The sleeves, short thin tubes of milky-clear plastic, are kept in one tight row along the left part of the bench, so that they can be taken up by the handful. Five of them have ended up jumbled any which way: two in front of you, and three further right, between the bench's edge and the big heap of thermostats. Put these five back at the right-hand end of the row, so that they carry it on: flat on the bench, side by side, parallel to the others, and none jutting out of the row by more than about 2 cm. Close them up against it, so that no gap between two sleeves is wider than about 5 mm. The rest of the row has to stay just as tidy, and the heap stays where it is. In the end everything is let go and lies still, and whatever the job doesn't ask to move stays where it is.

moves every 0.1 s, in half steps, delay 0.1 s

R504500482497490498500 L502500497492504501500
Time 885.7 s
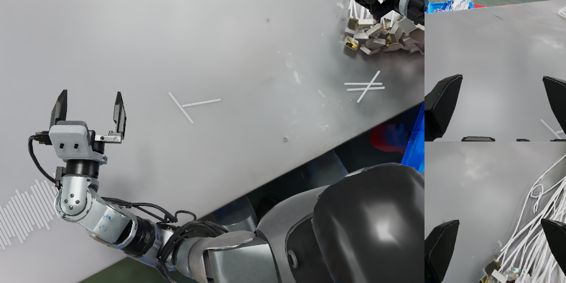C594 R572670315460568561584501554082e610649256 L459667264507529596600494495082e487672196

R509502466492480494500 L505500491483508502500
R512502443489470491500 L510502485472512503500
R512504430487464490500 L515504481468516502500
R512508426487460490500e552442457 L518502481465516503500
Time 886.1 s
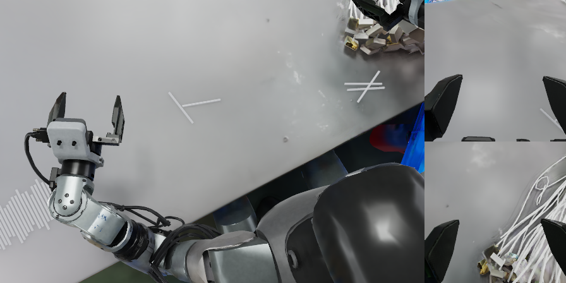C594 R575670308456573553577500563082e615645253 L459667262509540591600496492082e482668195

R510508429489460489500e543442458 L518502481466516501500
R505512432490458490500 L518504481465516503500
R502514436489458491500 L515504481465516503500
R512516446493460487500 L512504481465514503500
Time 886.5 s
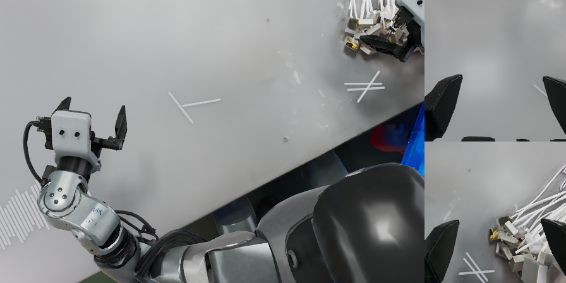C594 R578673294451580534560503580082e623636245 L461667259515559579598498483082e475659194

R513514454495462486500 L512504481466514504500
R513516457500462484500 L511502483466514504500
R514520460500462484500 L510502485467514507500
R512522461501460483500 L507500485467512507500
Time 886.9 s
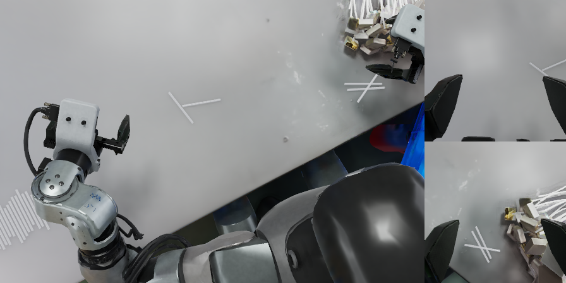C594 R580678284452586517540504592082e625631241 L463667256518576563597499474082e471649194

R514522466501462483500 L507502485468512508500
R510516477500474487500 L506500489479508504500
R509518482501478488500 L505502491480506502500e495454503
R512520481500478487500 L503498492482506504500e496450505
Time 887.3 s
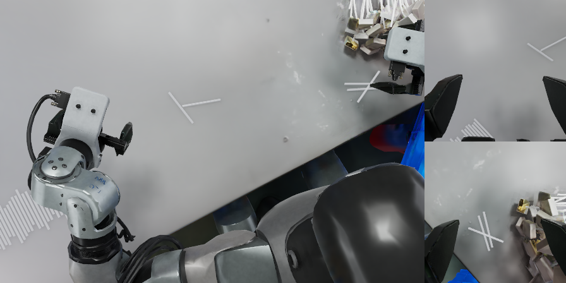C594 R581681278456590508521502598082e626628239 L464668254517587547594499466082e469640196

R514522478500478487500 L501496496484506508500
R511514486500484490500 L500498500490502503500
R509514489501488493500 L496498499493500502500
R509512492501490493500 L494496498495500503500
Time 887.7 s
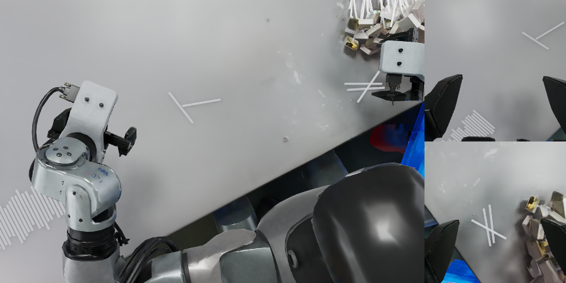C594 R582684275460592503510501600082e626627239 L465668252517591537592498462082e468633197

R510514490501490493500 L496496499493500505500
R511514489499492492500 L496494499495500506500
R511514489501492493500 L496496499493500505500
R510514490501492493500 L494496498495500503500
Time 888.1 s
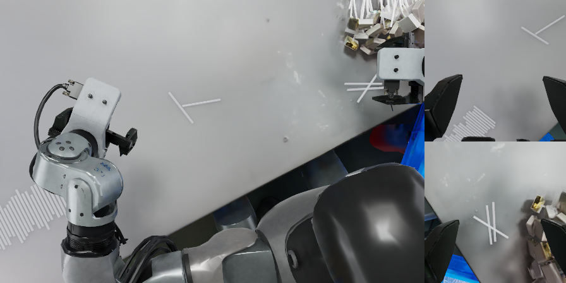C594 R583686273463593500504501600082e626627239 L466668252516593532592498460082e468631198

R508508496501496496500 L494494501
R506504499 L494498498
R506502502 L496492502
R506502502 L496490505
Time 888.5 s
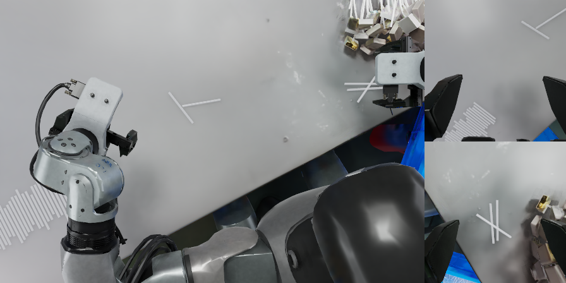C594 R583687272464593499501502600082e626627239 L465669251515595528591497459082e468629199

R506502502 L495486506506498502500
R507502501 L495492503e502490497
R506502502 L496496502
R505500504 L499496504
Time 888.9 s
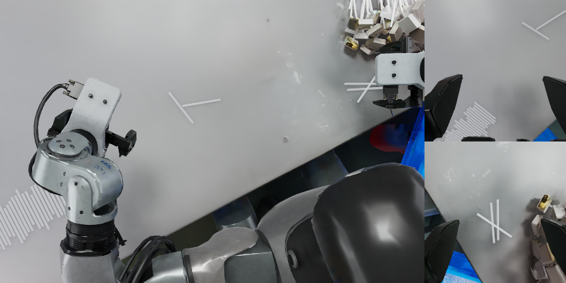C594 R584687271464593499501502600082e626627239 L465668251515594530592498460082e468629199

R502498504
L498504499
L498504499
hold
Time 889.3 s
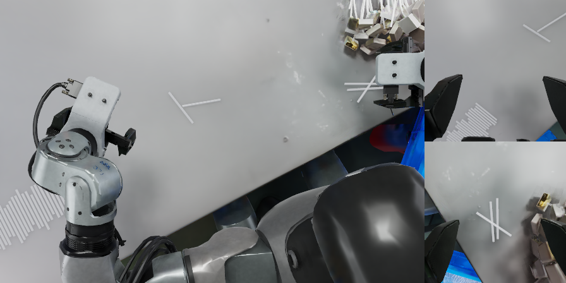C594 R584687272465594499501501600082e626627239 L465667252514594531592499460082e468628199

hold
hold
hold
R501506496500492500460 L519508505504508498460
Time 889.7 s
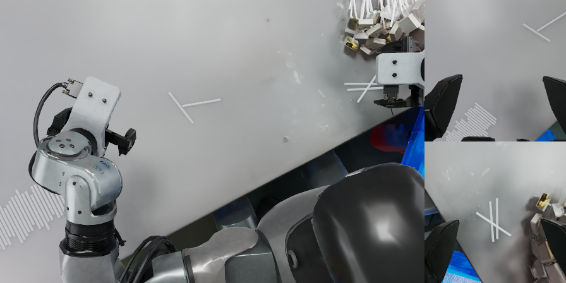C594 R584687272465594499501501600082e626627239 L465667252514594531592499460082e468629199

R503512492500484497460 L538518510509516495460
R504522488500474497462 L559530518516526492462
R505528484498470499480 L566532523521530493481
R504526485498474499492 L555528520517526495493
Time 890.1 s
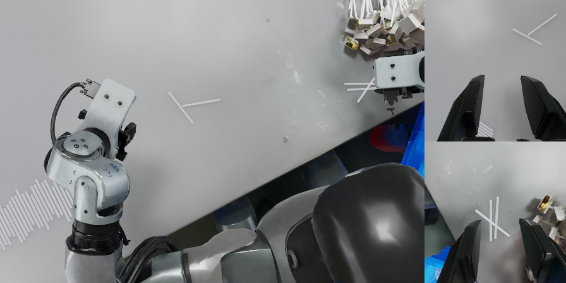C594 R585689271466594497492500600034e626628239 L472673253522592533588497452034e468634198

R502524484498472499500 L552532518514528495500
R502526484500468497500 L555542518514530495500
R504522485498474499500 L544540512509526495500
R504524485497472498500 L543542511509528495500
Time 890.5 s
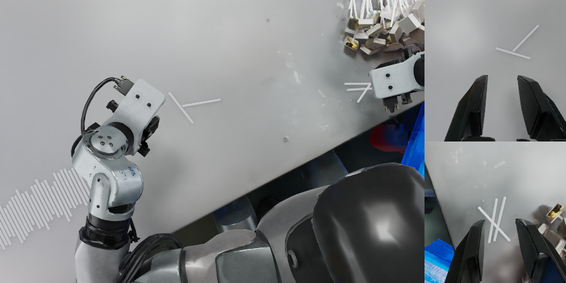C594 R585693270468594492475499597030e626630239 L482679256532588536578497438030e468641198

R502526484497466498500 L546550513509534495500
R502530484500462497500 L551558512511538493500
R506530482498460496500 L550556511511540493500
R506528482498460496500 L547552509508540493500
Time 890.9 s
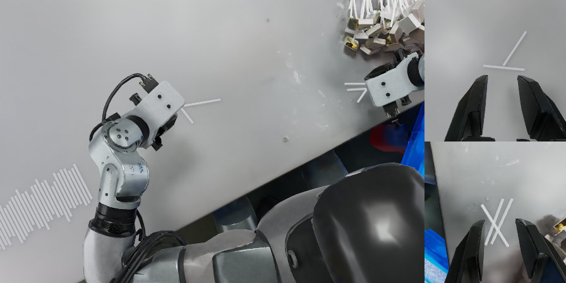C594 R585697268471595487458499591030e625634240 L490687258543584534565498424030e470647199

R505526484500458497500 L545550507505542494500
R505524484500458497500 L543550501502544491500
R504520485500462497500 L537546498501542493500
R503514487497472498500 L525532494500530497500
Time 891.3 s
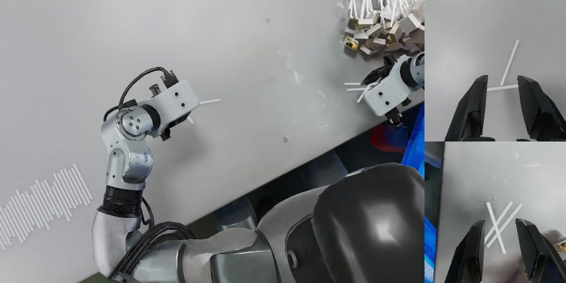C594 R586701267476595482438499578030e624638241 L497696261554580528546500411030e471653202

R501512488497476498500 L522526494500528497500
R499512489498476499500 L522522494498526496500
R499512489498476499500 L522520497498526496500
R500508490498482499500 L518516494497522498500
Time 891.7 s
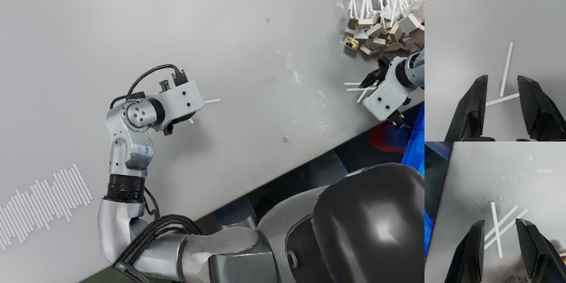C594 R586703266480596479427499568030e624640242 L500700262559578520533500406030e473657206

R500508490498486499500 L516514492500518497500
R499506492498486499500 L516514492500516497500
R498506493499486502500 L518512496500516497500
R498508493499486502500 L518512496498516496500
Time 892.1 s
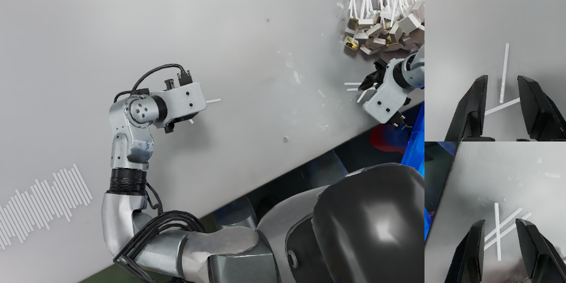C594 R587704265482596478422499562030e623641243 L502703262562577516525500403030e474658208

R497506490497490500500 L515510497498514496500
R496504492497492500500 L512506494498510499500
R496502492 L509502495498508499500
R497502495 L509500495498506499500
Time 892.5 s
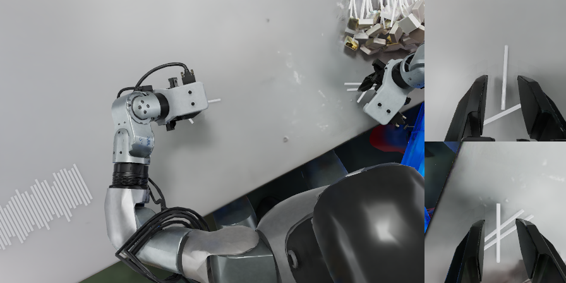C594 R587705265483596478419499559030e623641243 L503705262563576513521499402030e475660209

R497500495 L509498495
R497500495 L509498495
R497500495 L509498495
R497500498 L507498495
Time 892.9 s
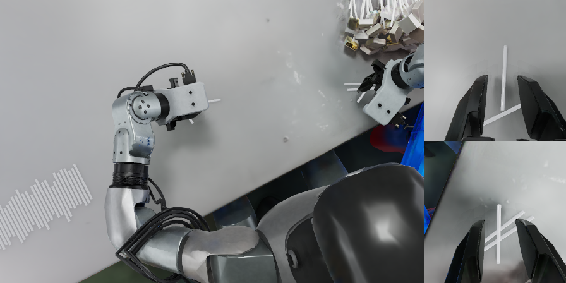C594 R587705265484596477419500558030e623641243 L503705262563576512520499402030e475660210

L504498498
hold
hold
hold
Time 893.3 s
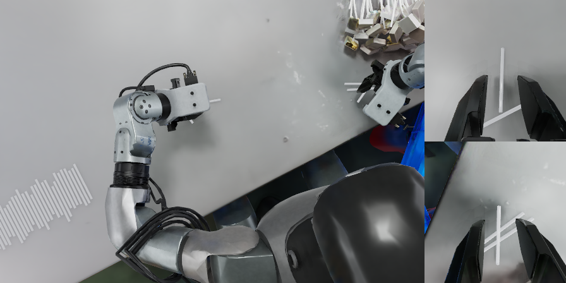C594 R587705265484596477418500557030e623642243 L504704261564576511519499402030e475660210

hold
R500514497500502500488 L502514501502500501488
R500526497500502500488 L503528500502502501488
R501530498501502498494 L500532500502502501494
R504528498 L497530500
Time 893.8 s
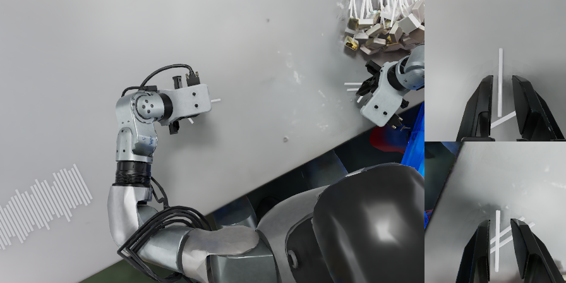C594 R586707264483596476418500557019e622643243 L505707261564576509517498401019e476661210

R503520500 L496522502
R504518501 L496518505
R504510501500502500487 L496510505502496501487
R502506501500502500487 L498506506502496501487
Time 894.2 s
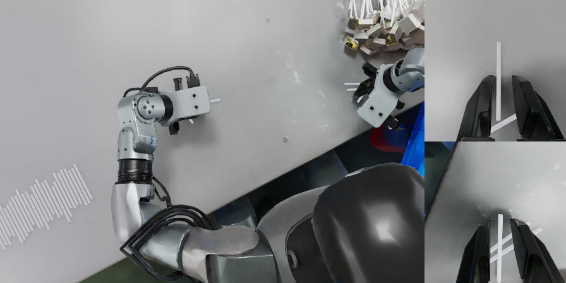C594 R586711264483596477418500558015e621645243 L505710260564576509516498401014e477662211

R503502500500502500495 L499506502
L497506500
L497506500
R503502500 L497506500
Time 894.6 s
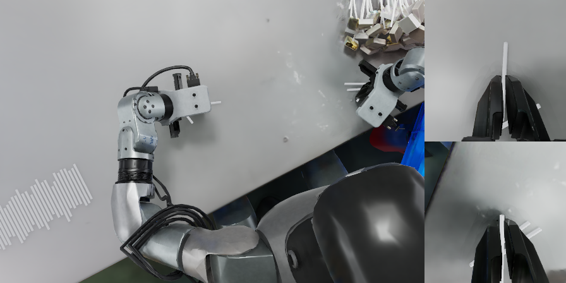C594 R586711264483596477418499558004e621646243 L505710261564576509516498401004e477662211

L497506500
L497506500
L498506499
L498506499
R503488500 L498490499
R501472498 L498476499
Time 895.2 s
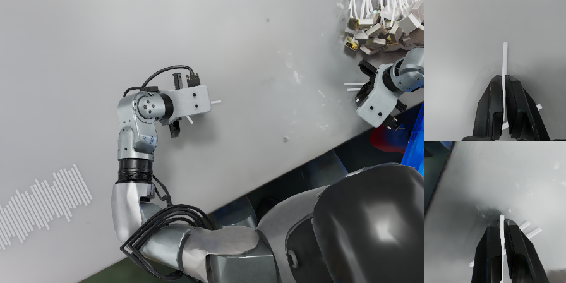C594 R586711264483596477418500558004e622645243 L505710261564576510516499401004e477662211

R498460499 L498464499
R489454501 L503454502
R489468501 L505464504
R488482503 L506476502e490486503
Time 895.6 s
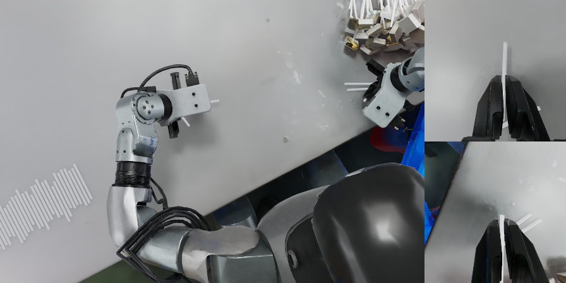C594 R588706264485596477419501559004e623641243 L503706261562578511519499402004e475660210

R490492503 L504486501e495490503
R492492504 L506490499
R492492504 L506492502
R492494504 L505492504
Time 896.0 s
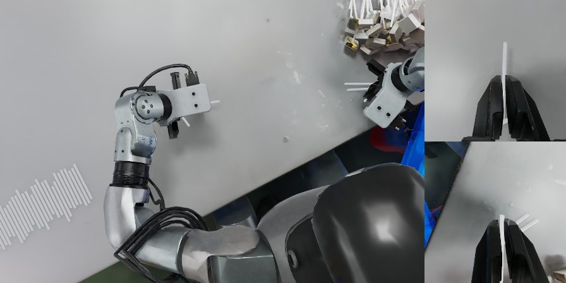C594 R587705263484596477419501559004e623641243 L504705260562578510518498402004e475659210

R495494503 L503494502
R496496502 L500494503
R497498500 L500496503
L499496502
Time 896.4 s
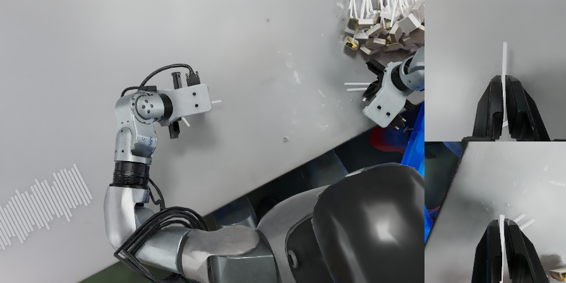C594 R587704264483596477419500558004e623641243 L504704261563577510517498402004e475659210

hold
hold
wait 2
R492500501500504500500 L492500494500492500500
R483498502500506500500 L483498486500482500500
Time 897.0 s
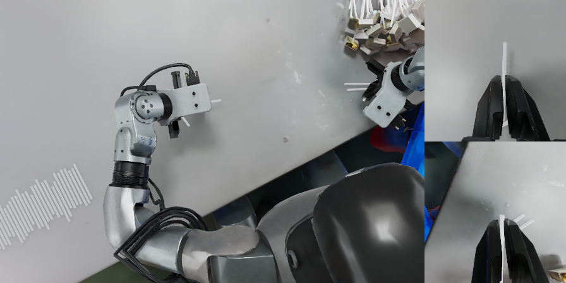C594 R586704264483596477419500558004e623641243 L504704261563577510518498402004e474658209

R470496502500512500500 L469498481500466500500
R460496502500514500500 L463494479503458500500
R453498501498516499500 L456490475503454500500
R452500500498516499500 L453488476504454501500
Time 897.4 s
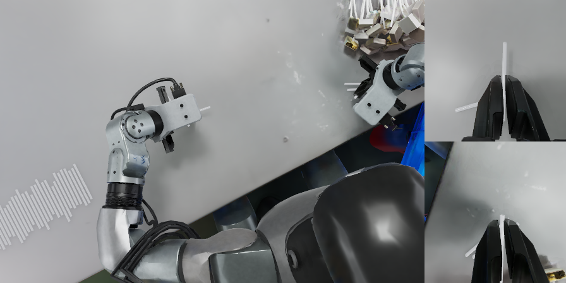C594 R581703265481596479423498563004e622643244 L498705255560577521537497407004e472655200

R454500500497516498500 L449486478506454499500
R457500499498516496500e480512525 L447488476506454499500
R456502501500516497500e478508528 L444488477507454501500
R455504495498516496500 L443486478506454502500
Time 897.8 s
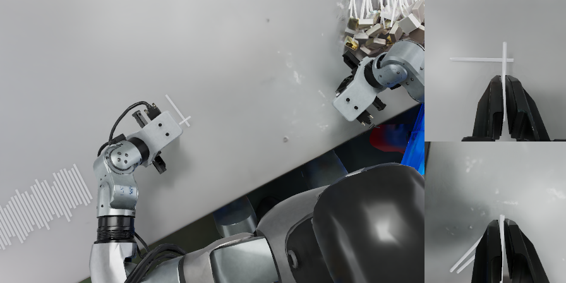C594 R571702266479596481429499570004e618647248 L489704248552578536561496421004e472649189

R452506493497516498500 L443486478506454502500
R453504499498516496500 L442488477506454502500
R455504503501516496500 L440492473506452502500
R456504504501516496500e464508530 L438492472505452504500
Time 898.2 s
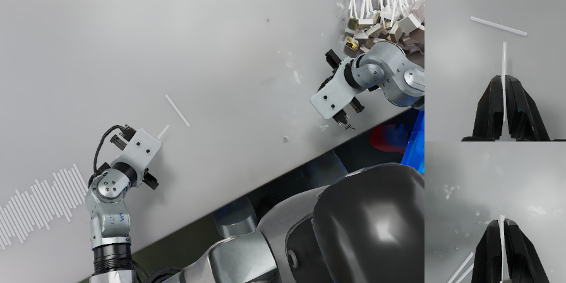C594 R562702266477595481436500577004e612651252 L480703242539578549581497441004e474644180

R456504504501516496500e462504532 L438494469503452505500
R454506500500516497500 L438498466502452504500e529506459
R452510496498516499500 L438500462500452503500e531510463
R455508503500516497500 L438502456499454502500
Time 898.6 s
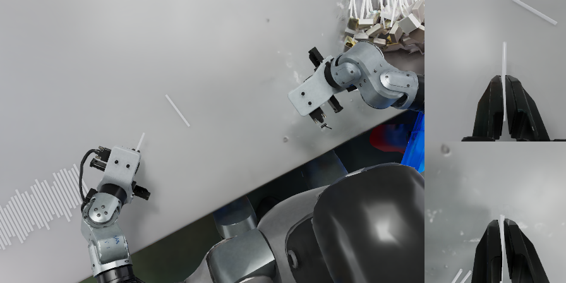C594 R553702266476596483442501582004e605653257 L470702237523576561594499466004e479644173

R455506508502516497500 L439504452496454502500
R454506510502516497500e450502522 L436506452496452502500
R454506510502516497500e450500522 L437508451496450502500
R454508507500516497500 L438510449497450500500
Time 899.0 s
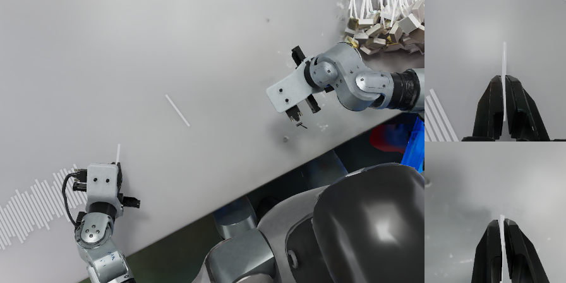C594 R544702267475596485450500587004e596655260 L461702231505576565600499493004e484646168

R456514504501516498500 L442514447496450499500
R461516508502518497500 L445516450494450501500
R468516508504516498500 L455518454494450501500
R474514510504516498500 L462518460494452501500
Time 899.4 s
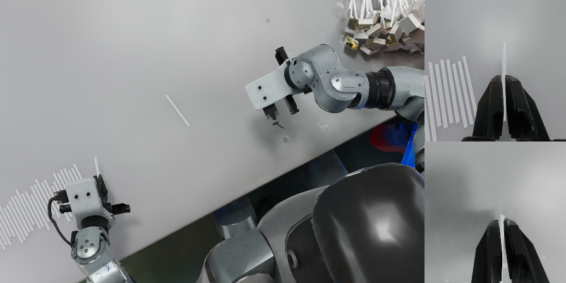C594 R536705267474596485459503591004e588657262 L452703224487576564598499521004e487647166

R481514511504512498500 L473520466494460501500
R485516509506510499500 L483520474496468499500
R490518510506506499500 L492524478496480499500
R495520506506502499500 L498526480493490499500
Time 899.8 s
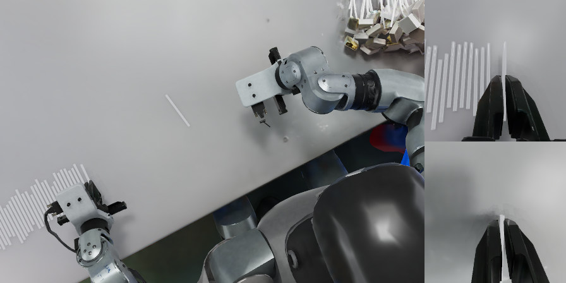C594 R533708267474596487466503594004e584659261 L447705222473575560591499542004e489651166

R497518508 L499528479493496499500
R495516503504498501500 L498526480492498501500
R494508501504498501507 L498520480492498501507
R496504502504498501507 L500516480493500499507
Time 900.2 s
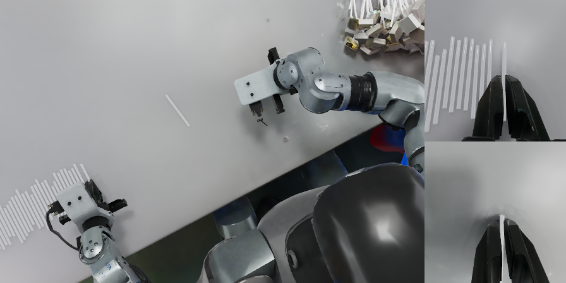C594 R533711268474596488467503594005e584660260 L447708222472575560590498544005e489652166

R495500503506498499500 L500512480494498501500
R496500502506498499500 L499510482494500501500
R498486503 L501494483493500502500
R498470503 L501478483492500501500
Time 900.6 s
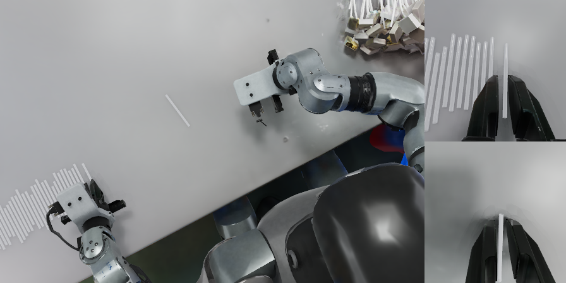C594 R533711268474596488467503595010e584660260 L447709221472576559589498545010e489652166

R496462502504496501519 L500468490496500499519
R496462499502498501519 L498466496500498500519e505488491
R496476499502498501510 L498480493499496502510e508496493
R496486499 L499490492
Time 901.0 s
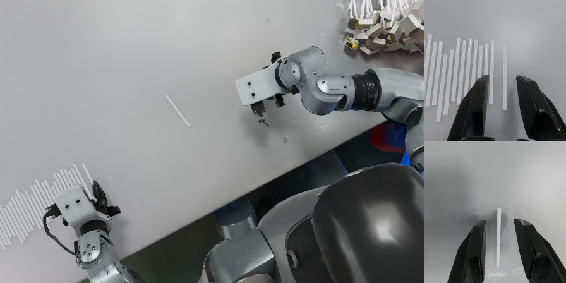C594 R533706268475596489467502594027e584658261 L447704221472577558590499544028e489650165

R494494501 L499500489
R494494501 L499502489
R495494503 L499504489
R495494503 L499502489
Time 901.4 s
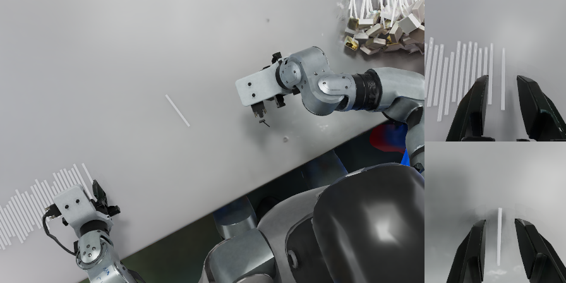C594 R533705268475596489466502594028e584658262 L447703221472577558590500544029e490650165

R496496502 L499502492
R497498500 L499500494
hold
hold
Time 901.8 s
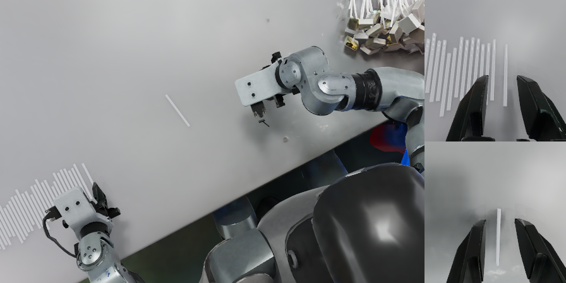C594 R533705268475596489466501594028e584657262 L447703220471577557589500545029e490650164

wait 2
R527494501500502500500 L521494519503500500500
R554488502500506500500 L543488539504498501500
R547488499 L543490536
R547490496499504502500 L548492540503498500500
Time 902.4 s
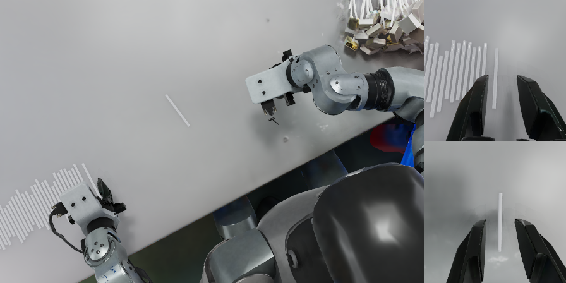C594 R538704269475596491468500595028e589657261 L451702223470576558589500546029e491651164

R558492497499504502500 L554494545503498500500
R575492498497506500500 L568492556504498501500
R546490493 L553496539
R545492495498502503500 L556500539501500498500
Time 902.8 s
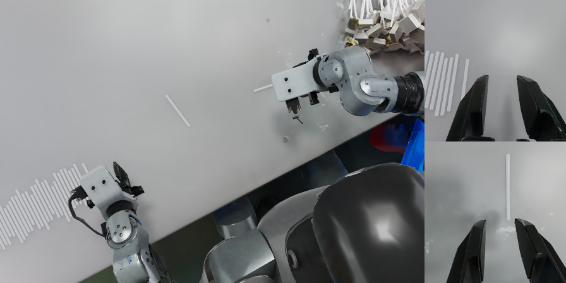C594 R549702270475596493472500596028e600655259 L459700231467574559588501548029e492655165

R558496494498506503500 L558502543503498500500
R564498497497506500500 L563502547503498500500
R557496499499506502500 L565504546503498500500
R563498501500508503500 L569506549503498500500
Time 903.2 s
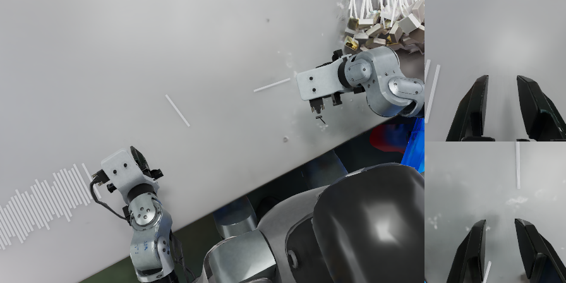C594 R560701270474596493476501597028e609653254 L467699238464572560586501551029e494661169

R550500498499506502500 L556506536
R543500501499506504500 L554508535500500500500
R550502501499508504500 L556510539502496501500
R564508499499512502500e540466462 L563510547
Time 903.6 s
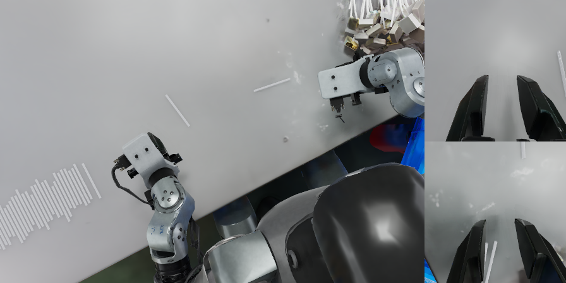C594 R570702270473596494481500598028e616650248 L476700245462571560584500554029e496668175

R558506504500512503500e533464468 L559512541502496504500
R549506503499512502500 L554512538500498503500
R543508501498512503500 L547510534502496504500
R530504501499508502500 L533506523
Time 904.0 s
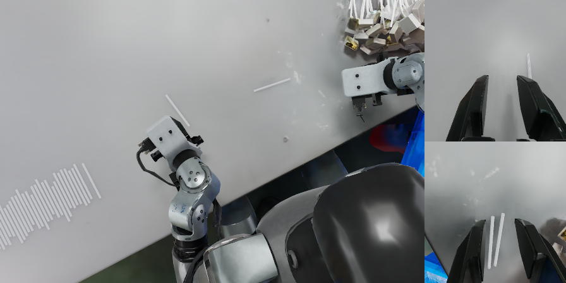C594 R580703270473596496487500599028e622645242 L485702252459570559582499558029e501675182

R528506499499508502500 L528506519500500503500
R527506501500508500500 L527504521503500502500
R530508498497508500500 L527502524
R521504499497506500500 L522500517503500502500
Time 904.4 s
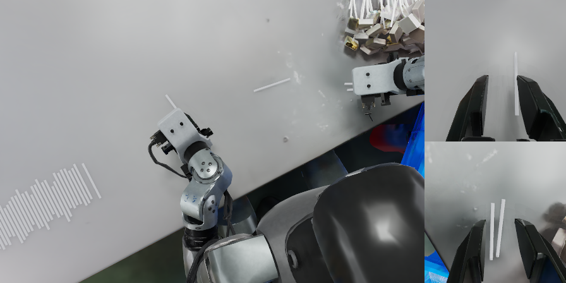C594 R584704271472596498491500600028e624643239 L488704255457569558580500560029e504677185

R520504498497506500500 L519498518
R521506496498506499500 L522500517e499504514
R524506496497506498500 L524500519503502502500
R522506497497506498500 L524500519
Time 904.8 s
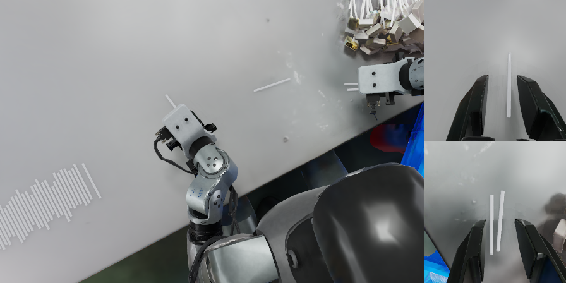C594 R587704271472596499494499600028e625642238 L490704257455569557579501561029e505678187

R518506496497506500500 L520498516
R515506494 L516496512
R511504496 L513496510
R508502496 L511494511
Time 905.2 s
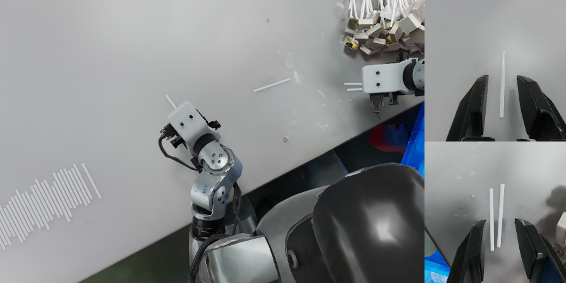C594 R588705271471596499495499600028e625642237 L491705258454569557578501562029e506679188

R509502495 L511494511
R508502493 L509496507
R507502495 L505498504
R504502498 L503498502
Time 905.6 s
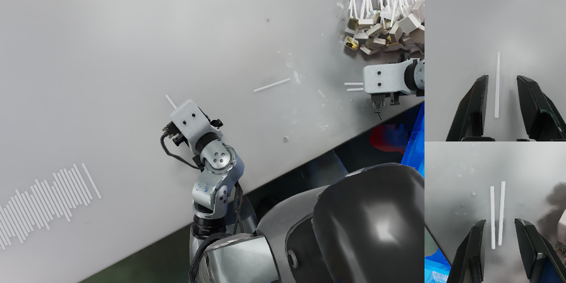C594 R589705271471596499496500600028e626641237 L492704259455568558579501561029e506679189

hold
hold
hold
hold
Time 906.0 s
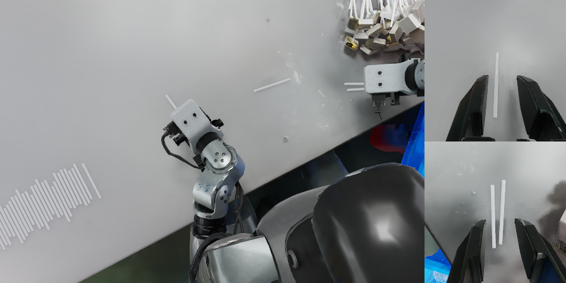C594 R589705271471596499496500600028e626641237 L493704259455568558580501560029e506679189

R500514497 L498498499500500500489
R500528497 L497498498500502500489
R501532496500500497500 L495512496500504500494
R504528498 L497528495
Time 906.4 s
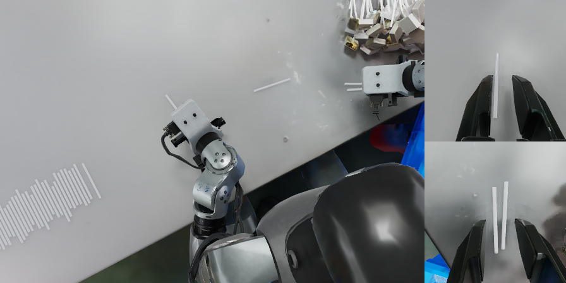C594 R589708270470596498497501600028e625643237 L492704259455567558580501560019e506679189

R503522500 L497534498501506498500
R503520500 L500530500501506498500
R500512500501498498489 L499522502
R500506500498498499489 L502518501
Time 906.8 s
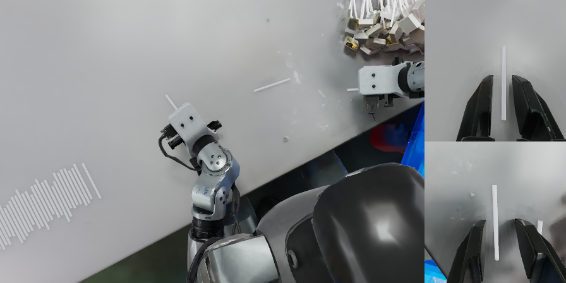C594 R589711270471596499497500600026e625645237 L491709258455568559580501559019e505678186

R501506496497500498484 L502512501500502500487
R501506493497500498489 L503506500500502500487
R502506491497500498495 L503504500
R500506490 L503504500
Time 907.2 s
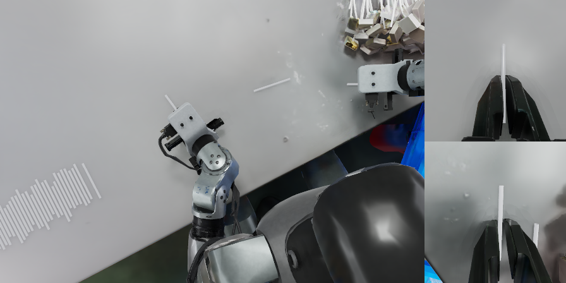C594 R589711272472596500497499600006e624645237 L491710258455567559580502559004e505678186

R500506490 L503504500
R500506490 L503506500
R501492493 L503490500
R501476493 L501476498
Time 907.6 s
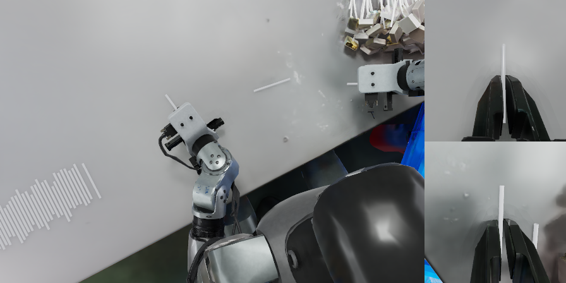C594 R589711271472596500497499600005e624645237 L491710258456567559581501559004e505678186

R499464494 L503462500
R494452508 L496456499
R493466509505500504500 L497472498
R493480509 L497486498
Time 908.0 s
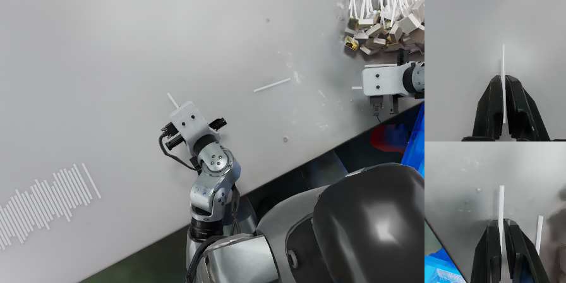C594 R590707269474596497497502600005e625642237 L492705258457567560582501557004e504678187

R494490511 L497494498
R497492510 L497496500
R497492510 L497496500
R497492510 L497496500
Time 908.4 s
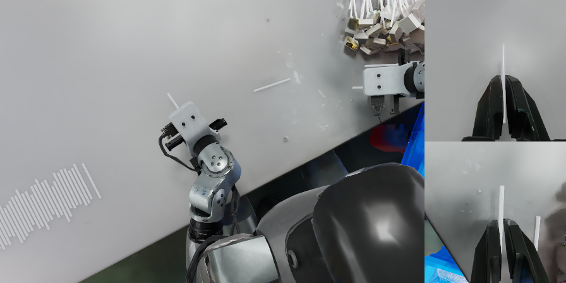C594 R590705269473596497497502600005e626641237 L492704258457568560582501557004e504678187

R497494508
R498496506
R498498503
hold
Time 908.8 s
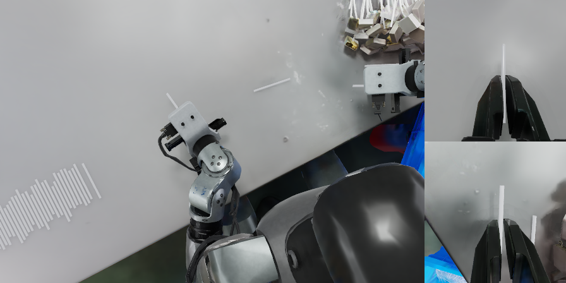C594 R590705270473596498497501600005e626641237 L492704258457568560582501558004e504678187

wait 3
R490498500500498500500 L483498486500502500500
R477498500500496500500 L468496472500504500500
R467500494498494499500 L452494460501508498500
R464502487496492499500 L448492459504508495500
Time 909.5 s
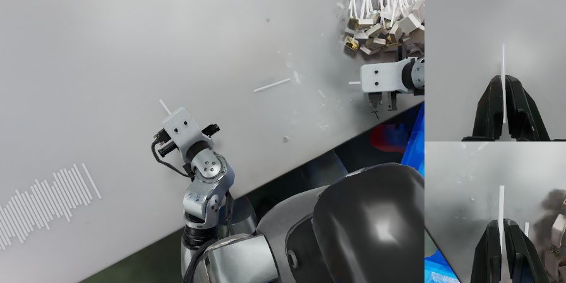C594 R586704271471596499495499600005e625641238 L487704254456568559582503558004e502676184

R470504489497492498500 L449488465505506497500
R469504488497492498500 L449488465505506497500
R465504490498494496500 L441490462506508499500
R460504489498494496500 L435492457506508499500
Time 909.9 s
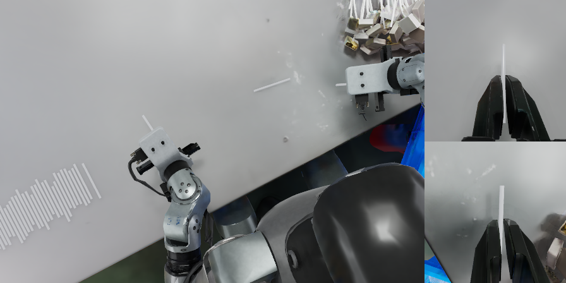C594 R579703271471596498490500600005e623644242 L478703246460569560584502554004e497668174

R477506490498496496500 L453492473
R479506488495496496500 L449492470
R472504491497494498500 L446496462503504500500
R459502494498492499500 L431500448500506503500
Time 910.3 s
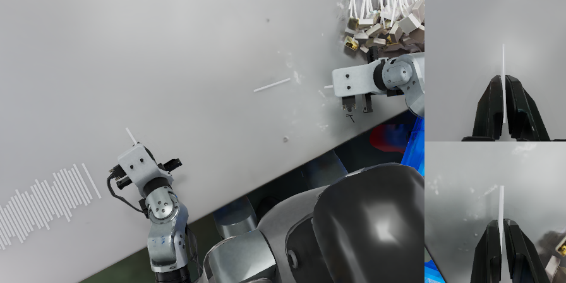C594 R573703270471596496487500599005e620647245 L470703239462568563585500552004e496661168

R476506491498494496500 L448494469502504504500
R472506491498494496500 L445500467502504504500
R462506490500494497500 L441506459500508503500
R461504492500492497500 L439510452499506504500
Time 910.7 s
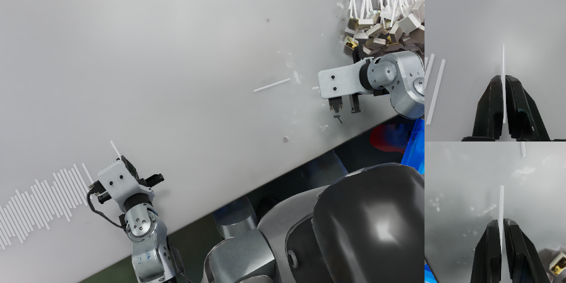C594 R566703269471596495484500599005e615650249 L462703233465568564587498550004e495656164

R458506492498492496500 L442508457499508504500
R448508492500490497500 L444508458499508504500
R441510491500490497500 L451512462498508506500
R442512493499490494500 L463512469498506506500
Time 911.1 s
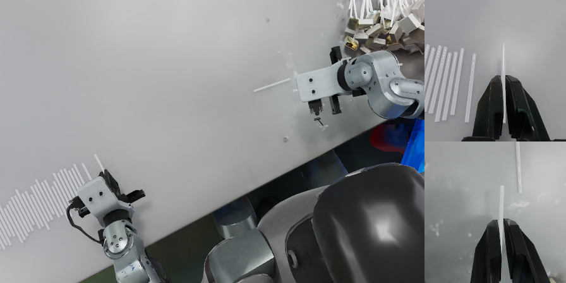C594 R556702268471595493478500597005e607653255 L454706226468568566589498546004e494653164

R447516494499490494500 L478514480498504503500
R451520495501490496500 L487518487
R461522498501490496500 L492520491
R466518498501490498500 L495518491
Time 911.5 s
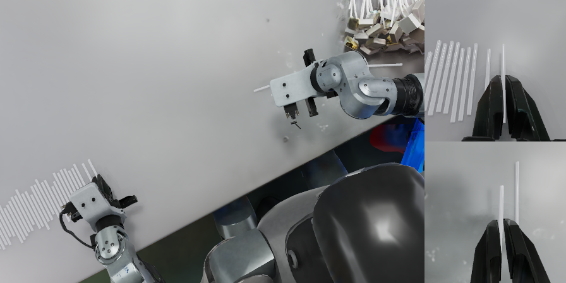C594 R546705267473596490471502596005e598656259 L451708225468567567589498545004e494654164

R476516501501490498500 L488512486
R482516501503492500500 L481504482
R488518503503494500500 L478500483
R492518501 L475500480
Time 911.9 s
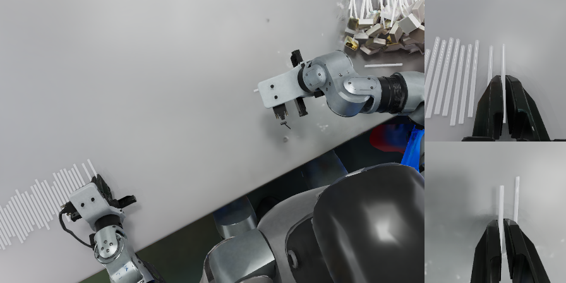C594 R543707267474596488468503595005e594657260 L450710224468567567590498544004e493656165

R494518501 L478500480
R496516499 L478500480
R496510499503496500507 L481500482495500503507
R496506499503496500507 L485502483495498503507
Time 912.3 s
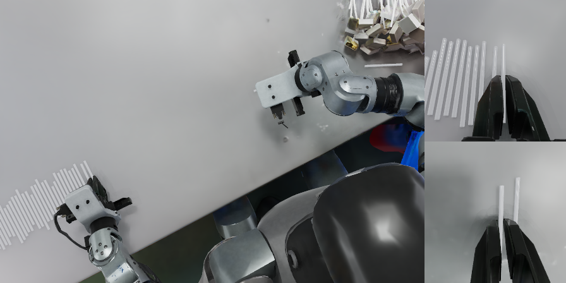C594 R542710267474596489468502595006e593658259 L448710223469567568590497543005e492656166

R494502498 L488502483495498503500
R494502498 L490502484495498503500
R496486499 L491486485495498503500
R496470499 L495472486495498503500
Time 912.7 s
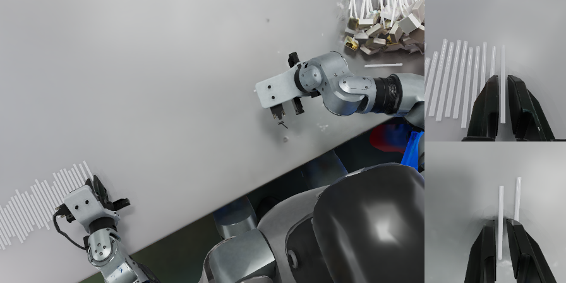C594 R542710267474596489467502594011e593658259 L448710223469567568590497543010e492655166

R497462498502498501518 L496462492498500503519
R497464498500500500518 L495456503503500502519
R496476499500500500510 L493470502502498501510
R496488499 L492484501
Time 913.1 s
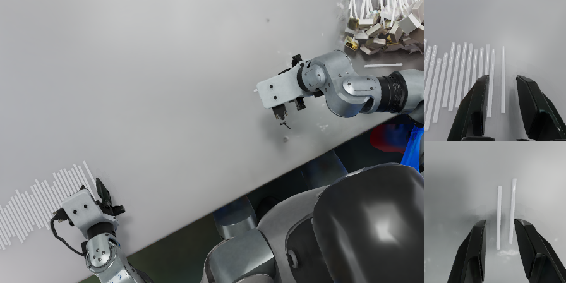C594 R542705267474596490466501594027e593656261 L448705222469568567590499543028e492652164

R497496498 L493492499
R496496499 L491494498
R496496499 L491494498
R496496499 L491494498
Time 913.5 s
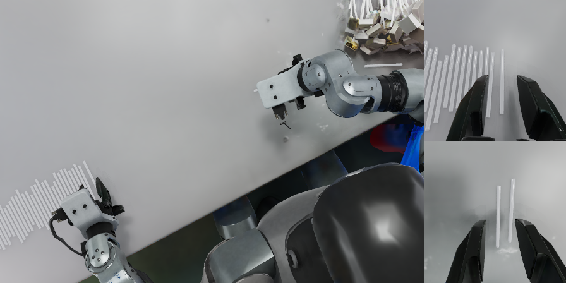C594 R542705267475596490467501594028e593656261 L448704222469568567590498543029e492651164

R498496499 L494496498
R498498499 L495498496
L497498498
hold
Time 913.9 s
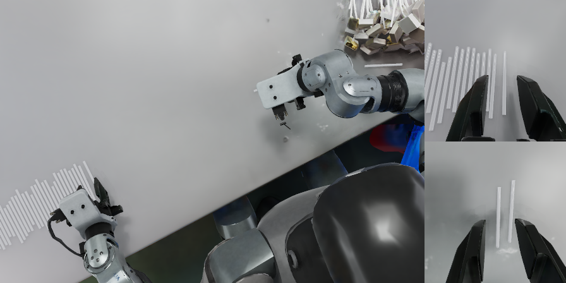C594 R542704267475596490466501594028e593656261 L447704222468568566590499544029e492651164

hold
hold
hold
R522494507503502500500 L526494513502510501525
R546490513505504497500 L551486525503520502525
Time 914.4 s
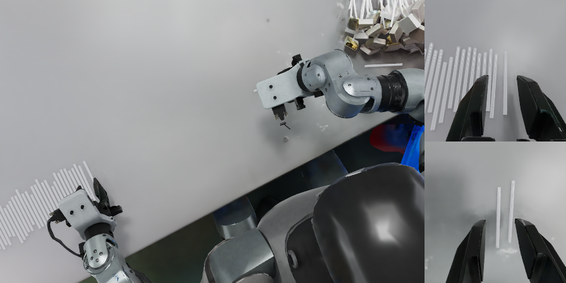C594 R542704267475596490467501594028e594656261 L447704222469568567590499543035e492651163

R560488514507504495500 L572482538503528502513
R561488513507504495500 L579486542503532502500
R561490513505504494500 L578488541504532501500
R560492514506506492500 L579490539504534501500
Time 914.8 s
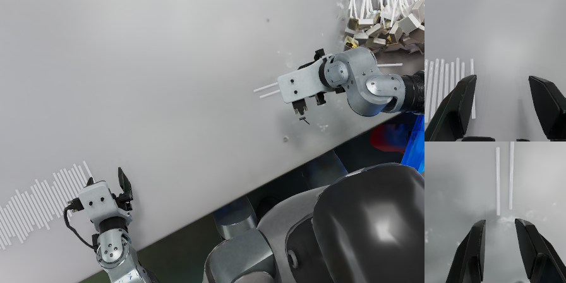C594 R553702271478597495470498596028e602652260 L458700228478566572596499530053e493649162

R560494514508506493500 L582492539504536501500
R551496510507504495500 L569494532502532501500
R551498512508504493500 L572498531503536500500
R556500516509506492500 L578500533503542500500
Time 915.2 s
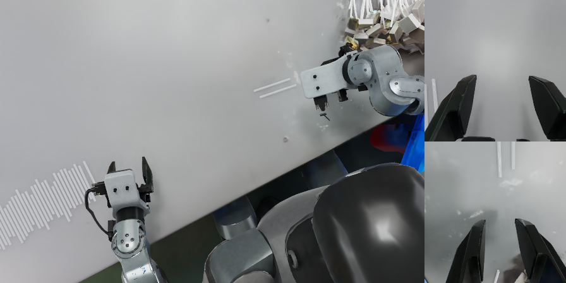C594 R564701273483599500474496596028e609649257 L469699234491564576599500512053e493648162

R543500511506506492500 L560500524503532500500
R540502511508506493500 L563502524502534497500
R546504513510508490500 L567502527502540497500
R558506517510510487500 L575504531502548497500
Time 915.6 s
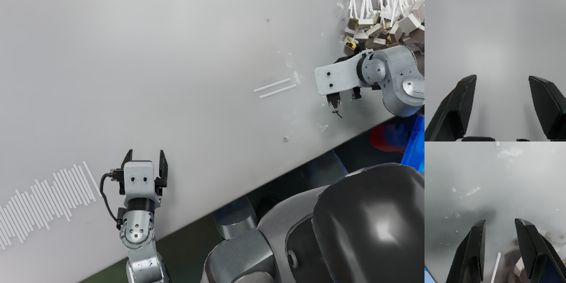C594 R572701275488599504478493597028e613646254 L478698239505563578600501493053e490649164

R554504519513510487500 L574506525502548497500e481520524
R552506518511512486500 L568510520502548497500e483522525
R550506517512512484500 L563512517500548497500
R549508515512514484500 L559514513498550499500
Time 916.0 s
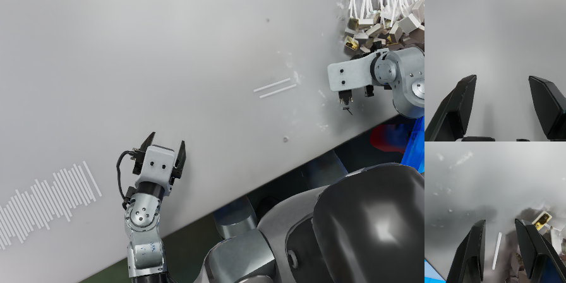C594 R580702278495599511483488598028e616644252 L489698245526560576594501467053e486651168

R550510511510514485500 L554512509498546496500
R536508506507510488500 L539512502498532496500
R533506506507508488500 L536510500497530498500
R531508506507508488500 L533508500498530499500
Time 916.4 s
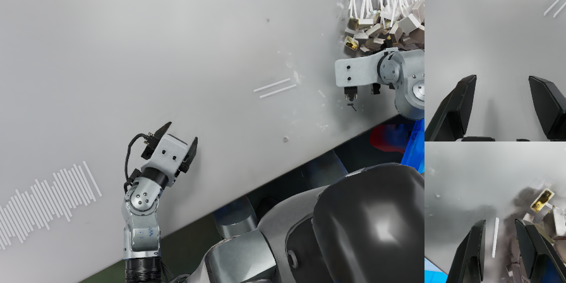C594 R586703280502599516488484598028e617644251 L496700247543560568585500447053e482653174

R529508505504508488500 L532508502498530499500
R524508501503506490500 L526508500498524499500
R523506503503504492500 L524508499497520498500
R523506503503504492500 L524506499498520499500
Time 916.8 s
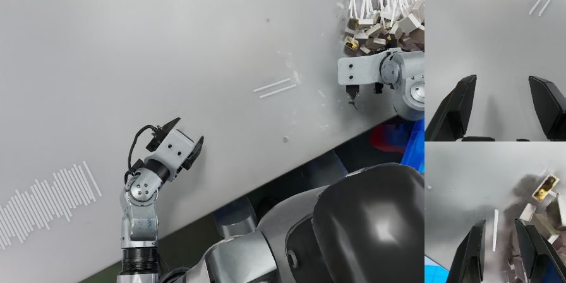C594 R589704280507598518491482598028e617644251 L499700249551560562577500436053e480654177

R525506504503504492500 L526506500498520499500
R523504506503506492500 L523506500498518499500
R520504503502504494500 L517506498498514499500
R517504501502502494500 L512506494498510499500
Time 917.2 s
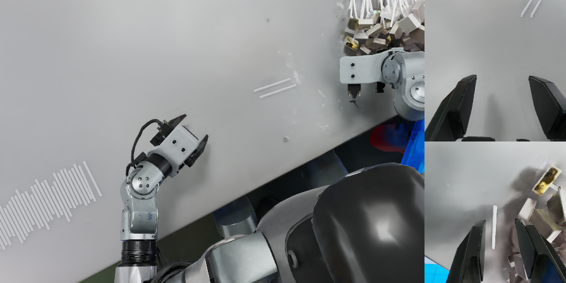C594 R590704281509598520493481598028e617644250 L501701250556559558572500430053e479656180

R513504500 L509504495498508499500
R513502500 L510500497498506499500
R511502499 L510500497
R511502499 L510500497
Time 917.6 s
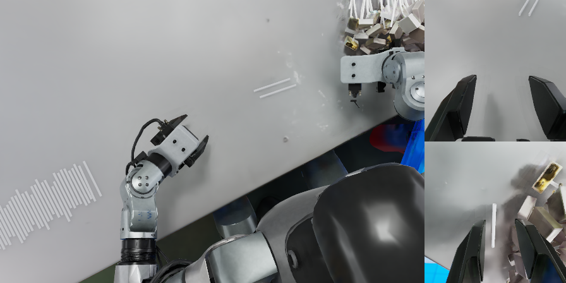C594 R591704281510597520493480598028e617644250 L502701249557559557571500429053e479656180

R508502499 L510500497
R506502499 L504500498
R504502501
R503502500
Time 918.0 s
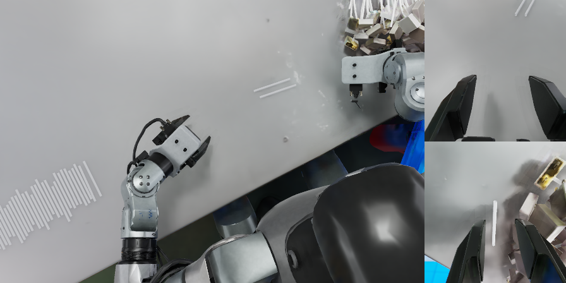C594 R592704281511597520493480598028e618644250 L503701249559559555569499428053e479656180

hold
hold
hold
R503510500499502502488
R507522501498502503487
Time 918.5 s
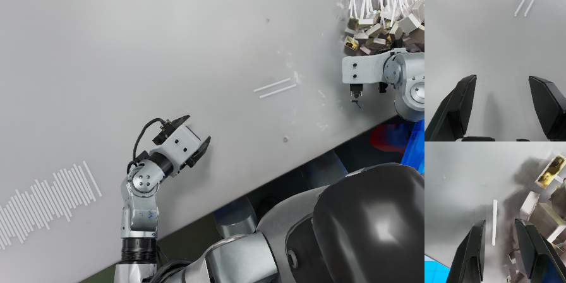C594 R592705281512597520493480598026e618644250 L503701249559559555569499428053e479656180

R506526502498502503493
R500524503
R499518502498502503500
R497516500
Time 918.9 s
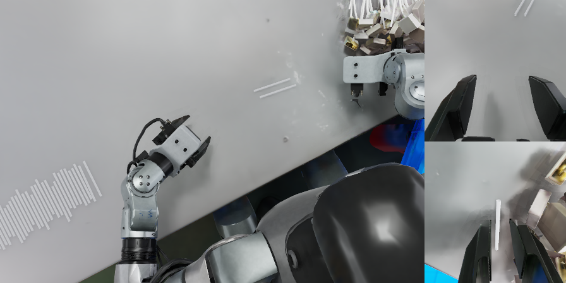C594 R595709281512597520495480598017e618646249 L503701249559559555569499428053e479656180

R491516495496498505500
R492518494495498503500
R493518489493498502488
R493518487492498504488
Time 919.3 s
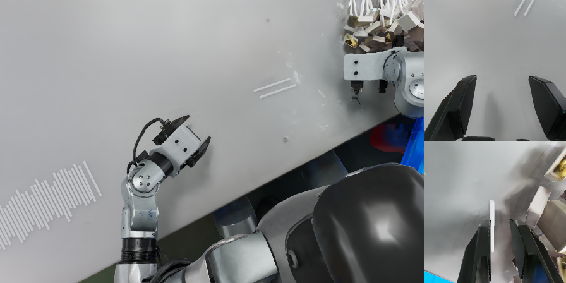C594 R595709283512597522495479598015e618646249 L503701249559559555569499428053e479656180

R494516485493500502494
R495514486493500502500
R495512486493500502500
R497514485490500503500
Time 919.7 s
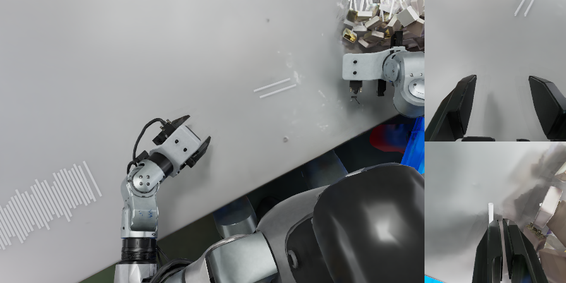C594 R594710283511597522495478597003e618647249 L503701249559559555569499428053e479656180

R495498483493500502500
R495484483493500502500
R493470479493500505500
R491460483498500506500
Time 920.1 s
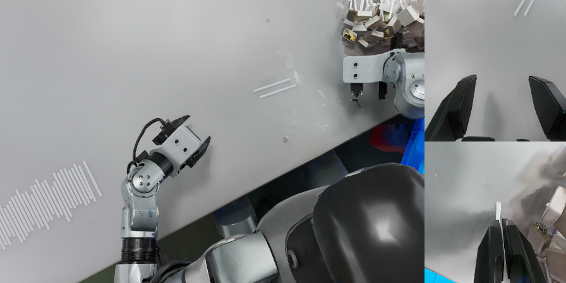C594 R594709281511597519494481598002e618646249 L503701249559559555569499428053e479656180

R490472487498500506500
R491488493
R495498496
hold
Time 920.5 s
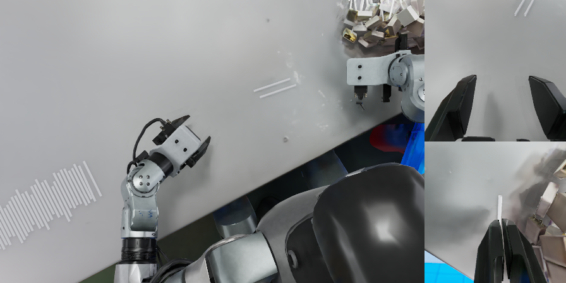C594 R594704280509598519494481598001e619643248 L503701249559559555569499428053e479656180

hold
R497498498
hold
hold
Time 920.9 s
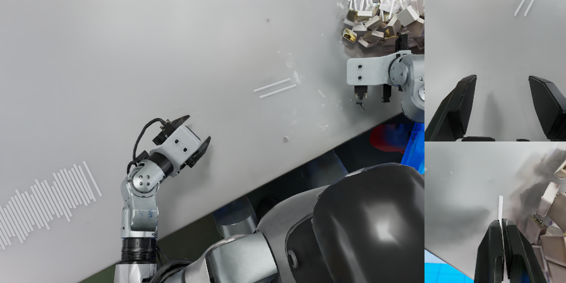C594 R593704280509598518495482598001e619643248 L503701249559559555569499428053e479656180

hold
hold
R499510504498500499516
R499518507497500498516
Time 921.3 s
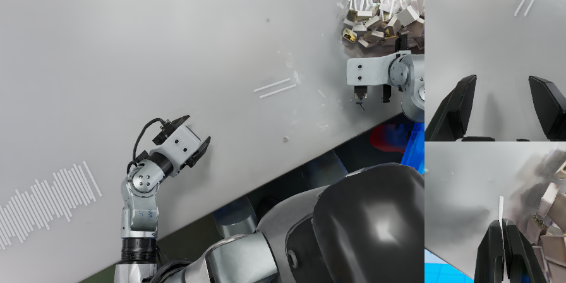C594 R593704279508598518495482598005e619643248 L503701249559559555569499428053e479656180

R503526510495500496509
R504524508495500496500
R502522507
R501514506
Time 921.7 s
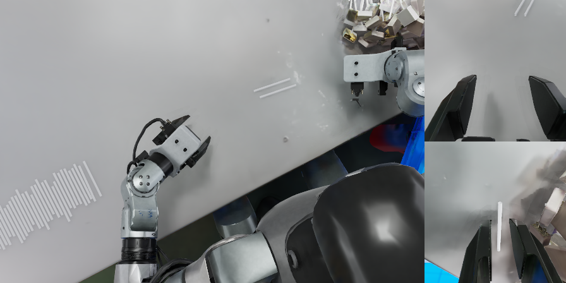C594 R593708281509598515496485599016e618645249 L503701249559559555569499428053e479656180

R501512506
R501514506
R501512506501498498500
R500512503
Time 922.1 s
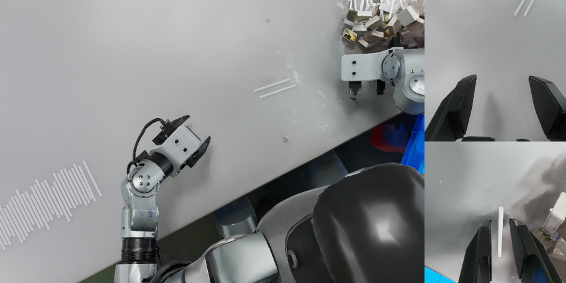C594 R593710281510598514496486599016e617647249 L503701249559559555569499428053e479656180

R502512501
R500510503
R499510502
R498510499
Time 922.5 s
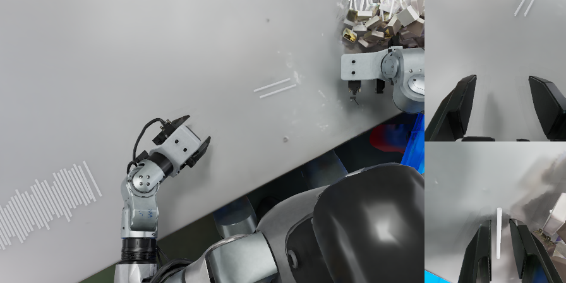C594 R593711281510598515496485599017e617647250 L503701249559559555569499428053e479656180

R498510499
R500510497
R500510497
R498510496
R500510497
R500510497
R500510497
R498510499
R498510496
R500510497
R498510496498498499488
R500510497498498499488
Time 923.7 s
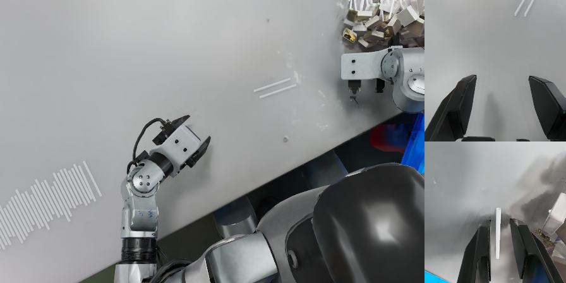C594 R593711281510598514496486599015e617647250 L503701249559559555569499428053e479656180

R499510502501498498494
R499506504506496499500
R499506504506496499500
R498506506506496499500
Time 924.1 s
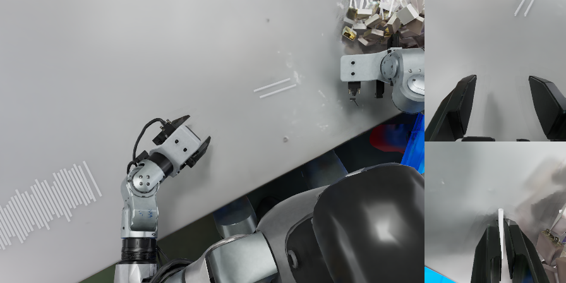C594 R593711280510599513496488599004e617647250 L503701249559559555569499428053e479656180

R499490504
R500476503
R495462496503498502500
R491454493
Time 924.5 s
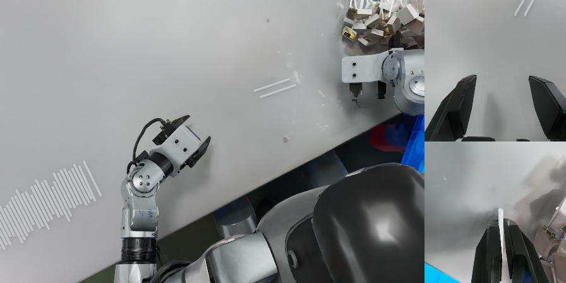C594 R594709280511598514494486599004e617646249 L503701249559559555569499428053e479656180

R491470493
R494488495
R497496500
hold
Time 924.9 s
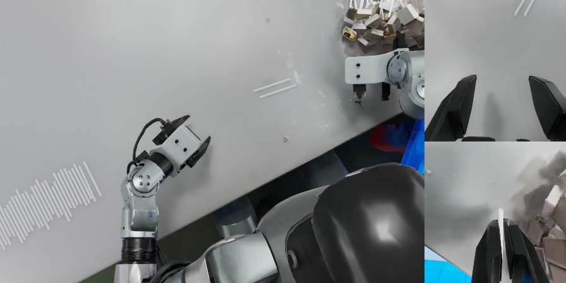C594 R593704279509598515494486599004e619643249 L503701249559559555569499428053e479656180

hold
hold
hold
R480498500499496502500
R462496496498494503500
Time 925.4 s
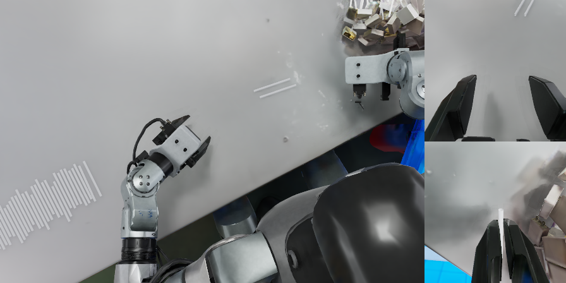C594 R592704280509598515495485599004e618643250 L503701249559559555569499428053e479656180

R442498490493490502500
R431500487492488501500
R446502488493490499500
R450504486494492498500
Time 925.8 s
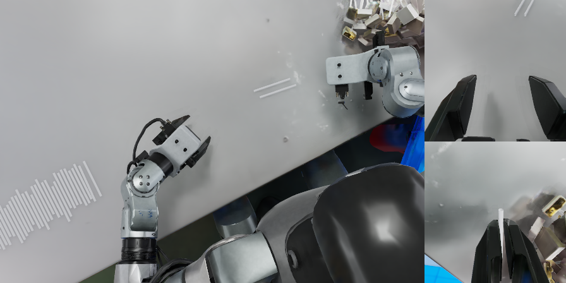C594 R581702279505599513489488599004e612645256 L503701249559559555569499428053e479656180

R441502487496492499500
R435502489496490499500
R437504489494492498500
R433504488494492498500
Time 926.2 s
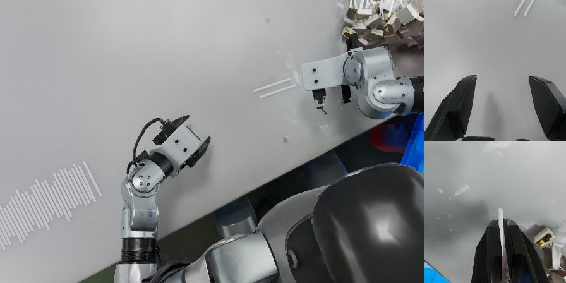C594 R569702277502599510483491598004e603648261 L503701249559559555569499428053e479656180

R435504489496492499500
R436506491497492498500
R431506491496492499500
R432506493494492498500
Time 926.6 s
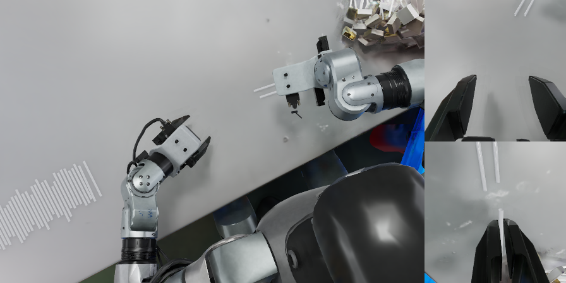C594 R555702275501600507477493597004e591649265 L503701249559559555569499428053e479656180

R434512494494492498500
R429516493494490498500
R448514495496490499500
R456512498496490499500
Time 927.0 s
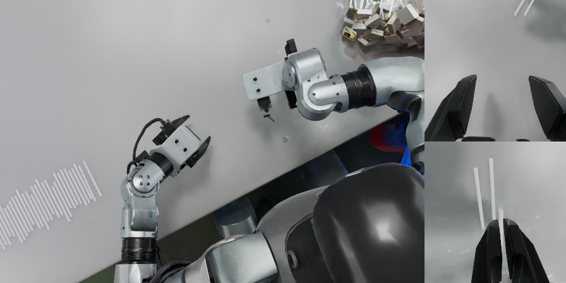C594 R542704273500600503472497596004e579651266 L503701249559559555569499428053e479656180

R456512498494488501500
R457516497494488501500
R468516498496490502500
R480518502499494502500
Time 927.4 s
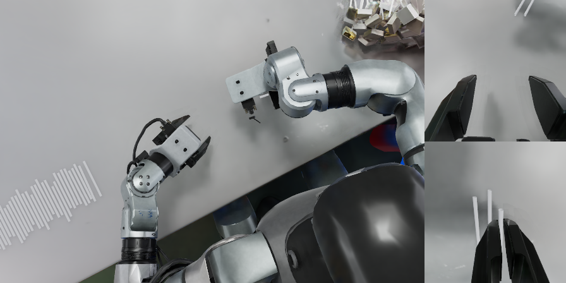C594 R536707272501600499467501594004e573652264 L503701249559559555569499428053e479656180

R489518501
R494518501
R494516501
R493510499502496501507
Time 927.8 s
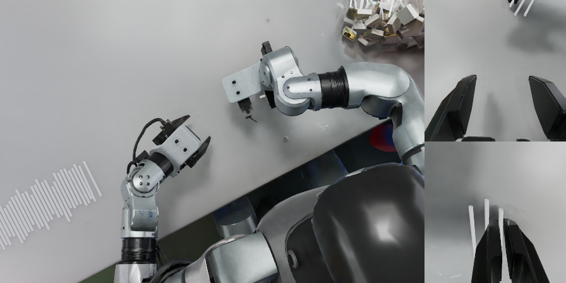C594 R535710272500600498466502594004e572653263 L503701249559559555569499428053e479656180

R493504499502496501507
R493500499
R494500498
R494486498
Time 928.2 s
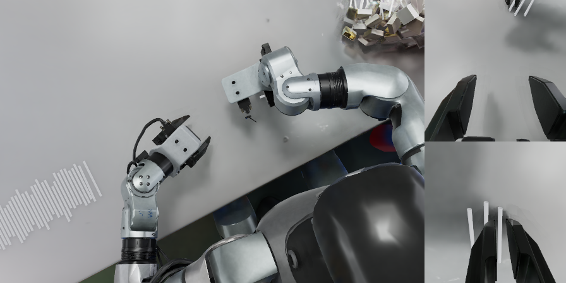C594 R535711272500600498465502594010e572654263 L503701249559559555569499428053e479656180

R494470498
R496462499502498501519
R498464499500500500519
R498478496498500499510e497478510
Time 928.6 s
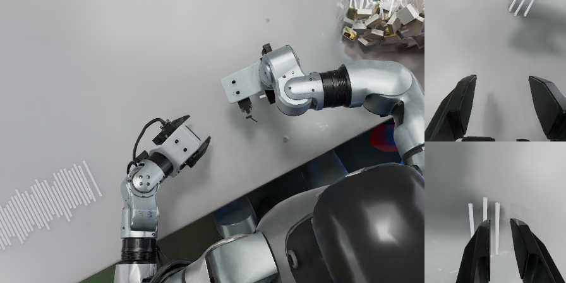C594 R534706273499600499464500593023e572651264 L503701249559559555569499428053e479656180

R497490498
R498500496
hold
hold
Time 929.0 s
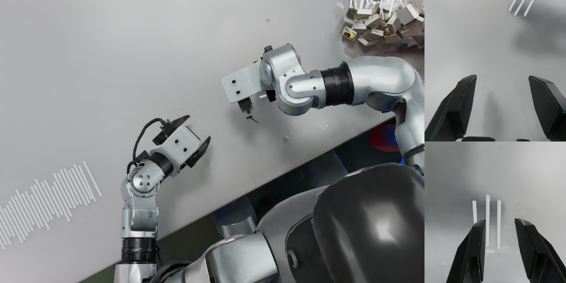C594 R534704272500600498465502594028e572649265 L503701249559559555569499428053e479656180

hold
hold
hold
hold
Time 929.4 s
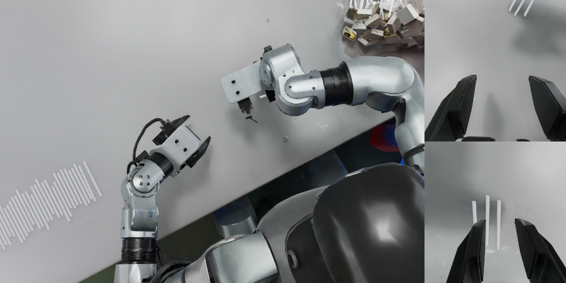C594 R534704272500600498464502593028e572649266 L503701249559559555569499428053e479656181

hold
R521494499499500504540 L523496513500504500500
R543488501498500509540 L546492526501508498500
R561484494496498512539 L568494533501512498500
R560480491496498515520 L572500534498512499500
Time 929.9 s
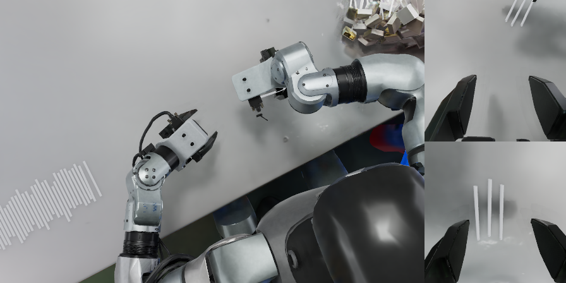C594 R540704273499600498465501594068e578649266 L508699253562558554566500425053e478658184

R550480491495496513508 L563504527497510500500
R550480491496496515500 L560508524496510499500
R557480492495496516500 L563512527496512499500
R543484493496498512500 L548510520497510500500
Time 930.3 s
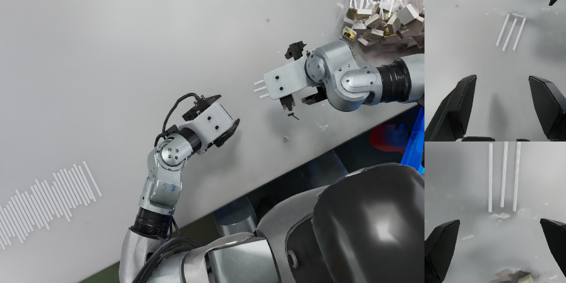C594 R552701273493600496466502594081e593648265 L519698259566557549560499420053e479663192

R538482494496496515500 L545516517496512502500
R552484495495496516500 L547518521498514503500
R569484496496498518500 L555516528499516502500
R557480496497496520500 L552520521497518500500
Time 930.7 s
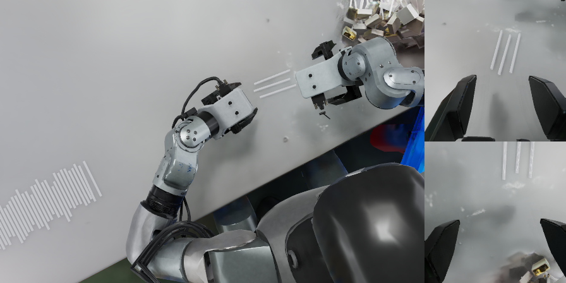C594 R564699272487599493467502594081e608645259 L528699265570556544553500415053e481668201

R548480500498496522500 L546520519497518500500
R546482500497496520500 L542518515497520500500
R528486504499496514500e529462472 L528512507497514500500
R522488504499498514500e520464478 L523510506499512502500
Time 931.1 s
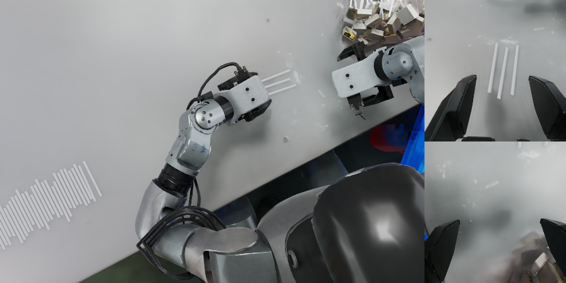C594 R575697272478597491466501594081e619639250 L535702269574556537545499411053e484670209

R527494498496500512500 L522508507500512500500
R535498494494500511500 L524506509500514500500
R519494502498500509500 L518506504500510500500
R516494502499500507500 L515502504502508501500
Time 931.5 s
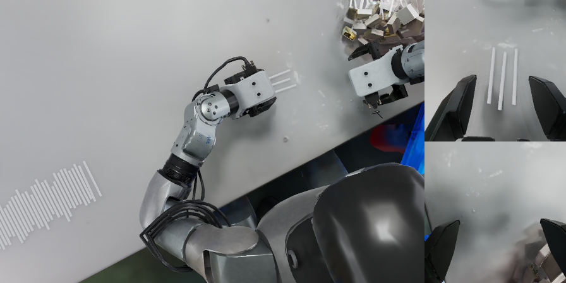C594 R580696272472595489466501594081e622633247 L538703270576557533540498409053e486671213

R517496501 L515502504502508501500
R521496499 L515500504501508498500
R518498499499502504500 L515500504501506498500
R520498498 L515500504501506498500
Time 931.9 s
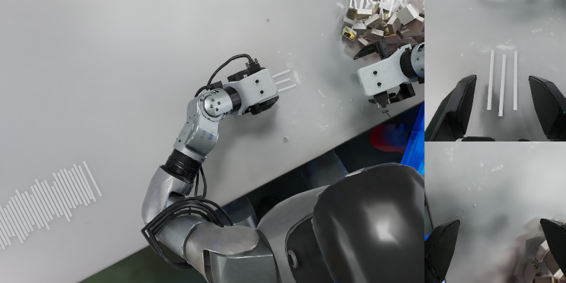C594 R582696272469594489465500594081e623631245 L540704271577557530538498408053e487671214

R520498500498502503500 L513500505502506501500
R514496501 L510500503502506501500
R510498500 L509498502
R508498496 L507496501
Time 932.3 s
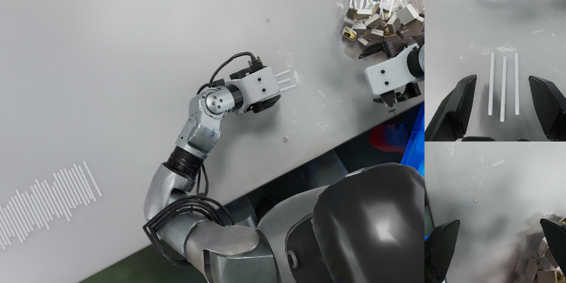C594 R584696272467594489466499594081e623630244 L541705271577557529537498407053e487671216

R507500498 L507494501
R507500498 L507496501
R507500498 L507496501
R505500497 L507496501
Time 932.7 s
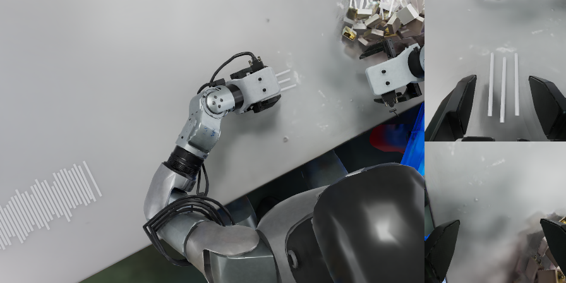C594 R584696272467594488466500594081e624630244 L541704271577557529536499407053e488671216

L503498500
hold
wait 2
L501512498
L502528497
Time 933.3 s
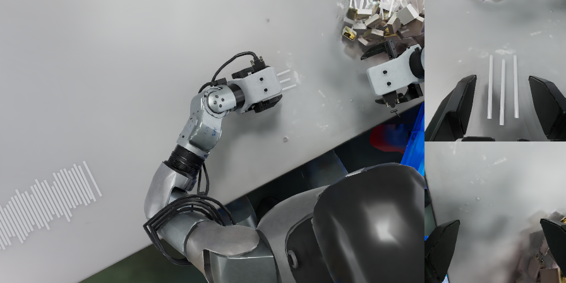C594 R585696272467594488466500594081e624629244 L542704271578556528535499406053e488671216

L502534497500502500500
L500532497
L498524499
L500520497
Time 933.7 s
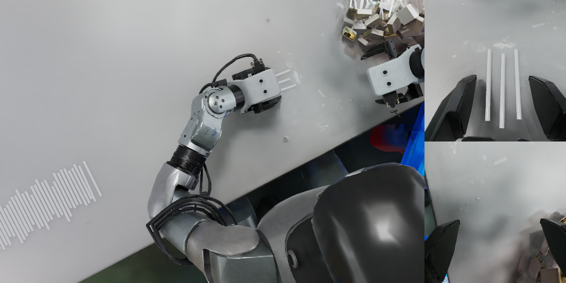C594 R585696272467594488466500594081e624629244 L542709271578556528534500406053e489672216

L500512497498500499483
L500508497498500499483
L498506496497500500491
L498504496
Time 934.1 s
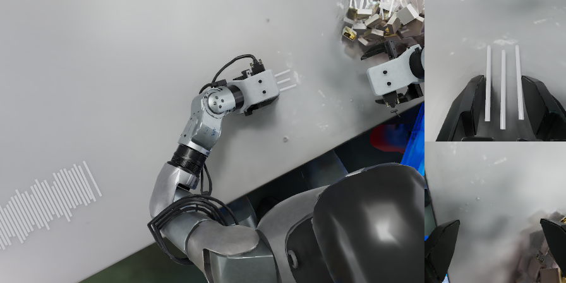C594 R585696272467594488466500594081e624629244 L542710271578556528534500406038e490673216

L498504496
L498504496
L497504498497500500485
L498504499497500500485
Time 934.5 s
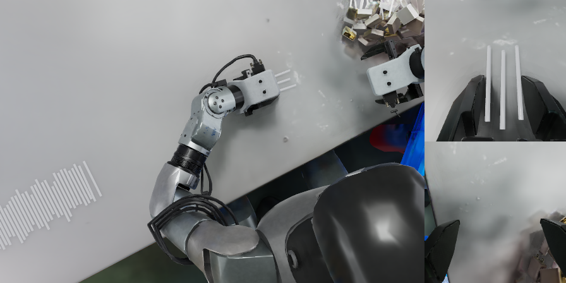C594 R585696272467594488466500594081e624629244 L542710271578556528533500406034e490673216

L498504499498498499493
L498504499
L498504499
L498504499
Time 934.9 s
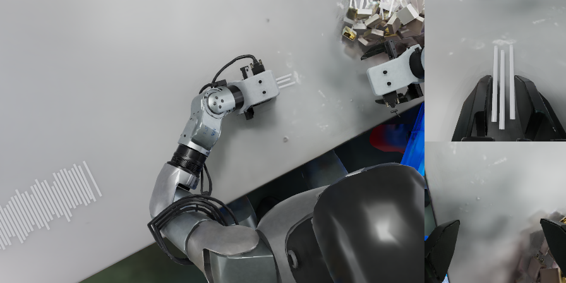C594 R585696272467594488466500594081e624629244 L542710271578556527533500406023e490673216

L498504499499498502486
L498504499499498502486
L500502500499500502493
hold
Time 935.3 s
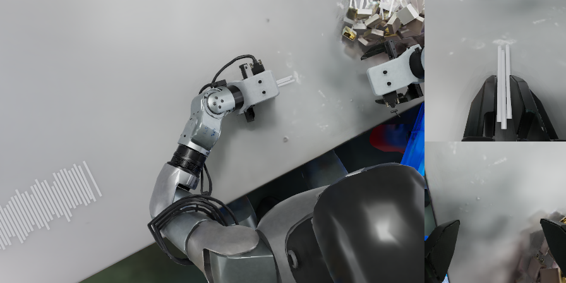C594 R585696272467594488466500594081e624629244 L542710271578556527533500406013e490673216

hold
hold
L500502500500500500506
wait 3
L500488500
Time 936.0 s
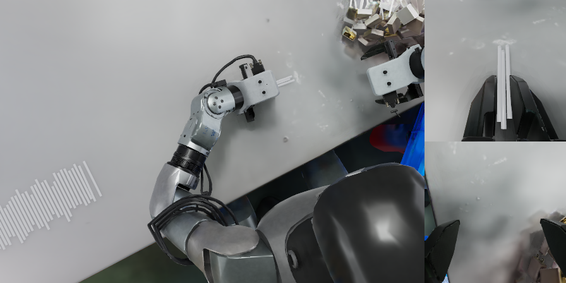C594 R585696272467594488466500594081e624629244 L542710271579556528533500406013e490673216

L500474500
L500460500
L502450504
L507454508507502495500
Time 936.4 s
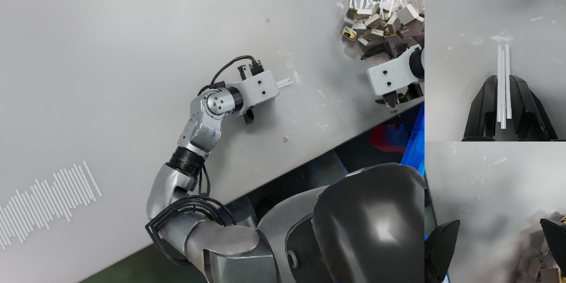C594 R585696272467594488466500594081e624629244 L541709270577559526534497406013e488672215

L507468511507502495500
L507478511508502496500
L505480509508502496500
L505480509508502496500
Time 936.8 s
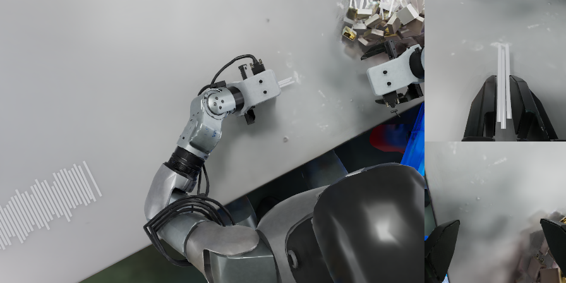C594 R585696272467594488466500594081e624629244 L541706270577558526535497406013e488671216

L505480509507502498500
L504484508505502497500
L503490505
L502496501
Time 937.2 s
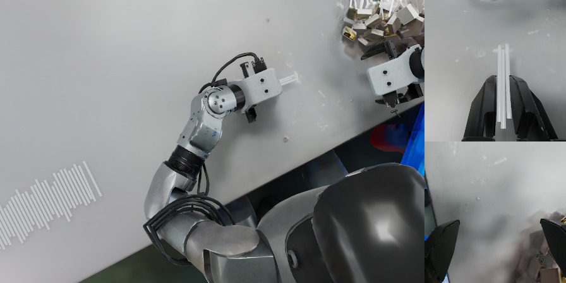C594 R585696272467594488466500594081e624629244 L542704271578557527534499406013e488671216

hold
hold
L486498492500490500500
L471498485500480500500
L450496476502468501500
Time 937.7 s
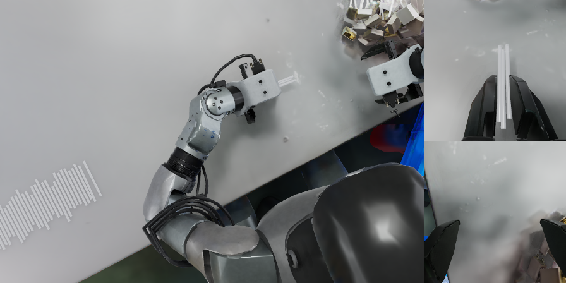C594 R585696272467594488466500594081e624629244 L541704269578556528536498407013e487671214

L434490477504460501500
L453488486504470501500
L451486487506472499500
L441490482504468501500
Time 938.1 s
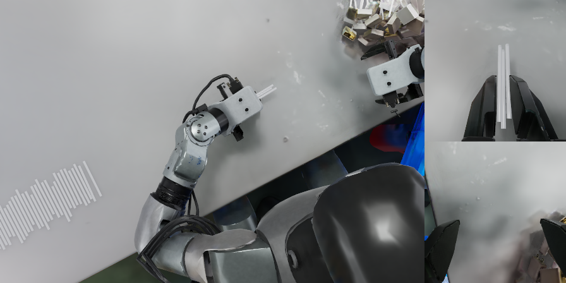C594 R585696272467594488466500594081e624629244 L531704264571557542553497415013e483670201

L439494477502470501500
L441486482504470501500
L432490477504466501500
L439492477504468501500
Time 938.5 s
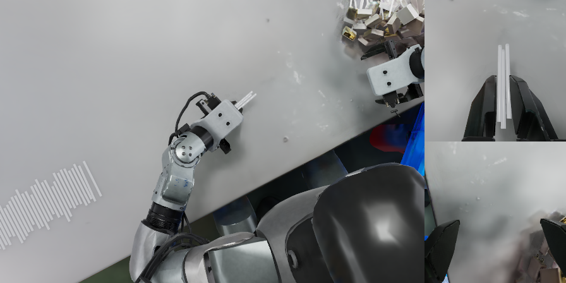C594 R585696272467594488466500594081e624629244 L521703259562557553567497426013e482666191

L436490481506468502500
L430492476505466504500
L434494477503470502500
L433492478505470504500
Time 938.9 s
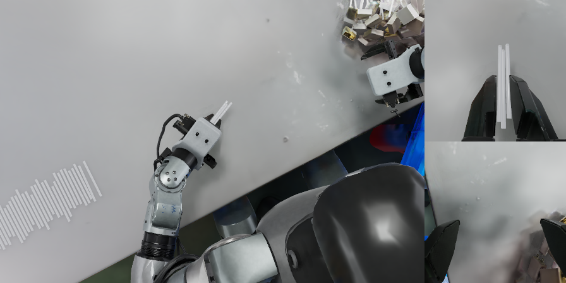C594 R585696272467594488466500594081e624629244 L510703253551557564580497440013e483661180

L427494473505466504500
L431500471500468503500e526484457
L430498473502466504500
L426500468500466503500
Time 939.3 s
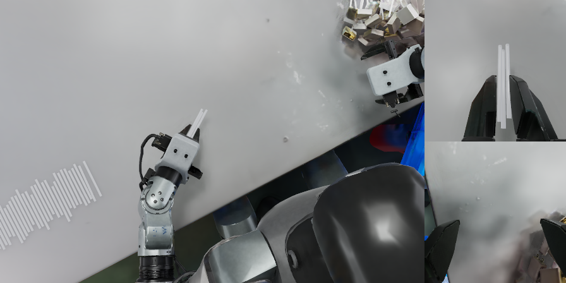C594 R585696272467594488466500594081e624629244 L499702249537556574590499456012e487657172

L436504465499472502500
L433502465499470502500
L430504460497468500500
L437506461497470500500
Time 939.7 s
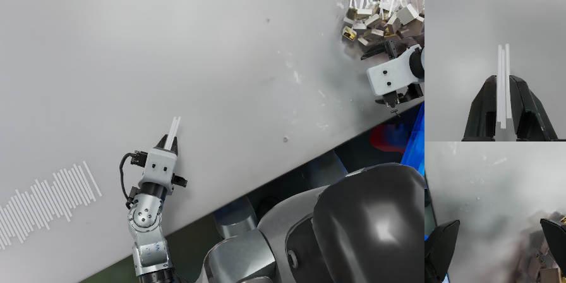C594 R585696272467594488466500594081e624629244 L487702244522556580596500473012e491655167

L436504462497470500500
L431506456497468500500
L437508458496470499500
L435508457497470500500
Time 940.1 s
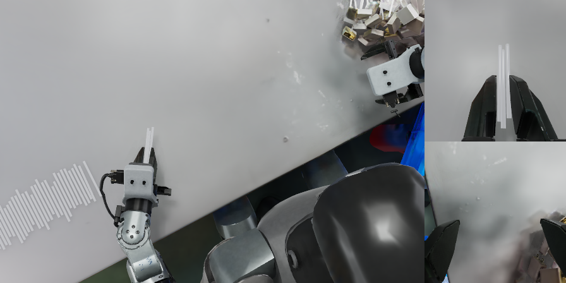C594 R585696272467594488466500594081e624629244 L476702238507555583600500492012e494654164

L430508453496468499500
L437508453494470501500
L436512452494466501500
L430518450494460501500
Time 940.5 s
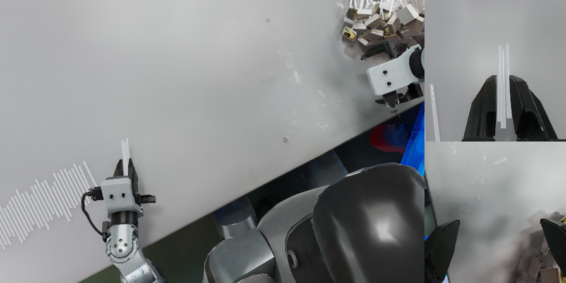C594 R585696272467594488466500594081e624629244 L465702233493555583600499509012e496654163

L447516461494468501500
L453516463494466501500
L453516463494460501500
L457520464494460501500
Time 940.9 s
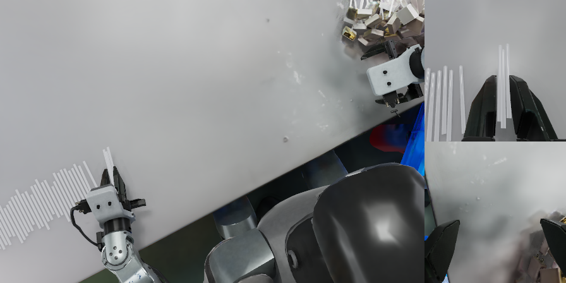C594 R585696272467594488466500594081e624629244 L457704228478555581596498527012e498656163

L466522468494468501500e519518502
L480526474492480501500e515516504
L486528476490490503500
L490528477489496504500
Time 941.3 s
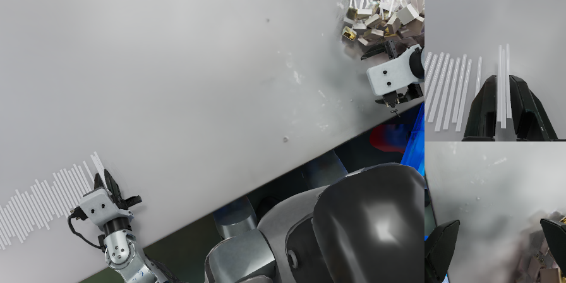C594 R585696272467594488466500594081e624629244 L453706227467554577591496542012e501660164

L496526479490496503500
L493520479492498501500
L486514476492498501500
L483512474493500502500
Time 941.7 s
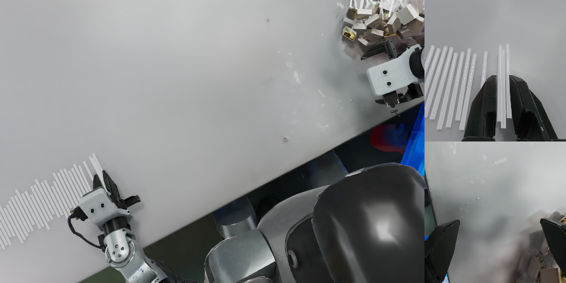C594 R585696272467594488466500594081e624629244 L452709226464555576590498544012e501661165

L483506476494500501500
L483506476493500502500
L486506476492498501500
L490508480494498501514
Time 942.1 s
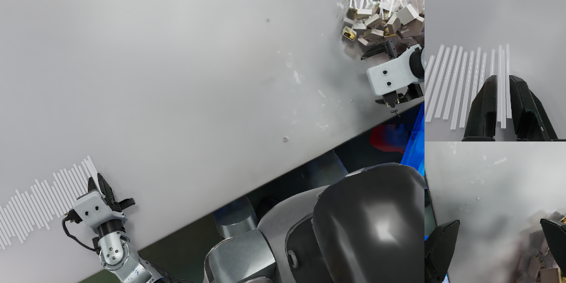C594 R585696272467594488466500594081e624629244 L449709225464555576590498543012e499661166

L493508479493498499507
L495508481493498499500
L498510480493498499500
L502494481493498499500
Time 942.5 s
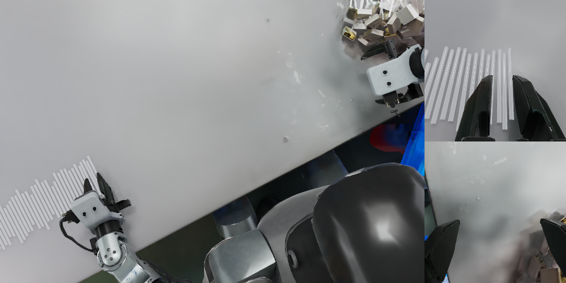C594 R585696272467594488466500594081e624629244 L448709224464554576590499543020e499661166

L505478484493498499500
L499474494495498506500
L486476502497498513500
L478488498496498518540
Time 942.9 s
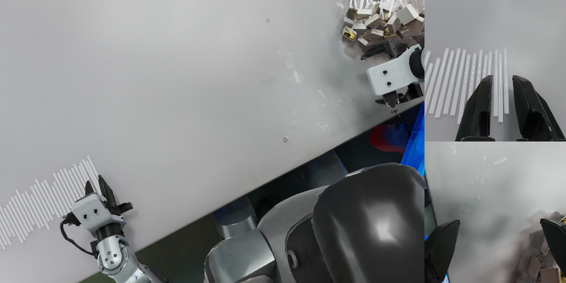C594 R585696272467594488466500594081e624629244 L449706224465555575590499543020e499659164

L477492497495498519540
L480496497494498518526
L486494492493498515507
L492486491493498515500
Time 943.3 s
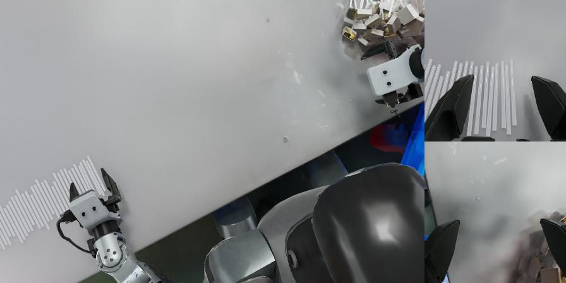C594 R585696272467594488466500594081e624629244 L447704225460552575590507543059e499660165

L495488491494498511500
L495494491495498509500
L493500489495498506500
L494500488496498505500
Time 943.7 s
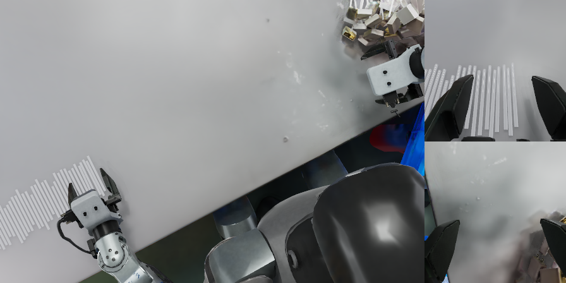C594 R585696272467594488466500594081e624629244 L447702225458551575590511542059e499659164

L494502488495498503500
L494502488495498503500
L495502491
L497500495
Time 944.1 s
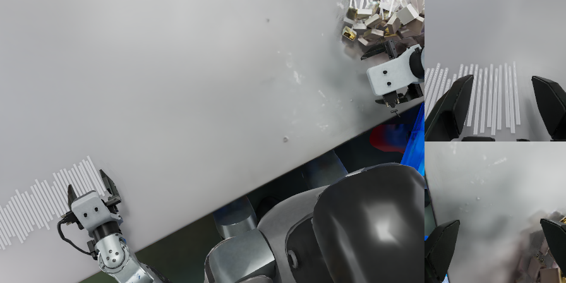C594 R585696272467594488466500594081e624629244 L446703224458551575590512542059e500659164

hold
hold
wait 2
L497512500
L496526499
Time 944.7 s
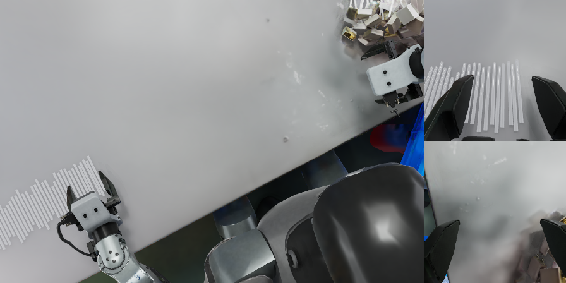C594 R585696272467594488466500594081e624629244 L446703224457552574589514543059e499659164

L498524499
L506524499
L506522502
L508524503
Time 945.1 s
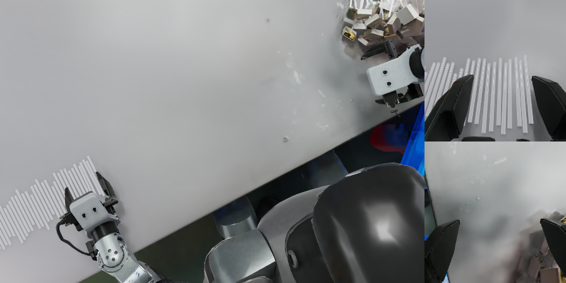C594 R585696272467594488466500594081e624629244 L444706223454552573588515545059e499661166

L509522502
L506514499
L500508500
L498506499
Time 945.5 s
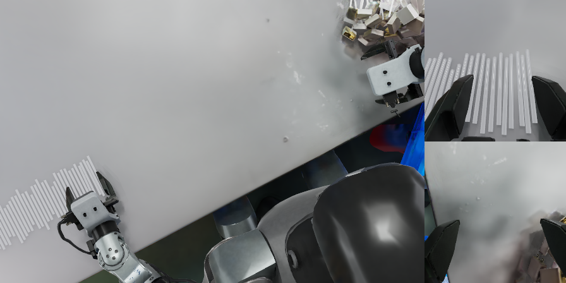C594 R585696272467594488466500594081e624629244 L443708223455551573588515544059e499662167

L495504496
L494502495
L495502496
hold
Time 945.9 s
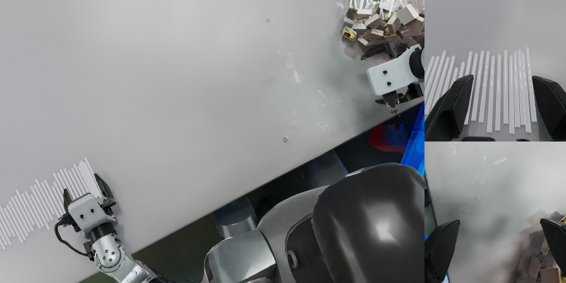C594 R585696272467594488466500594081e624629244 L442709221455552572589515544059e498662167

L502500504
L502500504
L503500505
L502500504
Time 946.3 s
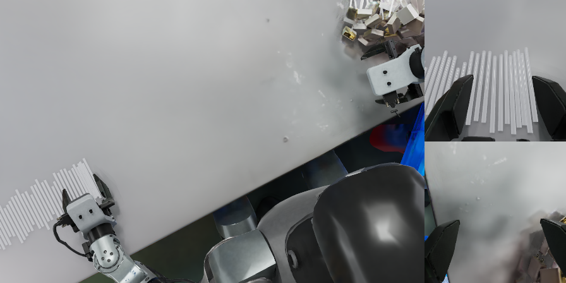C594 R585696272467594488466500594081e624629244 L442709221455552573589515543059e498662167

hold
hold
hold
hold
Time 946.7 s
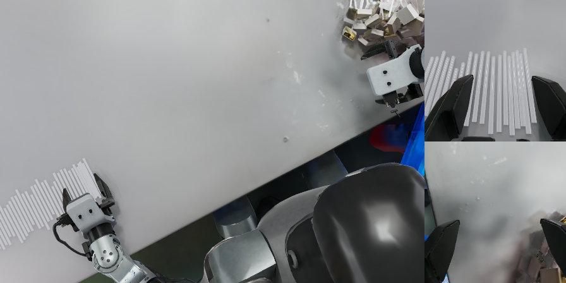C594 R585696272467594488466500594081e624629244 L442709222456552573589514543059e498662167

L506496502
L511492506
L509482505
L504476501
L504454501497494495522
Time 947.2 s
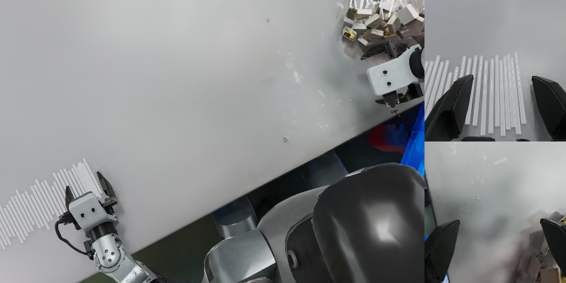C594 R585696272467594488466500594081e624629244 L444707223459552574590513541059e498661166

L506434505496494489522
L511434509495496483511
L511442509494496478500
L508454506493494479500
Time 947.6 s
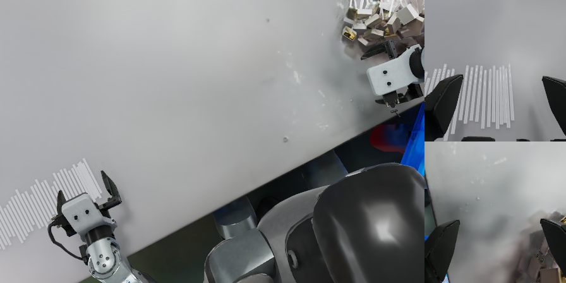C594 R585696272467594488466500594081e624629244 L446697224462558572591507542081e496653162

L506464502494494482500
L501480498496494489500
L497490495498496496500
L494496495
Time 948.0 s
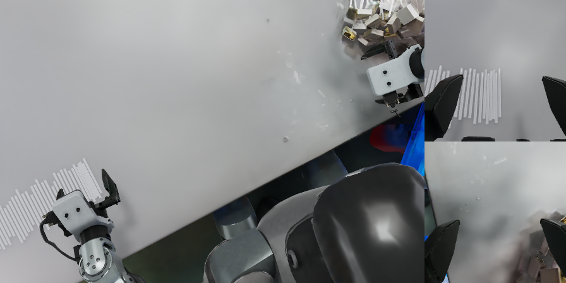C594 R585696272467594488466500594081e624629244 L448692225468563571591499542081e493648162

L492498494
L494500495
L494500495
L494500495
L494500495
L497500495
hold
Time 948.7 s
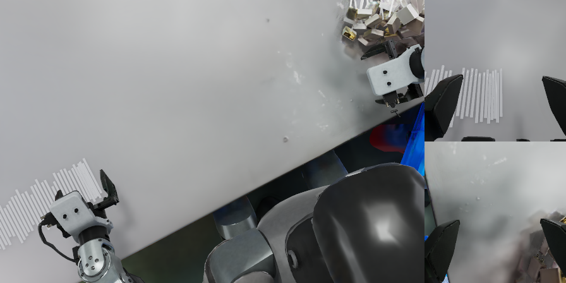C594 R585696272467594488466500594081e624629244 L447691224467563570590499543081e493648162

hold
hold
hold
hold
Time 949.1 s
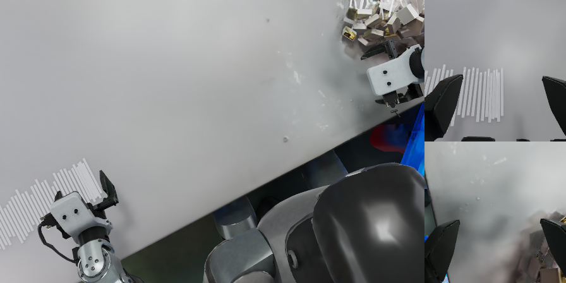C594 R585696272467594488466500594081e624629244 L447691224467564570590499544081e493648162

hold
hold
hold
hold
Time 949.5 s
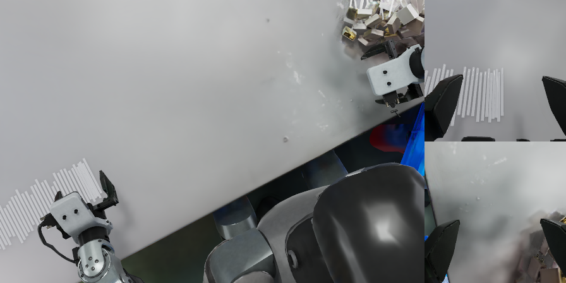C594 R585696272467594488466500594081e624629244 L447691224467564570590499544081e494648162

hold
hold
hold
hold
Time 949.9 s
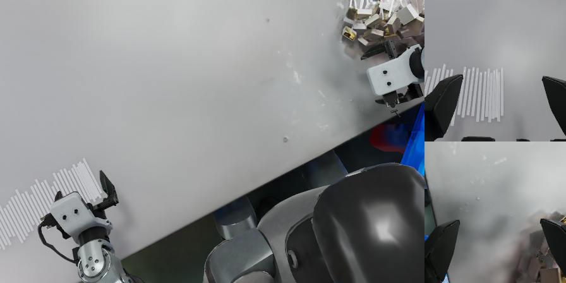C594 R585696272467594488466500594081e624629244 L447691224467564570590499544081e494648161

done
